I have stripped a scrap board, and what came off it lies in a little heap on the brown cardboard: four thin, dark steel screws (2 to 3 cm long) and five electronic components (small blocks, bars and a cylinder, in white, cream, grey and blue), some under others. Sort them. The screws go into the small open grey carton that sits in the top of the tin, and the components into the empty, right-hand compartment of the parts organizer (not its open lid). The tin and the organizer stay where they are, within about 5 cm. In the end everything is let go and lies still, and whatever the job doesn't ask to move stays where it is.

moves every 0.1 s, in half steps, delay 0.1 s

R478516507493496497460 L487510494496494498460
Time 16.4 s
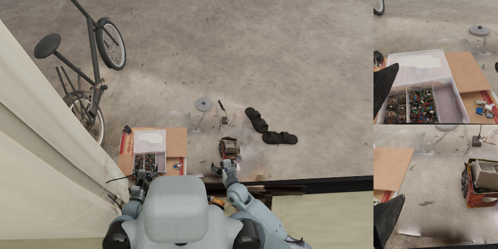C556 R542790381489557581599499514101e608754253 L437788381514524596599500486101e413768218

R458532513490490495460 L475520490492490495460
R444538520487486494460e501524583 L471522488492488495460e486490493
R444542520483484492460e515506607 L475518490492488495460e476488496
R446538520483484489460 L483516489492492495460
R446540520483484489469 L482514490492490495460
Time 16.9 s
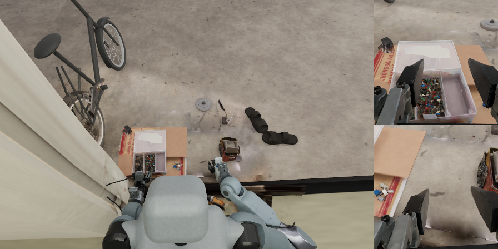C556 R529799384484568571597496525034e609757271 L431793378506530595600496495035e412767217

R445542521482482488485 L476516492492488495472
R455538522485484488495e512456628 L480514491492488495485e486496500
R456536521484482486500 L477516491492488495495e478494502
R452540522481482486500 L482518490492490495500
R458534523483484489500 L483516492493492497500
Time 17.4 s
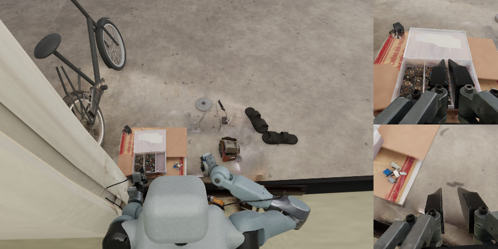C556 R515810388481581556591493541019e609749301 L424798376497537593599492506004e411766217

R459536522483484489500e476442611 L480514491493492497500
R455542519482482488500 L475516490493490497500e486494500
R460534523486484490500 L478514493495492496500e478492502
R464538521483486489500e454434599 L493506497
R459544522481484486500e438420610 L499504498
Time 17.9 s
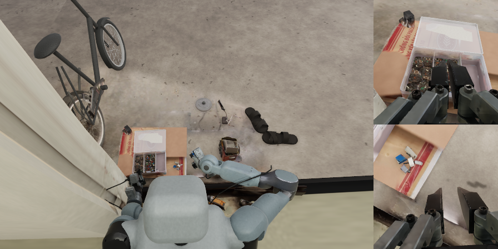C556 R504818391480589541584494554019e601737325 L420801375493541591599490512004e410765216

R464536526487484487500
R469540525485486488500 Le481494503
R463550519481486489500e411428584 Le477494505
R462546527485484488500
R471548533488486489500
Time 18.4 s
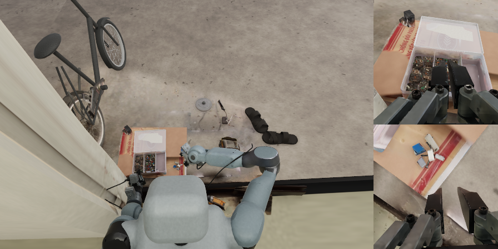C556 R490830395483596522574497568019e580721348 L420801374493541591599490512004e408765217

R470554524486488490500e392450553
R474548522488490489500e392456544
R484534527493492490500
R490530521497496495500
R493528514 Le486496504
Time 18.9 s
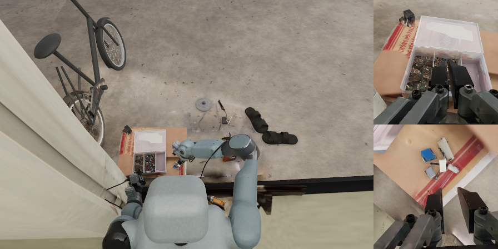C556 R482840398488599512567500574019e559712358 L420801374493541591599490512004e407765217

R492526505e456486509 Le486496504
R489520502e453478512
R497512509
R500514507501500497500
R495514503
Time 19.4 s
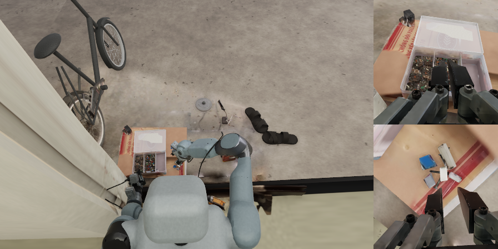C556 R480844399488599511567500574019e552711360 L420801374493541591599490512004e406764217

R491514501e473498503
R495514503e473494503
R498506504
R502502503
hold
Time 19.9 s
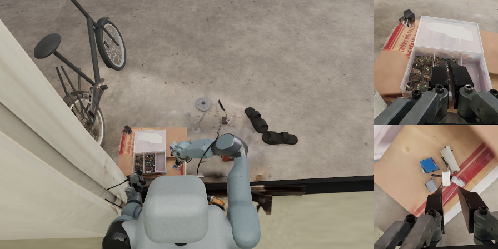C556 R479847400489599511567499574019e547712360 L420801374493541591599490513004e406764217

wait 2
R495510503498502501500
R488520508498504501500
R489528505
R493530500499504498500
R497526499
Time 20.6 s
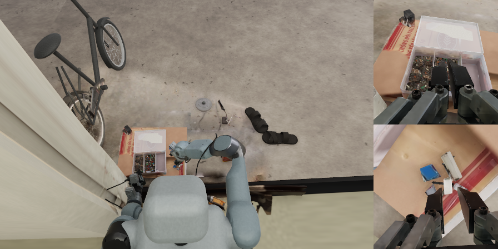C556 R477852401489599511569500572019e545715360 L420801374493541591599490513004e406764217

R499522498
R502514499
R502510499
R500506500498498501482
R499504498498498501482
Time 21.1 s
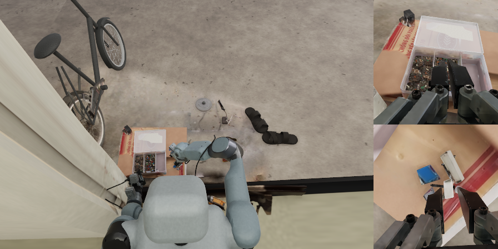C556 R477855401489599510569500572011e543718359 L420801374493541591599490513004e406764217

R500502500500500500489
R501502497500500500492
R501502497500500500492
R500502496500500500492
R501488497
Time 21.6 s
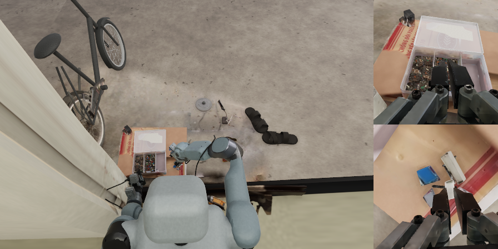C556 R477855401489599511569500572009e544717359 L420801374493541591599490513004e406764217

R501476497
R499450503
R499430503
R497450502
R497482499
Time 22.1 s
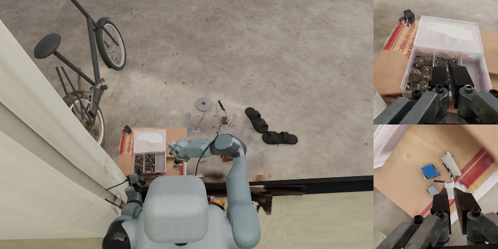C556 R477844401489599511569500572009e546712360 L420801374493541591599490513004e406764217

R501500494
hold
hold
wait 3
R479474509507492503492
R455448515513484508492
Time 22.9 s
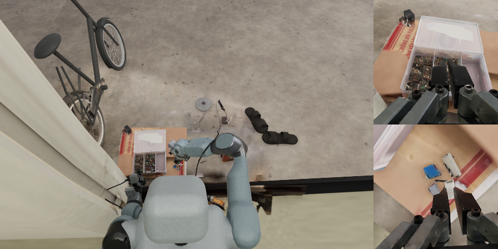C556 R477843401489599511568499574009e546709360 L420801374493541591599490513004e406764217

R436442520516480514492
R433454517516478514492
R440468515514480510492
R433480515514480510492
R427490519518478512492
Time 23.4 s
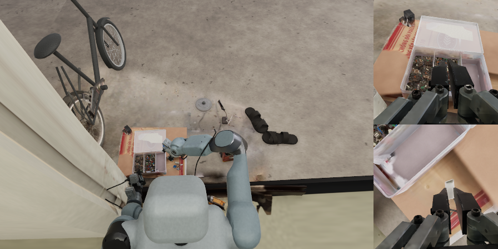C556 R461833406476595522554495584009e545706360 L420801374493541591599490513004e406764217

R435498518515482512492
R446522516513482508492e487546499
R448538522515482509492e487566494
R444546517512484511492
R458548513507490507492
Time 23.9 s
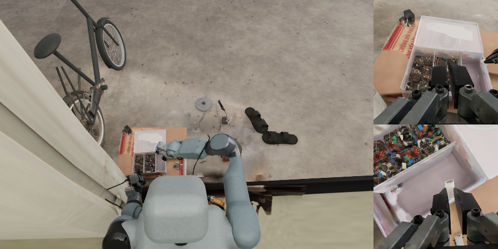C556 R446838411463588528539487591009e540714360 L420801374493541591599490513004e406764217

R478548514505496504492e494570487
R488544508502498503492
R490534507
R491518508
R491516504
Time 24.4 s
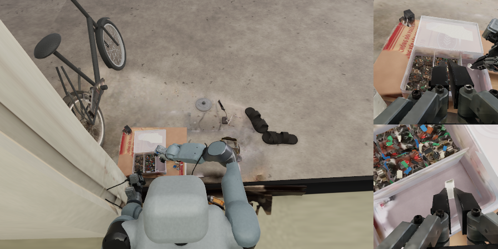C556 R443847413461587530537485592009e538727357 L420801374493541591599490513004e406764217

R492516503
R493518500
R493516500
R492514503
R492514503
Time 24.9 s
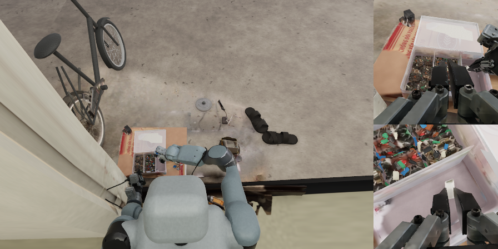C556 R442851414461587530536485592009e538734355 L420801374493541591599490513004e406764217

R494510502
R494506499498500501514
R496504500500500500507
R494502499500500500505
R496502498
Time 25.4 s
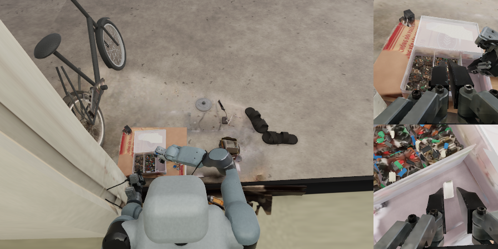C556 R442852414461587530537485592016e539738353 L420801374493541591599490513004e406764217

hold
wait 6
R504478495
R508456490
R517426489498500501500
R522412483496498498500
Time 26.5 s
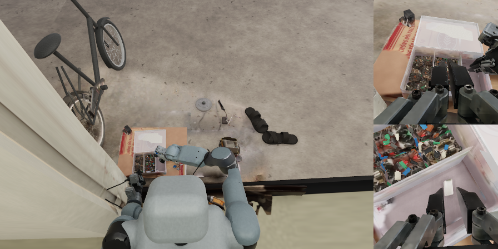C556 R444845412461587529537486592016e544734354 L420801374493541591599490513004e406764217

R547418481490496492504
R564428478487496487500
R577464483486498485500
R571492485487496487500e515436512
R570512486487498487500e502440511
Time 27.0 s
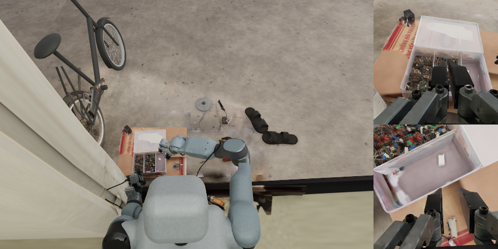C556 R458833407469593517534494594019e554721358 L420801374493541591599490513004e406764217

R568522499491498487500
R556532497491498489500
R548536497491498489500
R535528499495500492500e477482505
R526526500497500495500e477482505
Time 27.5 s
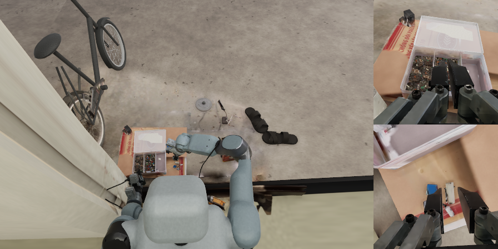C556 R471840405477597509532499595019e553716359 L420801374493541591599490513004e406764217

R522522505
R519520504498500497500
R513516499
R512514500
R512514500499500498500e485492503
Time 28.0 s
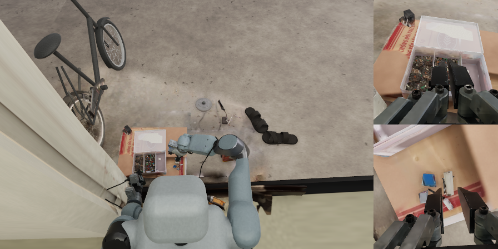C556 R474844405479597508531499595019e550714359 L420801374493541591599490513004e406764217

R513514501e481490503
R512512504500500496500
R509508503
R506504501
R504502500
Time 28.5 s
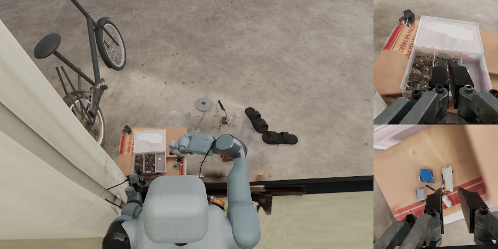C556 R476846406480598507531500595019e547714360 L420801374493541591599490513004e406764217

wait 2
R500510500500498500500
R497518502500494500500
R495524503502494499500
R496524505502494499500
R498524504
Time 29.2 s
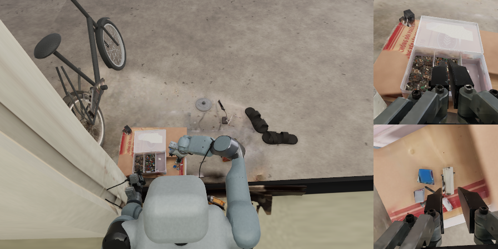C556 R475850406481598506528500596019e545716359 L420801374493541591599490513004e406764217

R499524503
R501520502
R500518500
R498514501
R498510501
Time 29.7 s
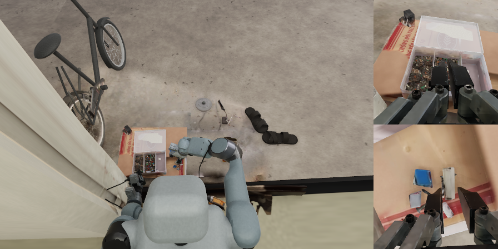C556 R475855406481598506527499596019e542720359 L420801374493541591599490513004e406764217

R498504501501500502481
R499500503501500502481
R500500500500500500489
R500500500500500500490
R500500500500500500490
R500500500500500500490
R500488500
R500476500
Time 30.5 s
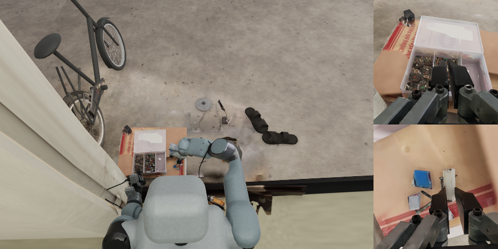C556 R475856406480598506527499596011e543719359 L420801374493541591599490513004e406764217

R499448503
R499430503
R498450501
R497482499
R501502494
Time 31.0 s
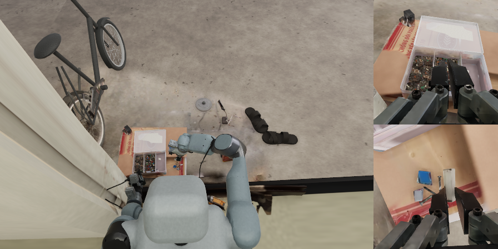C556 R475845406480598507527499596011e546712360 L420801374493541591599490513004e406764217

hold
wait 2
R484476498506496501490
R468452499509490503490
R436434501514484507490
R421434503518480510490
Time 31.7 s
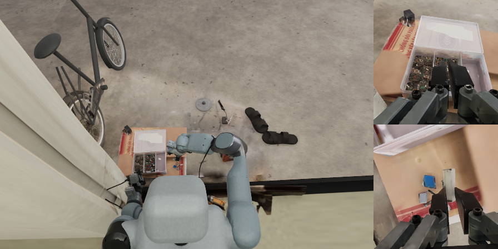C556 R470838407478597511522494597011e545709360 L420801374493541591599490513004e406764217

R415460498518480510490
R418486498517482511490
R430502498514484507490
R442526502513486506490
R451544508512488507490e480562494
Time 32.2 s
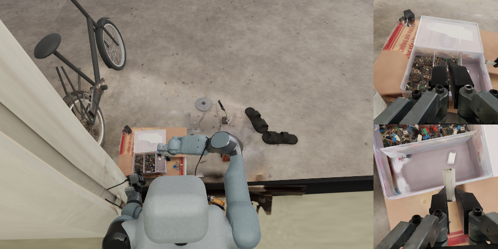C556 R451834407468592521508480598011e541710360 L420801374493541591599490513004e406764217

R467550507510490505490e493570493
R476544506505496504490
R484536508
R488532508
R493526507
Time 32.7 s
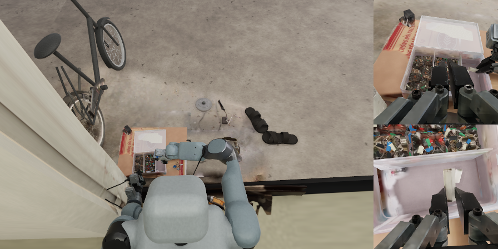C556 R446846408466591524503476597011e538723358 L420801374493541591599490513004e406764217

R493514504
R493512504
R493510504
R495514503
R495514503
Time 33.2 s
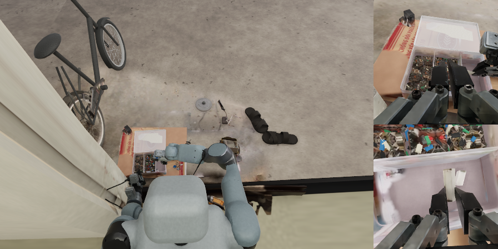C556 R445849409466591524503476597011e538730356 L420801374493541591599490513004e406764217

R495514503
R497510502
R497504502501500502514
R497502502501500502507
R497502502501500502505
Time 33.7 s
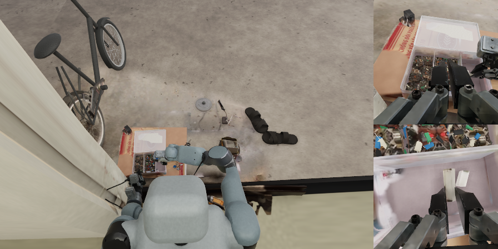C556 R444852409465591524503476597019e538735355 L420801374493541591599490513004e406764217

hold
R498498504
R498498504
R498498504
R498498504
hold
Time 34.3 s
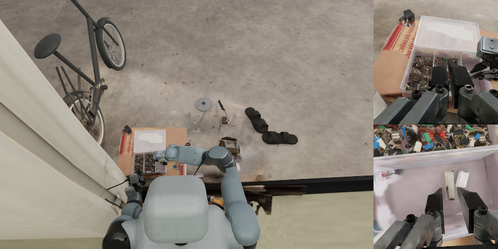C556 R444852409465591524504476597018e539734355 L420801374493541591599490513004e406764217

hold
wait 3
R504476495
R509450492
R522422490497498495500
R530408488495496492500
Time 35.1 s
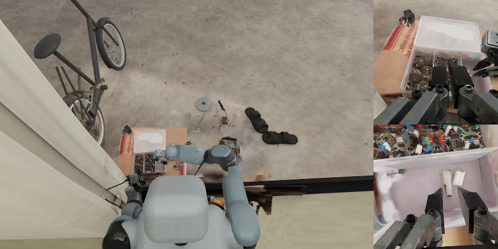C556 R447844408466591523503477597018e542729356 L420801374493541591599490513004e406764217

R546426490494492487500
R560452490492492484500
R570472490490492480500
R572488497491492479500
R577502500491490479500
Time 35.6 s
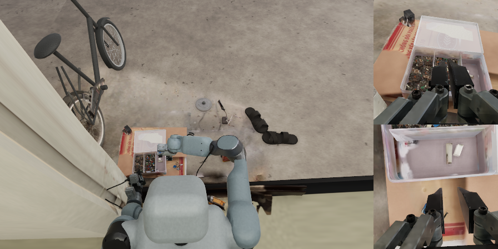C556 R460833405478597513493485599018e547716359 L420801374493541591599490513004e406764217

R580512498490492478500
R572522504491492479500
R560530504492492481500
R554534503492494484500
R542526502495496489500
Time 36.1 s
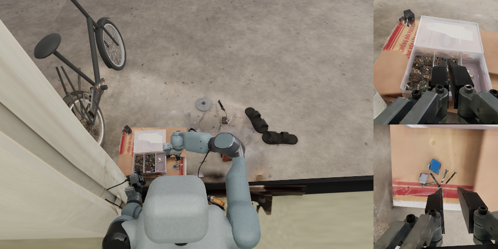C556 R475838404492600504485495599018e544711360 L420801374493541591599490513004e406764217

R531524504497498492500
R522522500498498494500
R517522501
R516518499498498497500
R514514500
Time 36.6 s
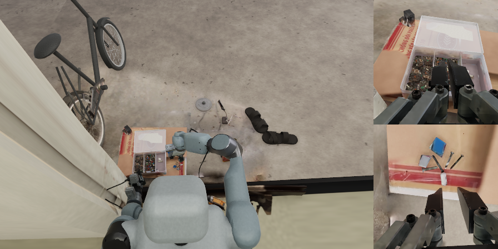C556 R481844404498600501482498598018e542714360 L420801374493541591599490513004e406764217

R513512501500500496500
R512512500
R512514500498500497500
R513512501e503518498
R507506503e506514498
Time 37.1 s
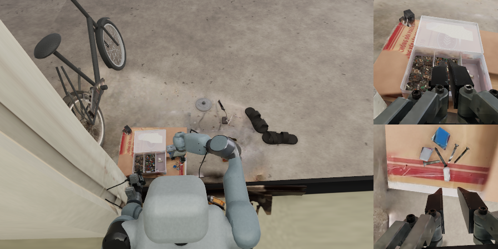C556 R484847404501600500481500598018e541715360 L420801374493541591599490513004e406764217

hold
hold
R504500502
R504500502
hold
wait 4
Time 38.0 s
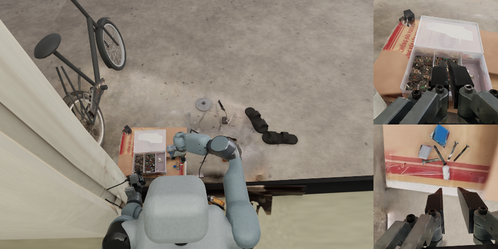C556 R484847404500600500481500598018e541718359 L420801374493541591599490513004e406764217

R495508496
R490518495
R484526494
R485526495500498500500
R493528500
R496528500
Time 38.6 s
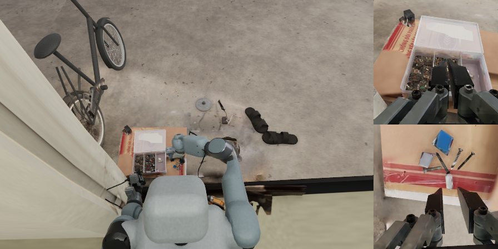C556 R482852403501600500481500598018e539721359 L420801374493541591599490513004e406764217

R496524498
R493520497
R496512500
R493508497
R494502499500498500482
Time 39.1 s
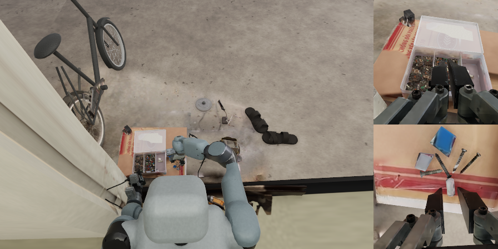C556 R482857403501600500481500598018e538727357 L420801374493541591599490513004e406764217

R494500499500498500482
R494500499501500502490
R496500500501500502494
R498500497500500500494
R499500498500500500494
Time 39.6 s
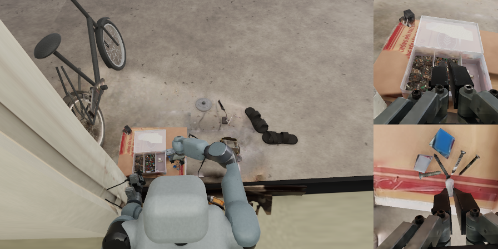C556 R482857403501600501481500598008e539727357 L420801374493541591599490513004e406764217

R497488499
R497476499
R499450503
R501432502
R497450502
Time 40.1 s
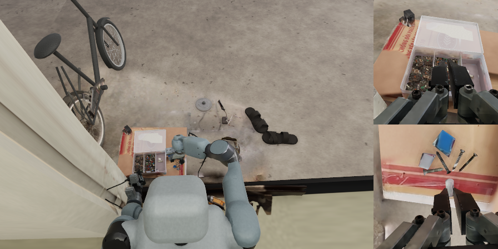C556 R482849403501600500481500598008e541724358 L420801374493541591599490513004e406764217

R496482500
hold
hold
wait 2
R483476499502506506493
R464454500506510513493
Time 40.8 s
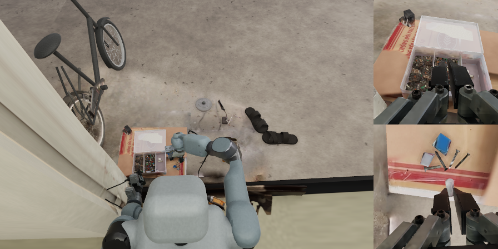C556 R481846402500600501483499598008e544720359 L420801374493541591599490513004e406764217

R439440501509516521493
R423442495509518525493
R419458493509518525493
R424472492510518522493
R450486497507512515493
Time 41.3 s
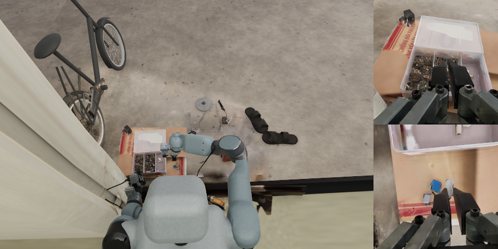C556 R465834403482598509499490600008e549718359 L420801374493541591599490513004e406764217

R449500495507510515493
R436508501508514519493
R445512493505512516493e489522498
R453530497505512516493e482526495
R457544507507512515493
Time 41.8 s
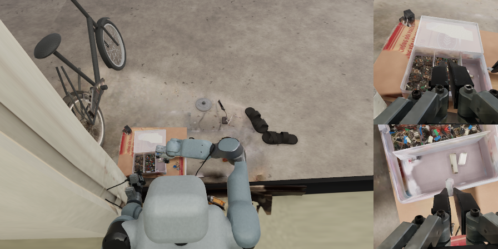C556 R451835403470594518512485598008e548722358 L420801374493541591599490513004e406764217

R468552502505512511493
R477544505503506508493
R485538507
R495534510
R495530508e475506497
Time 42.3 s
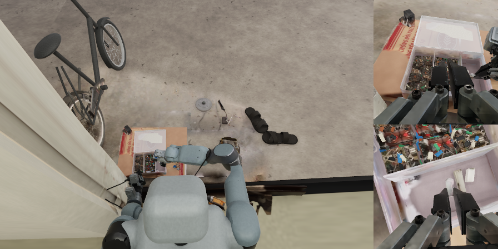C556 R444847403465591523519483597008e544731356 L420801374493541591599490513004e406764217

R497516507e481498500
R500512507
R499510510
R496514505
R496516505
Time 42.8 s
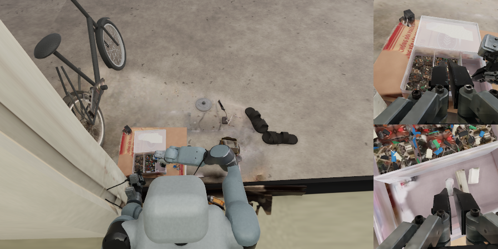C556 R444851404465591523519483597008e540733355 L420801374493541591599490513004e406764217

R496514505
R498510504
R499506503500500500514
R499506503500500500507
R499504503
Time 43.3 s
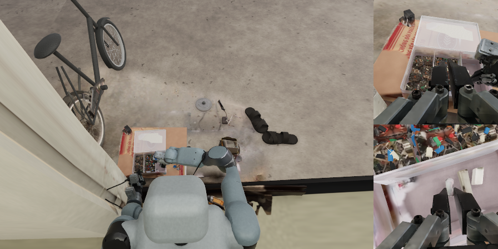C556 R443854405465591523519483597015e538734355 L420801374493541591599490513004e406764217

hold
R497498502
R497496502
hold
hold
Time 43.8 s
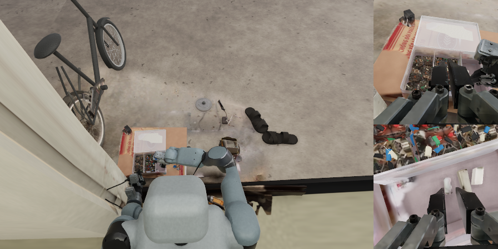C556 R443854405465591523519483597015e540733355 L420801374493541591599490513004e406764217

hold
R502478499
R507454496503502501500
R517428494501502497500
R521416484495502496500
R540418481490506492507
R566430476486508490507
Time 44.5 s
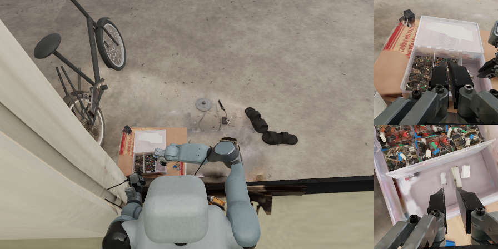C556 R449838402469593521522486596016e546725357 L420801374493541591599490513004e406764217

R576466477485508488505e526418514
R577494483489508486500e509428511
R572510487491508487500
R563522488490506488500
R556532487489506490500e492480503
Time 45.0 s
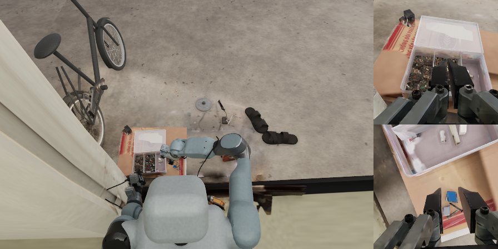C556 R464835397478597513528494596021e551712359 L420801374493541591599490513004e406764217

R549534492492506491500
R539524498495504492500
R527522497495504496500
R519522497496504498500e481488503
R518522495e476484504
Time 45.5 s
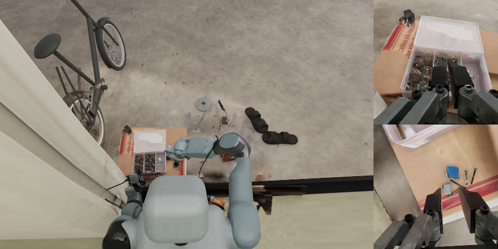C556 R473842394483598506532500595021e550710360 L420801374493541591599490513004e406764217

R518514502500500496500
R516514502
R512512500
R513514499498502497500
R513514499e484494501
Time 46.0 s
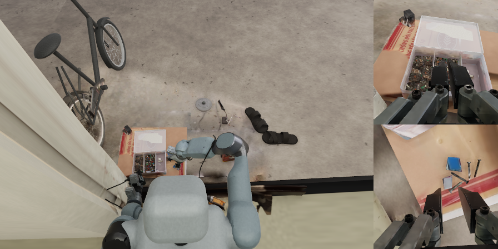C556 R476845395485599506532499595021e547709360 L420801374493541591599490513004e406764217

R510510501e484490501
R507504503
R503500505
hold
hold
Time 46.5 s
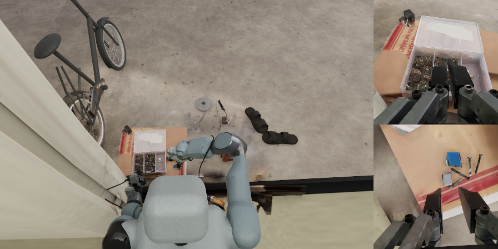C556 R477847395486599506533499595021e545709360 L420801374493541591599490513004e406764217

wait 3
R496510500
R489518502
R488526500
R491528501
R497528502
R500528500
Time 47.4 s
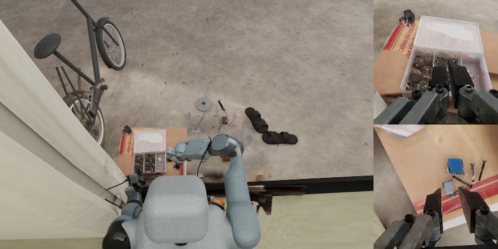C556 R474852395486599505533500595021e542713360 L420801374493541591599490513004e406764217

R502526499
R502522499
R502516499
R502510499
R502506499500502500480
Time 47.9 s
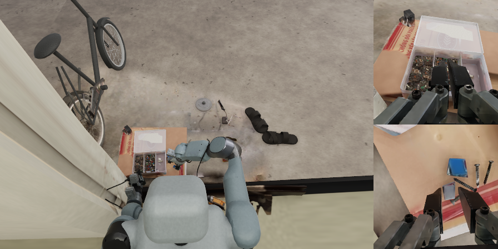C556 R475856395486599506533499594021e541716360 L420801374493541591599490513004e406764217

R499504498500500500480
R499502498500500500488
R500502500500500500488
R500502500500500500488
R499502498
R499488498
R501476497
R502450499
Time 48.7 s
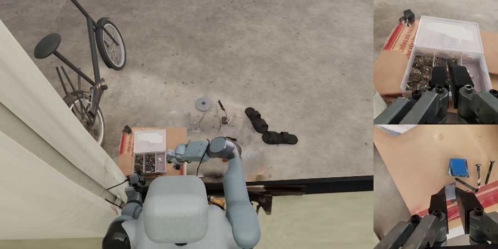C556 R474855395485599506533499594013e541715360 L420801374493541591599490513004e406764217

R502432503
R499452503
R500482500
R503500493
R503500498
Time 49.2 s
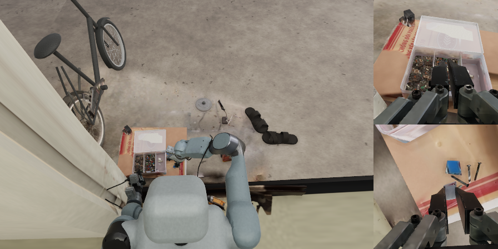C556 R474846395485599506533499594013e544708360 L420801374493541591599490513004e406764217

hold
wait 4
R484474501504494502490
R467450505506488506490
R437434510512480511490
R420436509516476514490
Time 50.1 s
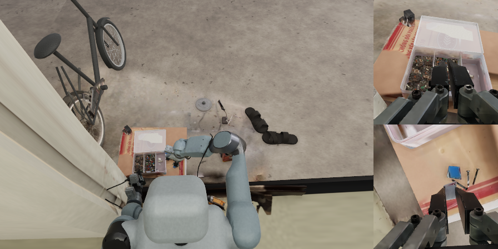C556 R469838397482598509526496596013e543705361 L420801374493541591599490513004e406764217

R412462504514476515490
R418488506513478513490
R432504506511482510490
R443528508510484508490e487552499
R452548510509484511490e500580496
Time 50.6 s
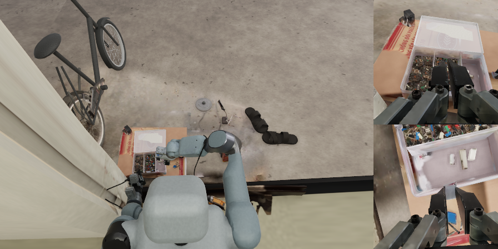C556 R451835399470594516508486599013e538706360 L420801374493541591599490513004e406764217

R460552504507488510490
R474546505503494505490
R481540508
R486536504
R489530502
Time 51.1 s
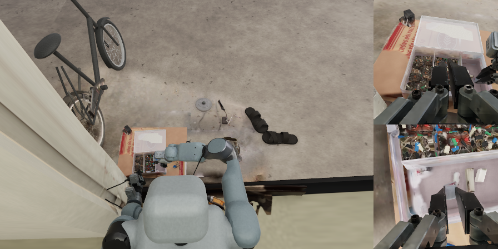C556 R445847399466592517502483599013e538721359 L420801374493541591599490513004e406764217

R492516503
R493514500
R493512504
R493516500
R494514502
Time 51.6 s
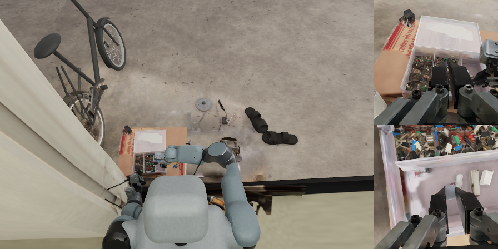C556 R444851400466592517503483599013e538729357 L420801374493541591599490513004e406764217

R494514499
R496512500
R496508500501500502514
R496506500501500502507
R496502500501500502505
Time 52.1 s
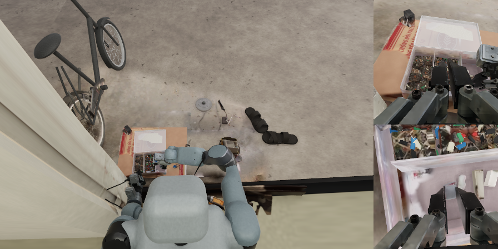C556 R444853400465592517503483599020e539732355 L420801374493541591599490513004e406764217

hold
hold
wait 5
R503474498
R509450496
R520418494496506498509
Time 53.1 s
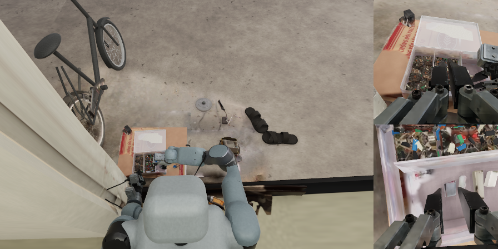C556 R444849400465592517503483598020e542730356 L420801374493541591599490513004e406764217

R528402489492512495509
R542422492490516495507
R556452495488518493500
R566476495487520492500
R562502500487520492500e505450508
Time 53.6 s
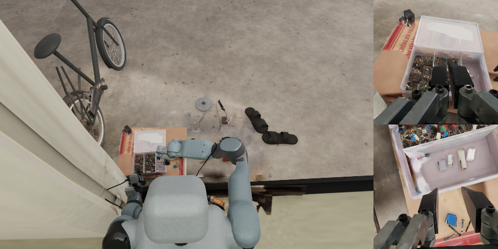C556 R456834398472595513518492598028e551720358 L420801374493541591599490513004e406764217

R562526503489518490500e498472504
R555536505492516491500
R539526506494512494500
R530526502495510496500
R522526500496508498500e483486504
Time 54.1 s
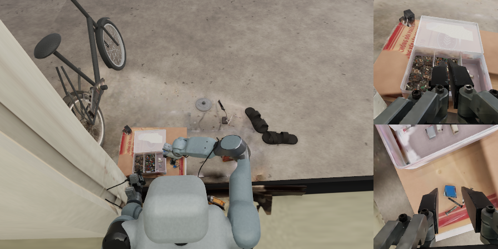C556 R467840399478597509530498595028e551715359 L420801374493541591599490513004e406764217

R519526500498506497500e477482505
R518518505
R512514504498502497500
R510514501
R510514501499504498500e485492503
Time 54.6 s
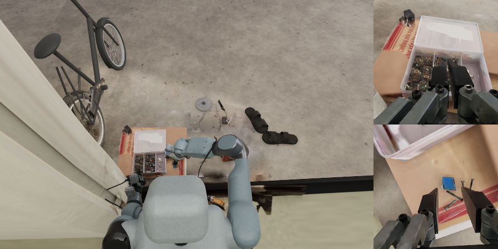C556 R470844399480598508533499594028e549714360 L420801374493541591599490513004e406764217

R511514498e483488504
R509510503499502498500
R507506503
hold
hold
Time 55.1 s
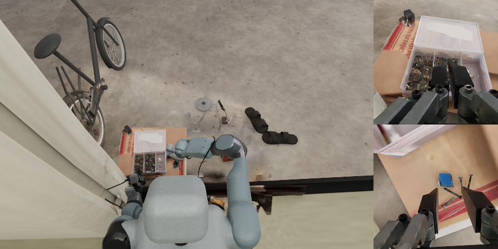C556 R472847399480598508536500593028e546714360 L420801374493541591599490513004e406764217

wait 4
R496510500
R488518500
R488526500
R491526504
R496526505
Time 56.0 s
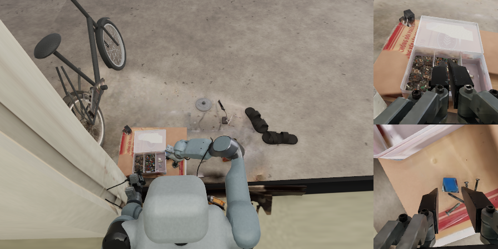C556 R469851399481598507536500593028e544717359 L420801374493541591599490513004e406764217

R498526504
R501524502
R501520502
R499514503
R499508503
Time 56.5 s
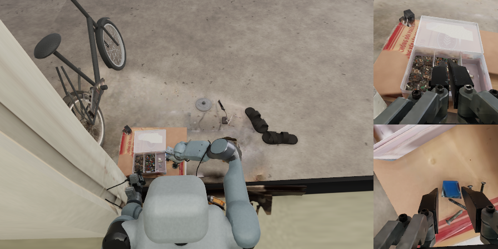C556 R469856399481598507536500593028e542721359 L420801374493541591599490513004e406764217

R499504503502498499472
R498500501500498500472
R497500499500500500480
R501500502500500500480
R501500502500500500480
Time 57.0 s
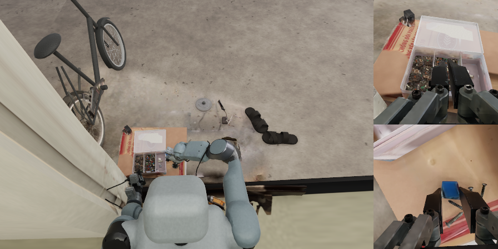C556 R469857399481598507535500594021e541721359 L420801374493541591599490513004e406764217

R500488500
R501476502
R500448500
R501430502
R497450502
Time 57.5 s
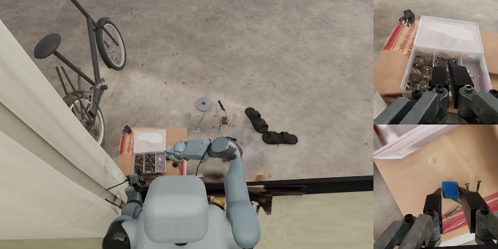C556 R469849400481598507535500594021e543717359 L420801374493541591599490513004e406764217

R497482499
R501502494
R502502496
hold
hold
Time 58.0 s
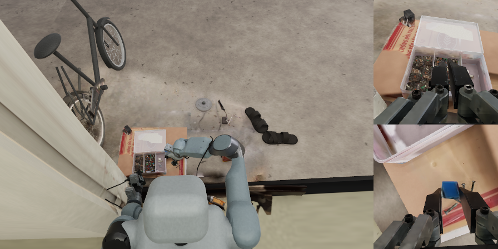C556 R469846399481598507535500594021e545713360 L420801374493541591599490513004e406764217

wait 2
R482470498502496503490
R465440494504492507490
R428426492508486512490
R408434486508482516490
R408480483507482515490
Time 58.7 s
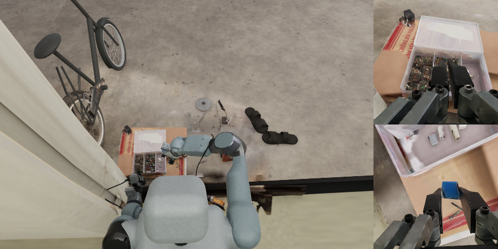C556 R458835398473596509527498596021e544710360 L420801374493541591599490513004e406764217

R426520488506484513490
R440542491504488509490
R462548501503492505490
R474546505503496505490
R486542504
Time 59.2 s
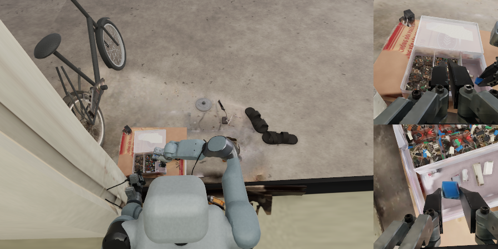C556 R445843396466593510518496598021e538718359 L420801374493541591599490513004e406764217

R488532503
R491518504
R492514503
R493514504
R494516502
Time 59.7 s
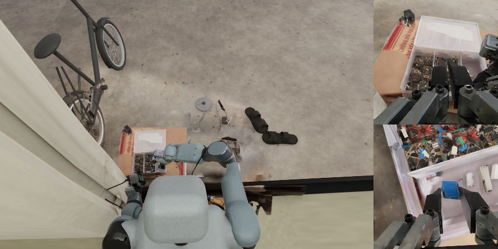C556 R443849396465593510518496598021e538728357 L420801374493541591599490513004e406764217

R496514500
R494514502
R495514503
R496508500
R497504502501500502514
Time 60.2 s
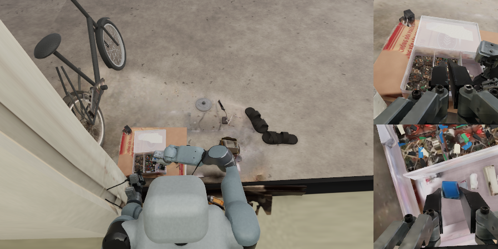C556 R443853396465593510518496598021e538734355 L420801374493541591599490513004e406764217

R497502502501498502507
R499502503500498500505
hold
hold
hold
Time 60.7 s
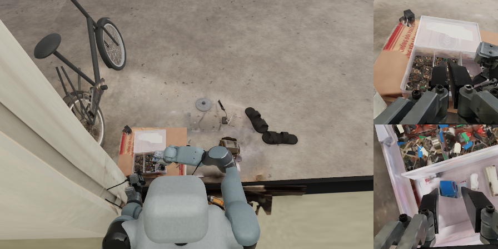C556 R443853397465593510517496598028e539734355 L420801374493541591599490513004e406764217

hold
R500476500
R503452498
R514424500500506500500
R523412499499510498500
R546422508495518496484
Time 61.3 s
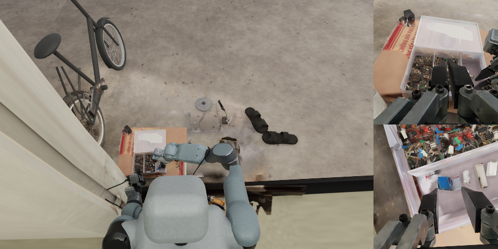C556 R447841397467594511522496598028e544727357 L420801374493541591599490513004e406764217

R565436515494526494484e529402519
R582472528497526488489e519418514
R579498530497522488500
R562510519495520492500
R556522521497520492500
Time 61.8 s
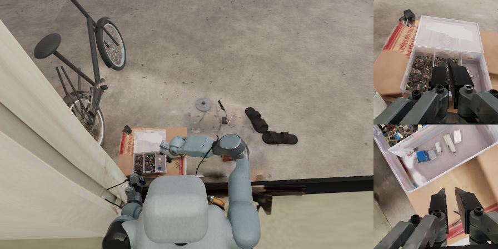C556 R462835401475596511543500591013e550714359 L420801374493541591599490513004e406764217

R549530521498518494500
R546534516496516493500e491494501
R536526512497514495500e483484504
R525518517502508496500
R520520513501504497500
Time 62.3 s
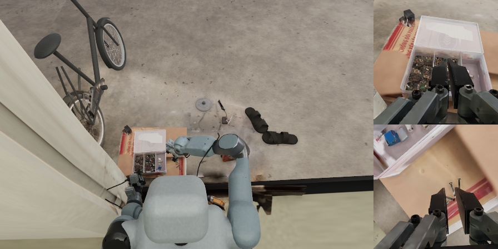C556 R472841405481597512554500584013e549713360 L420801374493541591599490513004e406764217

R516520506499504498500
R512516507e482492502
R509514503499504498500e481488503
R512512507
R511510510502504499500
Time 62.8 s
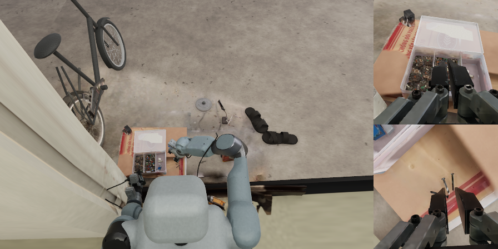C556 R475845406483598512556500583013e547713360 L420801374493541591599490513004e406764217

R509512506
R507510503
R505504504e489492502
Re489490502
R500498504
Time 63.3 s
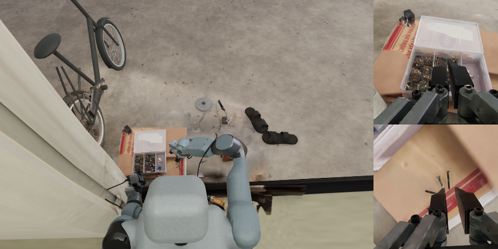C556 R476847406483598512557500582013e546714360 L420801374493541591599490513004e406764217

hold
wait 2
R493510504
R490520507
R489528505
R494530506499498498500
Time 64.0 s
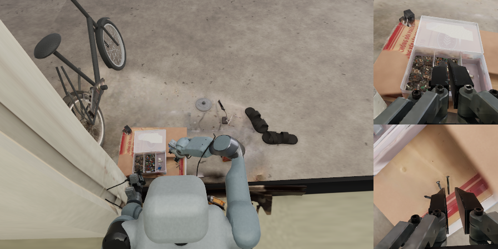C556 R474850407483598512557500582013e544715360 L420801374493541591599490513004e406764217

R498530504
R501530502
R503526501
R502522499
R500516500
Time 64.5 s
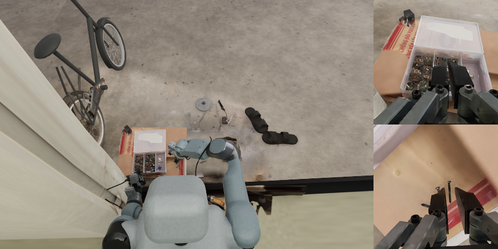C556 R474856408483598512556500583013e540720359 L420801374493541591599490513004e406764217

R500512500
R500506500500500500488
R502502499500500500488
R501502497500500500494
hold
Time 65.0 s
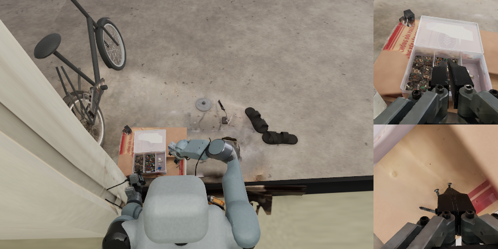C556 R473857408483598512556500583001e540721359 L420801374493541591599490513004e406764217

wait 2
R502488499
R502476499
R501450502
R498432501
R496452500
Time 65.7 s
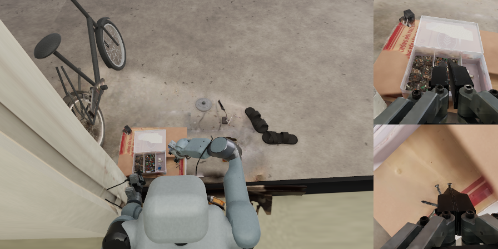C556 R474849408483598512557499582001e542717359 L420801374493541591599490513004e406764217

R496482498
R500500493
hold
hold
hold
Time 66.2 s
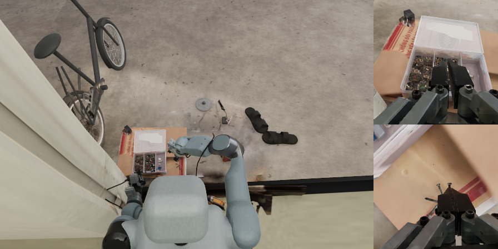C556 R474847407483598512556500583001e545712360 L420801374493541591599490513004e406764217

hold
R527488509499500498500
R555478515498498497500
R554480517
R552482514501498497500
R554480510498496497500
R570474519498496497500
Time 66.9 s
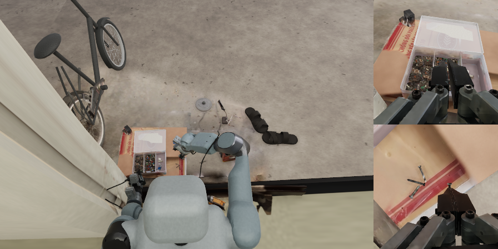C556 R485843410485598510555500583001e549708360 L420801374493541591599490513004e406764217

R546480516
R546482513500498496500e507468500
R553480511498496497500e506464498
R570472519498496494500
R551482517
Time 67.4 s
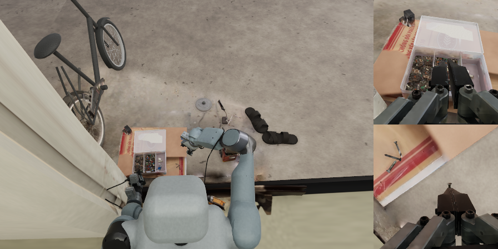C556 R501837414488599508553500585001e554700359 L420801374493541591599490513004e406764217

R548482514500498496500
R556478514498496497500
R572472523500496496500
R549482516e501474497
R546482516498498497500e496476498
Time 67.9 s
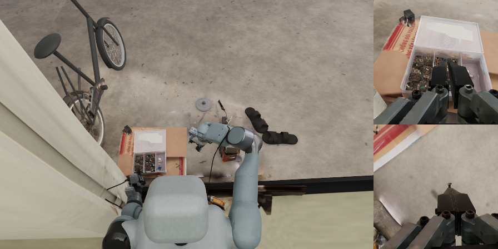C556 R514832418491599507551499586001e559694358 L420801374493541591599490513004e406764217

R557478515497496495500
R571472525500496496500
R551480520
R549480516500498496500
R556478516497496495500e501482497
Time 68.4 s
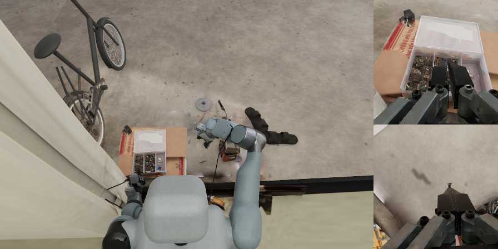C556 R526828420494600504548500588001e560690357 L420801374493541591599490513004e406764217

R571472525500498496500
R552480521
R549480516500498496500
R556478516498496497500
R571470525500496496500
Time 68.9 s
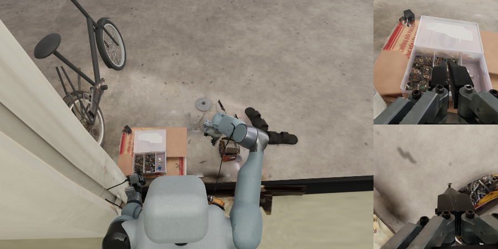C556 R541822423497600501546500589001e562687357 L420801374493541591599490513004e406764217

R552478518
R550482518501498497500
R557480518498496497500
R573476521
R550482518
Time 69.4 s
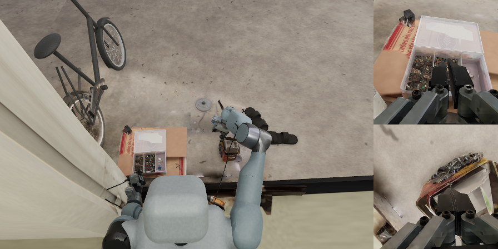C556 R555816428499600500543500590001e564688356 L420801374493541591599490513004e406764217

R548508514501500497500
R553528516
R562536515
R543542511
R517544508
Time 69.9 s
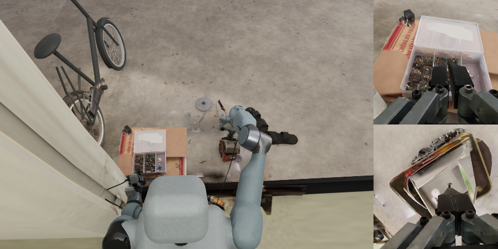C556 R567822431501600500544500590001e566694356 L420801374493541591599490513004e406764217

R504546502
R498536504
R499520506e506524498
R498516504e508520497
R497516502
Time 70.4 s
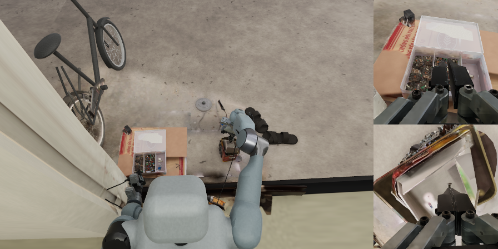C556 R568830431501600500543500590001e566702357 L420801374493541591599490513004e406764217

R500518500
R501516502
R497514502
R497516502
R497510502
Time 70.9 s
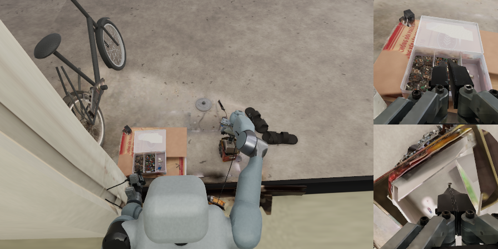C556 R569834431501600500544500590001e566706357 L420801374493541591599490513004e406764217

R497506502500498500514
R495504503500498500512
R496504500500498500509
hold
hold
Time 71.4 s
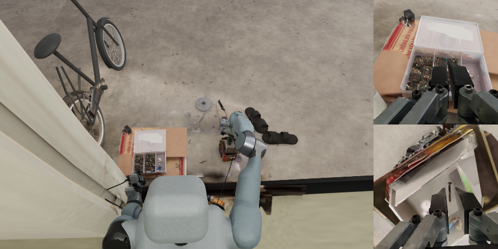C556 R568835431501600500543500590012e566706357 L420801374493541591599490513004e406764217

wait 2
R498474501
R498448501
R494416502
R487404494
R460432486499498503500
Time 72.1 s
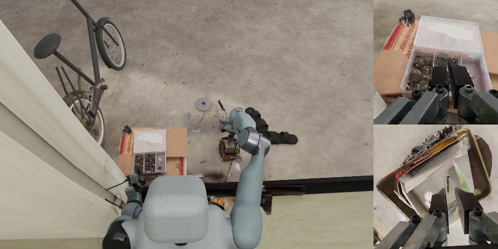C556 R566821431501600500543499590012e568697356 L420801374493541591599490513004e406764217

R438470478500496504500e511454491
R428494470e507472493
R428506473500498504500
R430516476500496504500
R429526472498496504500
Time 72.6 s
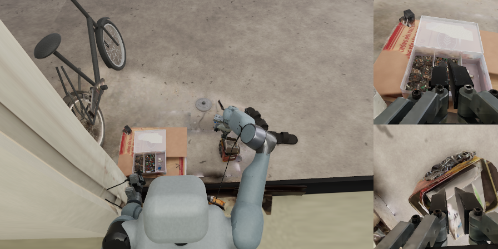C556 R551818427498600502541499591012e568688355 L420801374493541591599490513004e406764217

R453518483
R455520482499498503500
R446524483502498503500
R428530473500496504500
R453520478e478502507
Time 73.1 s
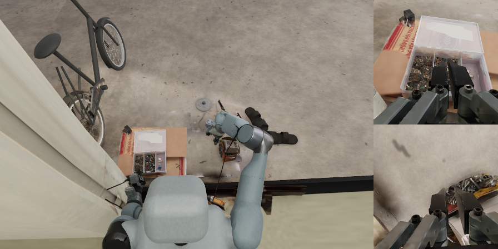C556 R537823423495600503538499592012e566689356 L420801374493541591599490513004e406764217

R454518480498496501500e478502507
R449520483501496502500
R430526476500496504500
R455520479
R455520482498498501500
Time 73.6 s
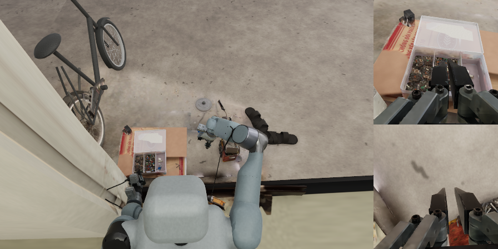C556 R525828419493600503536500593012e561691357 L420801374493541591599490513004e406764217

R446522483499498503500
R427528476500496504500
R458518482
R456518481499496503500
R446522483
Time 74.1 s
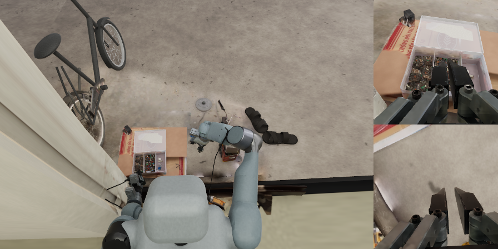C556 R513832416491600505534499594012e557694359 L420801374493541591599490513004e406764217

R428528473499496503500
R455520482
R459518484499498503500
R446522483499498503500
R427528476500496504500
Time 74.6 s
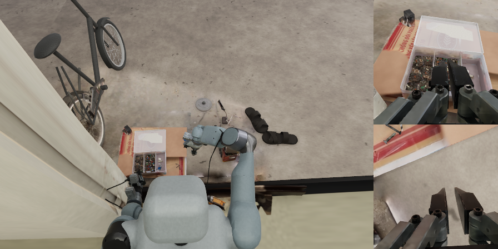C556 R499838411489599504531499595012e552699360 L420801374493541591599490513004e406764217

R457518485
R460518486
R450520485501498502500
R438522478
R457518485
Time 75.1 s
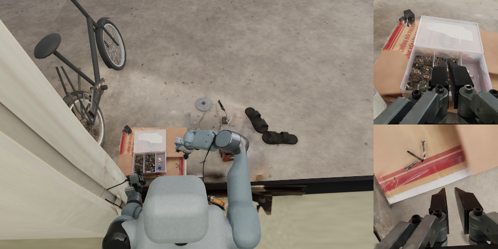C556 R486843407486599505529499596012e546704360 L420801374493541591599490513004e406764217

R468512492e490524499
R474512493e496524500
R474510493499500503500
R481508496
R483506496
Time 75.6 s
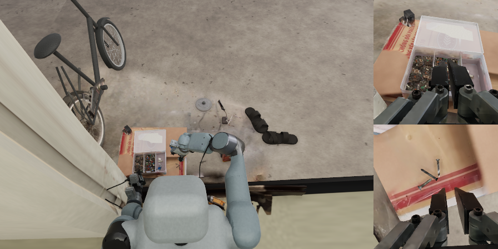C556 R480845405486599505529499596012e542708360 L420801374493541591599490513004e406764217

R485506495
R485506495
R487506494
R488506496
R493504497
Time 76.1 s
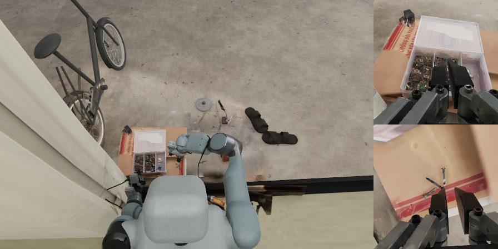C556 R476846404486599505529499596012e541710360 L420801374493541591599490513004e406764217

hold
hold
hold
R493510500
R487520499
R486528497
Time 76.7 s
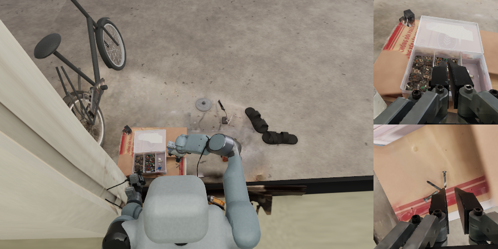C556 R475848404486599505529499596012e539711360 L420801374493541591599490513004e406764217

R490530499
R496530500
R497530499
R500526500
R500520500
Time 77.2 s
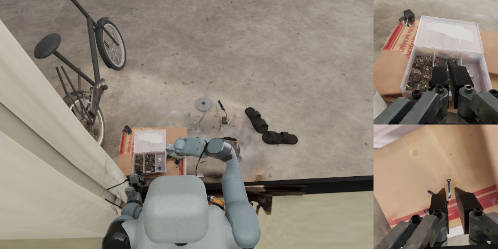C556 R473856404486599505529499596012e538720359 L420801374493541591599490513004e406764217

R500512500
R500508500
R500504500500500500488
R500502500500500500488
R500502500500498500494
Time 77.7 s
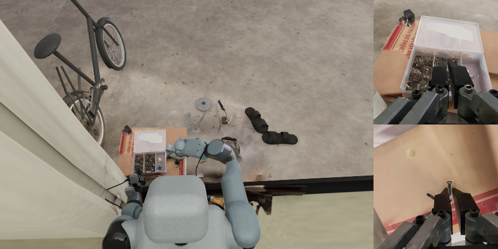C556 R473857404485599505529499596002e538722358 L420801374493541591599490513004e406764217

hold
hold
hold
R500488500
R500476500
R500450500
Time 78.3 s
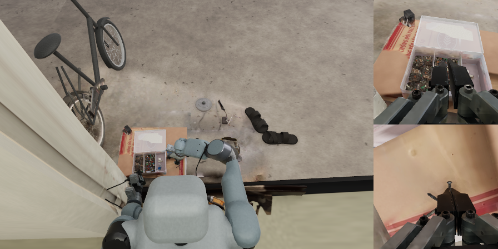C556 R473856404485599505528499596002e539721359 L420801374493541591599490513004e406764217

R501432502
R498452501
R500482500
R503500493
R503500498
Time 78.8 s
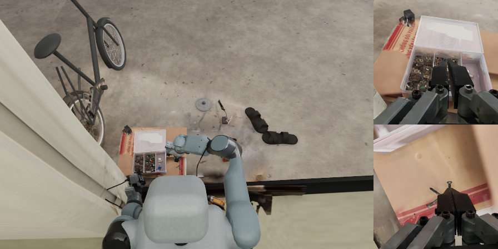C556 R473847404485599505528499596002e542714360 L420801374493541591599490513004e406764217

hold
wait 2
R529490508499504498499
R556480516499508498499
R549482516499506498499
R545484511499506498499
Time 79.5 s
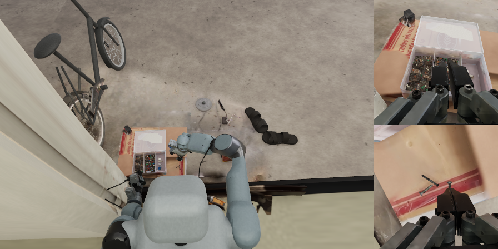C556 R481844407487599505532500595002e547711360 L420801374493541591599490513004e406764217

R551480510499508498499
R570474519498510497499e531462499
R567474519498510497499e523458499
R566476521500510496499
R571476521500510496499
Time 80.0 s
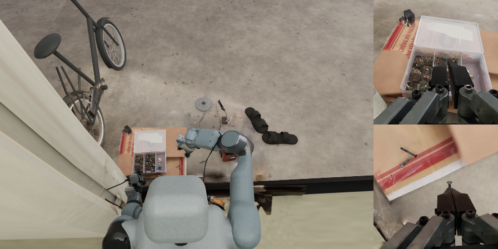C556 R494839410489599504539501592002e553705360 L420801374493541591599490513004e406764217

R540486510499506498499
R540484510499508498499
R553480511499510498499e508464497
R572474523498512497499e509456496
R546484516500506496499
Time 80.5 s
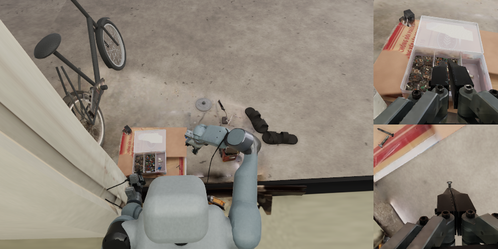C556 R509834414491600503547501588002e559699359 L420801374493541591599490513004e406764217

R543486515501508497499
R555480515499510498499
R573474521498512497499e511468495
R543484515501508497499e490470499
R544484517502506496499
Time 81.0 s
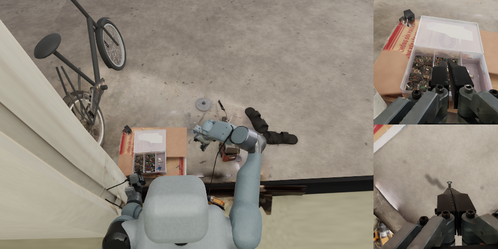C556 R521830417493600502554502584002e562694358 L420801374493541591599490513004e406764217

R554480513498508497499
R571474521498512497499
R546482520501508497499
R544484517501508497499e490480499
R555482515498510497499e488478500
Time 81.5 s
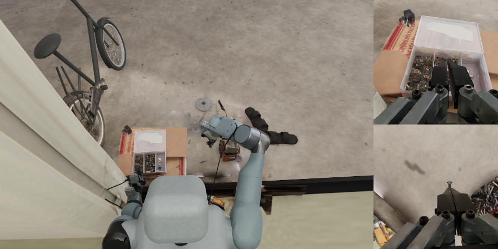C556 R533826419495600501561502579002e564689356 L420801374493541591599490513004e406764217

R577474527500510493499
R545482518501506497499
R544482517501506497499
R554480517499508498499e497488499
R575474523500512496499e499488498
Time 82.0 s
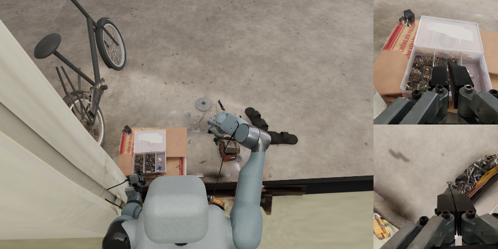C556 R547821423498600500566502575002e564687356 L420801374493541591599490513004e406764217

R548482519502506496499
R542484518501506497499
R556482516499506498499
R577478524501508497499
R572504523e499522506
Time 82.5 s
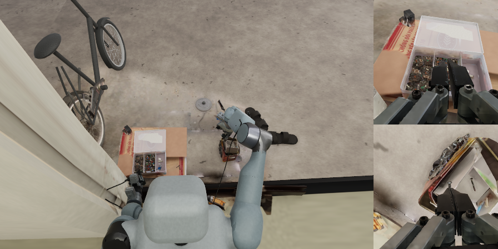C556 R561816427500600499571500570002e565687356 L420801374493541591599490513004e406764217

R565530522e494544509
R556538514
R534540512
R513540508
R502540503
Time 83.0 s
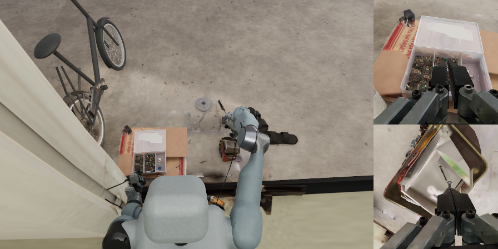C556 R572825430501600500572500570002e565695357 L420801374493541591599490513004e406764217

R499532503
R499518506
R498516504
R495514503
R496518500
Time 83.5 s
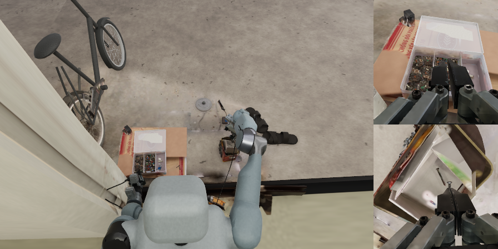C556 R573830430501600500572500570002e564701357 L420801374493541591599490513004e406764217

R495516503
R495516503e486516504
R495512503
R501510502499498498514
R501506502500500500512
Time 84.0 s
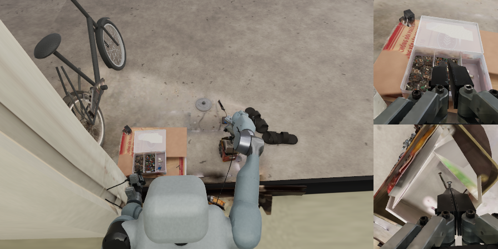C556 R572833431500600500572500570003e563704358 L420801374493541591599490513004e406764217

R499504503500500500509
hold
hold
hold
hold
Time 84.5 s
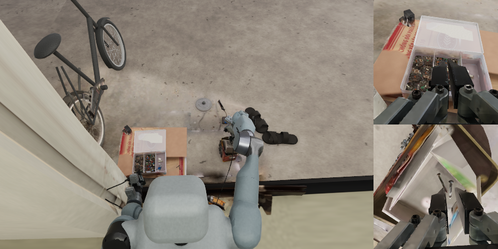C556 R572834431500600500572500570012e563703358 L420801374493541591599490513004e406764217

R497474499
R497448499
R489416498
R480404491502502499500
R454438480500504500500
R435480470500508500500
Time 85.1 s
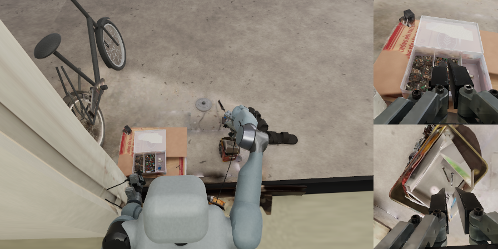C556 R568816431501600501573498568012e563689357 L420801374493541591599490513004e406764217

R425504461498508501500
R424510463497508502500
R428518470498508501500
R430526469498508501500
R454518477e472494504
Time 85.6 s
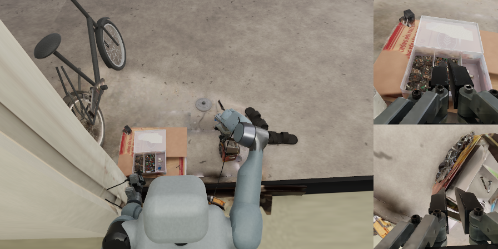C556 R550820423501600500579499562012e559683356 L420801374493541591599490513004e406764217

R455518479500506500500e468494506
R451520479501510497500
R433524470498510501500
R453516478
R457518478497506499500
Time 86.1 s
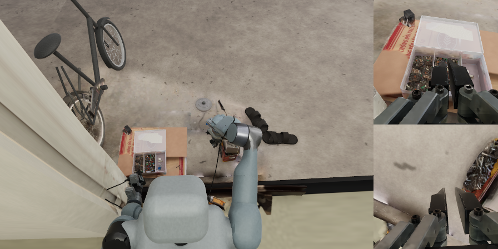C556 R538825418500600500583500556012e553683357 L420801374493541591599490513004e406764217

R447522477499510498500
R426528470500510500500
R454518477
R455518479498506501500
R446520480500510500500
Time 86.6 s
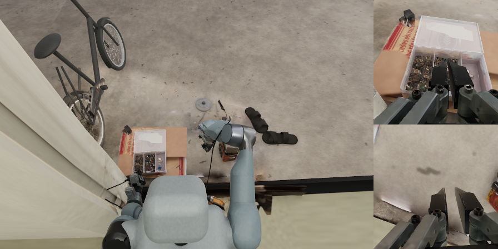C556 R527829413501600500587499548012e549685358 L420801374493541591599490513004e406764217

R427526471501510502500e496526505
R454518480e514524503
R453518478498508504500
R445520478498510501500
R429526475500510500500e502542506
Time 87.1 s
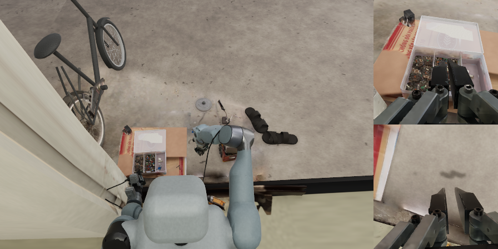C556 R514834408501600500591500542012e548689359 L420801374493541591599490513004e406764217

R454518484500506500500e524542504
R450518478498508504500
R445518481501510502500
R429524475501510502500e498552504
R455518482e520554501
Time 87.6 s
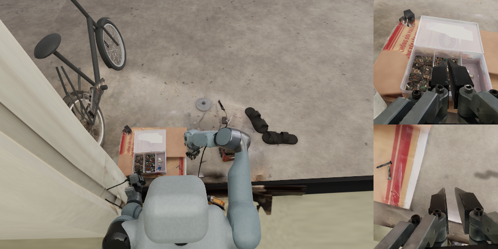C556 R499839402502600500594498534012e546698360 L420801374493541591599490513004e406764217

R452518481499506503500
R447518484500508500500
R439520480500508500500e493556497
R454516484500506500500e511562495
R462514486499506503500
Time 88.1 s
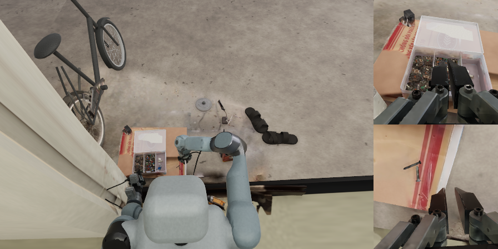C556 R487844397502600500596499529012e546710360 L420801374493541591599490513004e406764217

R468510492
R474508493e506540494
R480508494e516548492
R482508490498504504500
R485504495
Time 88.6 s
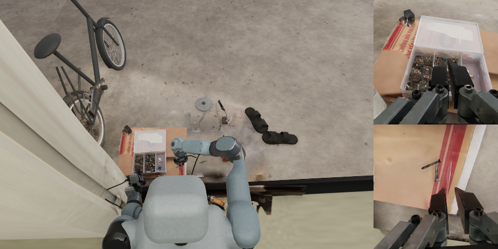C556 R482846396501600500596499528012e547719359 L420801374493541591599490513004e406764217

R489504498
R486506497e508540490
R487504494e511546488
R491504494
hold
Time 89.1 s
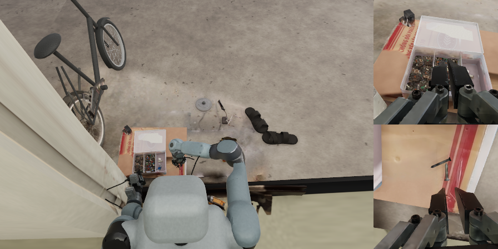C556 R478847394500600499596500527012e547725357 L420801374493541591599490513004e406764217

hold
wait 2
R500510507500502500500
R499520513
R496528512
R498530508e489534490
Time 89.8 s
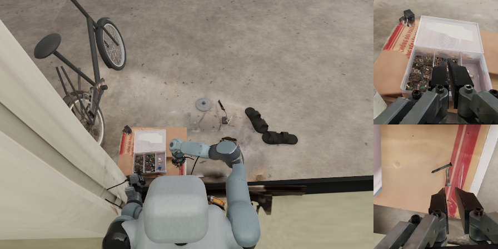C556 R478849396500600500596500527012e546727357 L420801374493541591599490513004e406764217

R500530504e492536488
R497530499
R497524499
R497520499
R500514500
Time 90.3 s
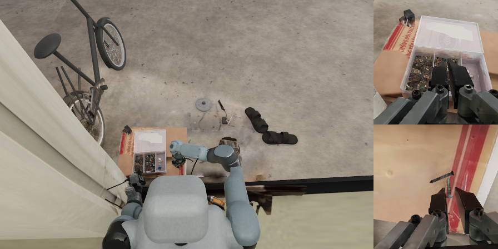C556 R478856397500600500596500526012e544733355 L420801374493541591599490513004e406764217

R499510498
R500504500502500499488
R499504498502500499488
R501502497500500500494
hold
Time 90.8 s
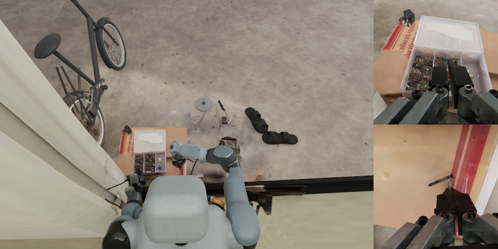C556 R478857397500600500596500526003e544734355 L420801374493541591599490513004e406764217

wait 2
R499490498
R499478498
R499450503
R497428507
R495448508
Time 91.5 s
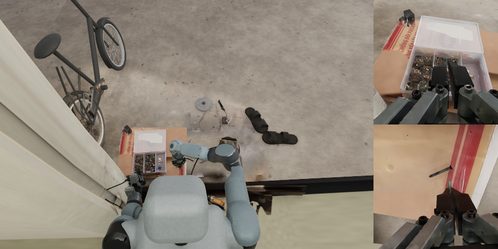C556 R479850396501600499597500526003e546732356 L420801374493541591599490513004e406764217

R496480505e507500500
Re502510496
hold
R499496503
R499496503
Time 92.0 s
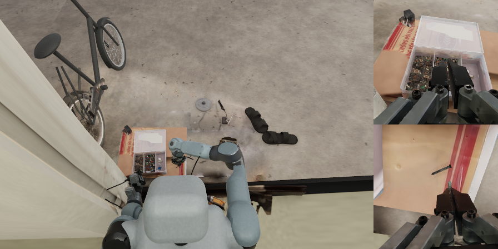C556 R478847397500600500596500526003e549727357 L420801374493541591599490513004e406764217

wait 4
R525490510500494500498
R552480518500486500498
R552482521502490499498
R554480520501486497498
R556480516499482498498e475384521
R582472535504480495498
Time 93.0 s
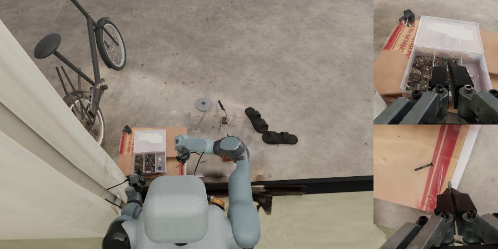C556 R489842401499600499593502538003e550714359 L420801374493541591599490513004e406764217

R557484522502486496498
R553486516501484494498
R554480517501480497498
R577472531502478496498
R554482520502486499498
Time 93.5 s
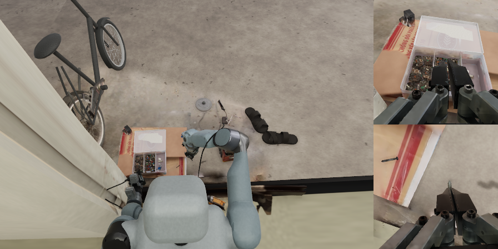C556 R504837406500600500585500552003e546696360 L420801374493541591599490513004e406764217

R549484516502484499498
R554482517500478500498
R571476525499478498498
R548482519499486498498
R549482521502486499498
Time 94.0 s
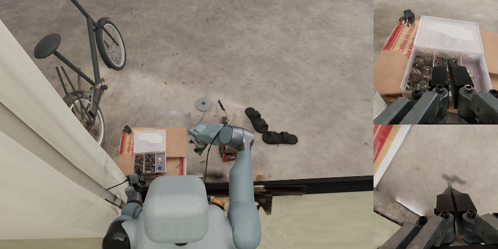C556 R517832411501600499576500565003e549689359 L420801374493541591599490513004e406764217

R556478521501480502498
R571474525500478500498
R546484520502486499498
R543482522502486499498
R554478520500478500498
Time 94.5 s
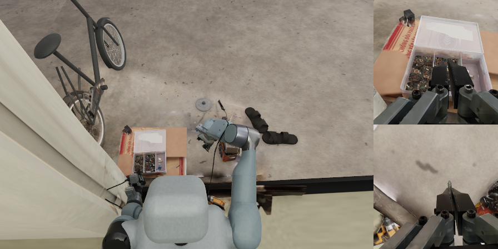C556 R528828414501600499563500577003e554686358 L420801374493541591599490513004e406764217

R572472530502478499498
R550482522503486501498
R546484520501488502498
R555480522500482500498
R572472530502480499498
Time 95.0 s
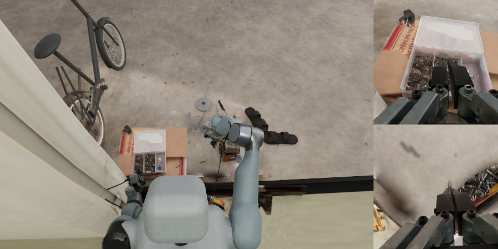C556 R542823419500600500549500587003e557683357 L420801374493541591599490513004e406764217

R547480522502486499498
R549482521502488499498
R555480522500484500498
R573476529500484500498e538510492
R550484522502490499498e534512494
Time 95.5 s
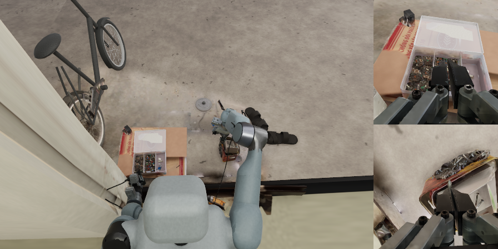C556 R557817425501600500536500593003e561684356 L420801374493541591599490513004e406764217

R542506521
R546524520
R564530521500498500498
R543538515
R518544510
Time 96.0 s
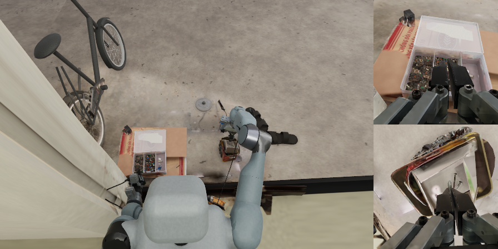C556 R568822429500600501534499594003e566692356 L420801374493541591599490513004e406764217

R506544501e508546502
R502536503e509540499
R500520504
R501516502
R501516502
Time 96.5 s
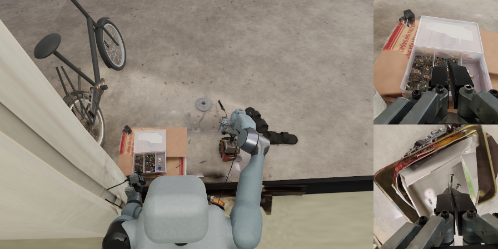C556 R569829430500600501534499594003e567700357 L420801374493541591599490513004e406764217

R499520498
R497518499
R497516502
R497516502
R497512499500498500514
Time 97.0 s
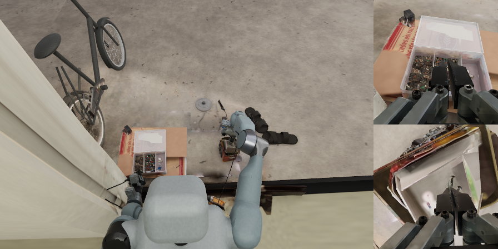C556 R569833430501600500534499594003e566703357 L420801374493541591599490513004e406764217

R497508499500498500510
R498504501500500500507e508510497
Re508508497
hold
hold
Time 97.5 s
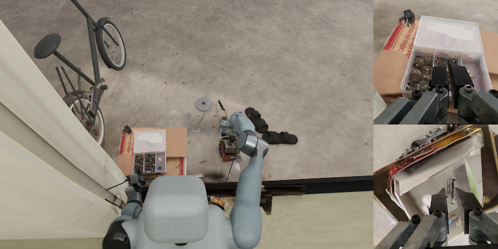C556 R569834430501600500534499594012e567705357 L420801374493541591599490513004e406764217

hold
hold
hold
R500476500
R500450500
R490420499500496500500
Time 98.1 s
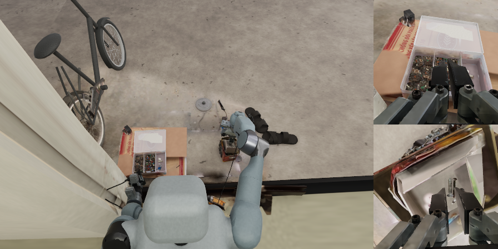C556 R568830430501600500534500594012e567701356 L420801374493541591599490513004e406764217

R481406493500494500500
R454438484498488501500
R436474479498484501500e503464493
R428498473498482501500e501482497
R424506475500482504500
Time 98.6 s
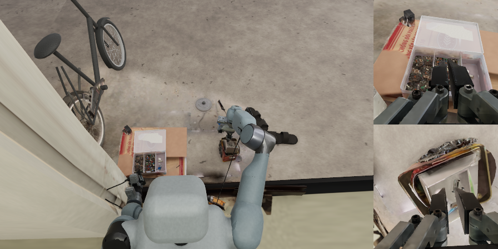C556 R558818426500600500524500597012e568689355 L420801374493541591599490513004e406764217

R430518476499480503500
R426526474498478501500
R454516484498486501500
R456516483498486501500e497512502
R447522484501482502500e495516503
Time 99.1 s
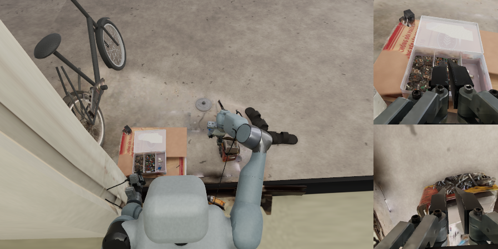C556 R545821423500600500509500600012e564688356 L420801374493541591599490513004e406764217

R424528475500478504500
R452518481498486501500
R453516483498486501500
R444520484498480501500e489520505
R428526477499476503500e485526507
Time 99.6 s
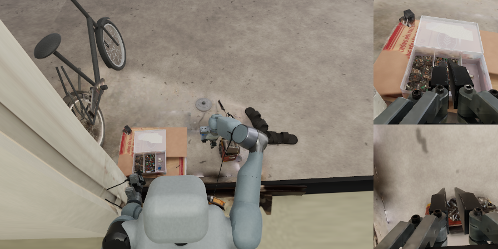C556 R531826419499600500493500600012e561691357 L420801374493541591599490513004e406764217

R450518482499486503500
R454516484499486503500
R444520484501480502500
R428528477499476503500e478532507
R453518483498484501500e497530502
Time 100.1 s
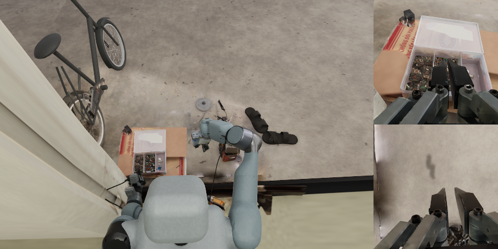C556 R517832414498600500476500597012e556695359 L420801374493541591599490513004e406764217

R454516484498488501500
R446518487501484502500
R428524480499478503500
R455516486498486501500e492530503
R457516489500486500500e496534500
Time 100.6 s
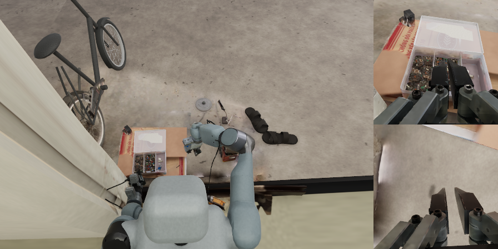C556 R505836410498600498462501593012e551701360 L420801374493541591599490513004e406764217

R445520485499484503500
R426526474499480503500
R455516486501488502500
R457516489501488502500e492534498
R453518490500486500500e489542498
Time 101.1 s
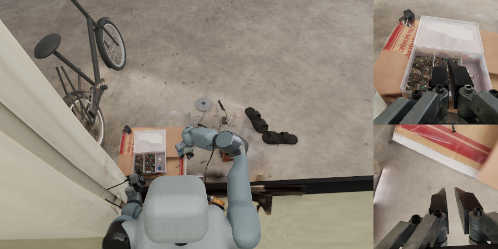C556 R494841407498600499450500587012e546708360 L420801374493541591599490513004e406764217

R438520478498488504500
R452514486499490503500
R467510493501494502500
R472510494e495532496
R475510495500496500500e500536496
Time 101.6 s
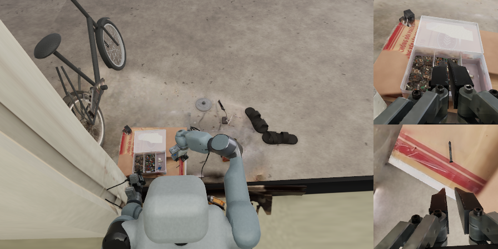C556 R483845404497600499444499583012e542714360 L420801374493541591599490513004e406764217

R476508492
R481504496
R483504496
R485506495500498500500e501524494
R485506495e504528495
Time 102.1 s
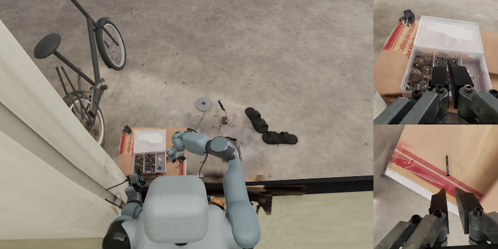C556 R479846403497600498442500581012e541719359 L420801374493541591599490513004e406764217

R484504494
R493500500
hold
hold
hold
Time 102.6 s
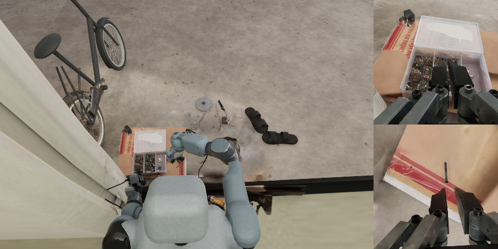C556 R477847402496600497442500582012e540723358 L420801374493541591599490513004e406764217

R495510496
R489520490500498500500
R490528488
R492530491e499536491
R498530497e502540489
R496532493
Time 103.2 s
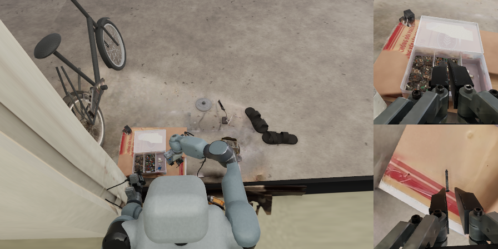C556 R475853400497600498441500581012e539728357 L420801374493541591599490513004e406764217

R500526500
R498520501
R499512498
R498508497
R499504498500498500488
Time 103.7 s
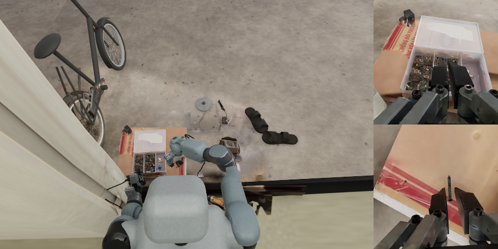C556 R475857400496600498442500581012e538733355 L420801374493541591599490513004e406764217

R499504498500498500488
R499502498498500501494
hold
hold
hold
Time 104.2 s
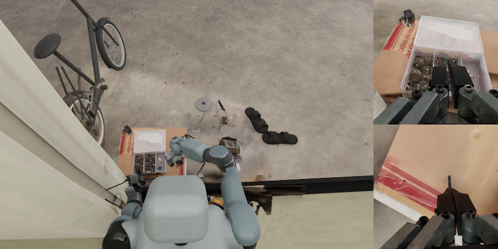C556 R475857400496600497442500581002e539734355 L420801374493541591599490513004e406764217

R499490498
R499478498
R501450502
R500430504
R498450504e528482506
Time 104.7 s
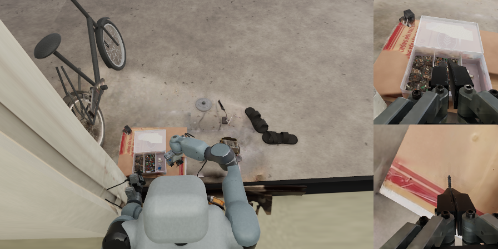C556 R475850400497600497442501581002e541731356 L420801374493541591599490513004e406764217

R496480500e516500499
R498500494
hold
hold
hold
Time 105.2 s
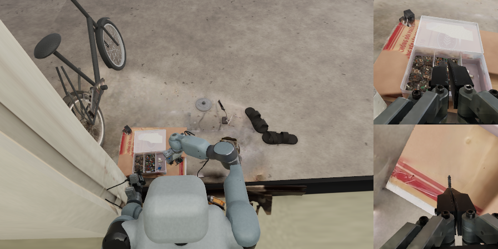C556 R475847400496600497441500581002e544729357 L420801374493541591599490513004e406764217

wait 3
R528490510
R554480517
R545484518
R539482513
R550480511
R567476523502500499499e558490494
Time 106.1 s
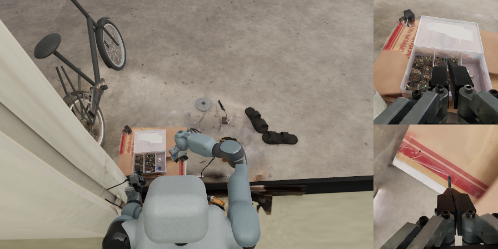C556 R487843403496600497442500581002e553726357 L420801374493541591599490513004e406764217

R566476521e554492491
R557476515
R562474519502500499499
R565474522
R564474521
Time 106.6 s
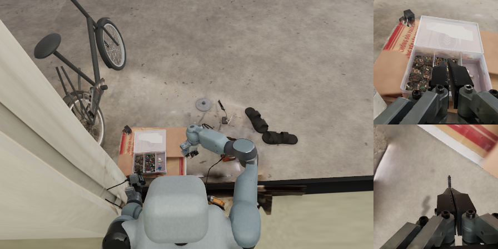C556 R502837408497600498442500582002e564722355 L420801374493541591599490513004e406764217

R567476519
R566476521
R566476521502498499499
R566476521
R568476520501500497499
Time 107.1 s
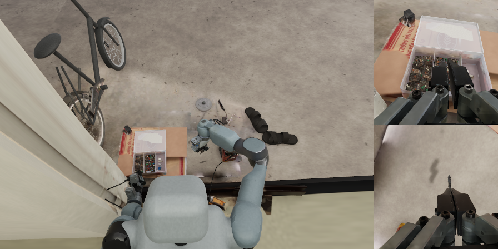C556 R520830414497600499442499581002e575717353 L420801374493541591599490513004e406764217

R568476520
R567476523
R570476524503500498499
R570476524
R569476522
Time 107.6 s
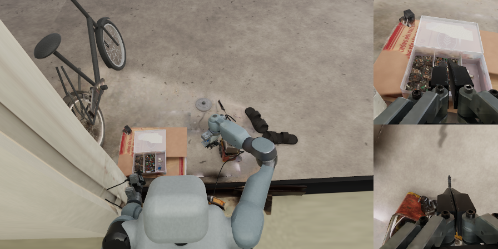C556 R537825419499600500442499581002e582713350 L420801374493541591599490513004e406764217

R569474522
R572474523
R570476524501502497499
R571478525
R571478525
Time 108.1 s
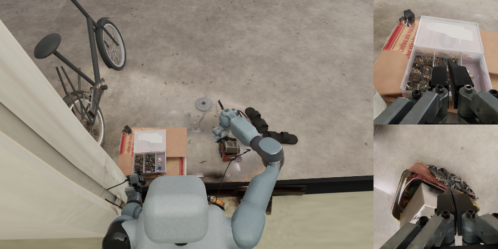C556 R553819424499600500442500581002e586710348 L420801374493541591599490513004e406764217

R575480523
R569506522
R564530521
R552540514
R530544507
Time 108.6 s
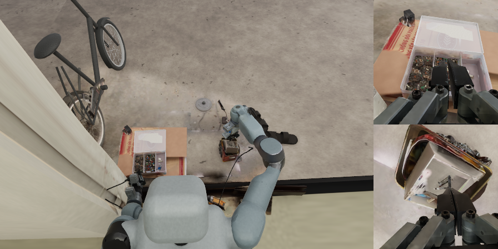C556 R567820429499600500442500581002e587711347 L420801374493541591599490513004e406764217

R513544506
R504542500
R504534500
R504520500
R502516499
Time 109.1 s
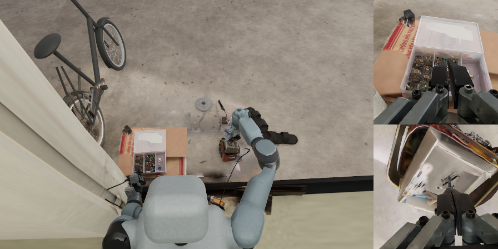C556 R570829429500600500442500582002e583717348 L420801374493541591599490513004e406764217

R501516502
R500518500
R500518500
R500518500
R502516499
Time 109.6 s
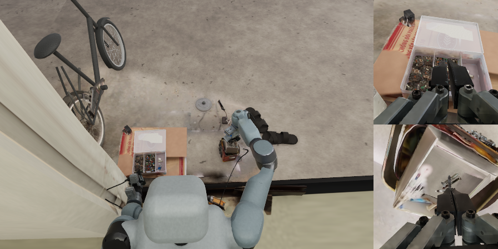C556 R570833430500600500442500582002e582719349 L420801374493541591599490513004e406764217

R502510499502498499514
R500508500502498499509
R499504498500500500506
hold
hold
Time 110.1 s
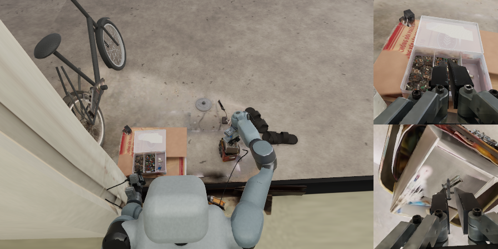C556 R571834429500600501442499581011e582719349 L420801374493541591599490513004e406764217

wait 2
R499476498
R499450498
R496414500
R489396498
R480394491501498502540
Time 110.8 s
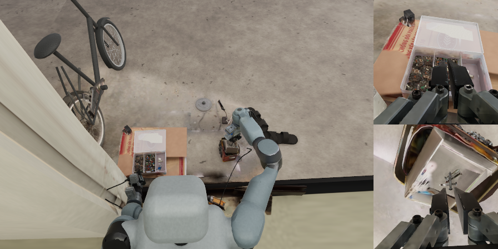C556 R571820428501600500443500582011e587712347 L420801374493541591599490513004e406764217

R476402485500498500540
R473422480500498500540
R471436481503498501521
R481468486501498502509
R491488494
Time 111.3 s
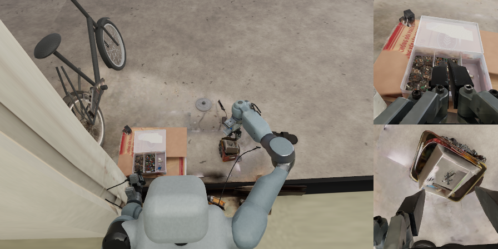C556 R566802424500600501442500582060e593702343 L420801374493541591599490513004e406764217

Re498490501
hold
hold
hold
hold
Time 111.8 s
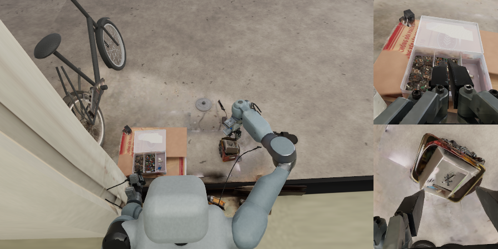C556 R566802424500600500442500582060e594701343 L420801374493541591599490513004e406764217

hold
hold
hold
hold
hold
hold
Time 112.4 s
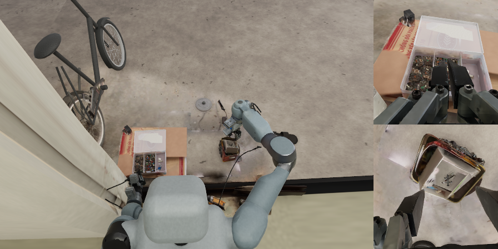C556 R566802424500600500442500582060e594701343 L420801374493541591599490513004e406764217

hold
hold
hold
hold
hold
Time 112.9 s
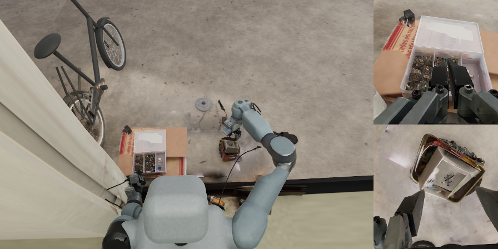C556 R565802424500600500442500582060e594701343 L420801374493541591599490513004e406764217

hold
hold
hold
hold
hold
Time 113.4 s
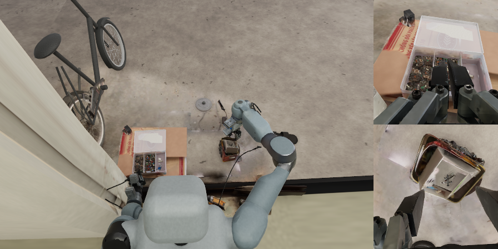C556 R565802424500600500442500582060e594701343 L420801374493541591599490513004e406764217

done
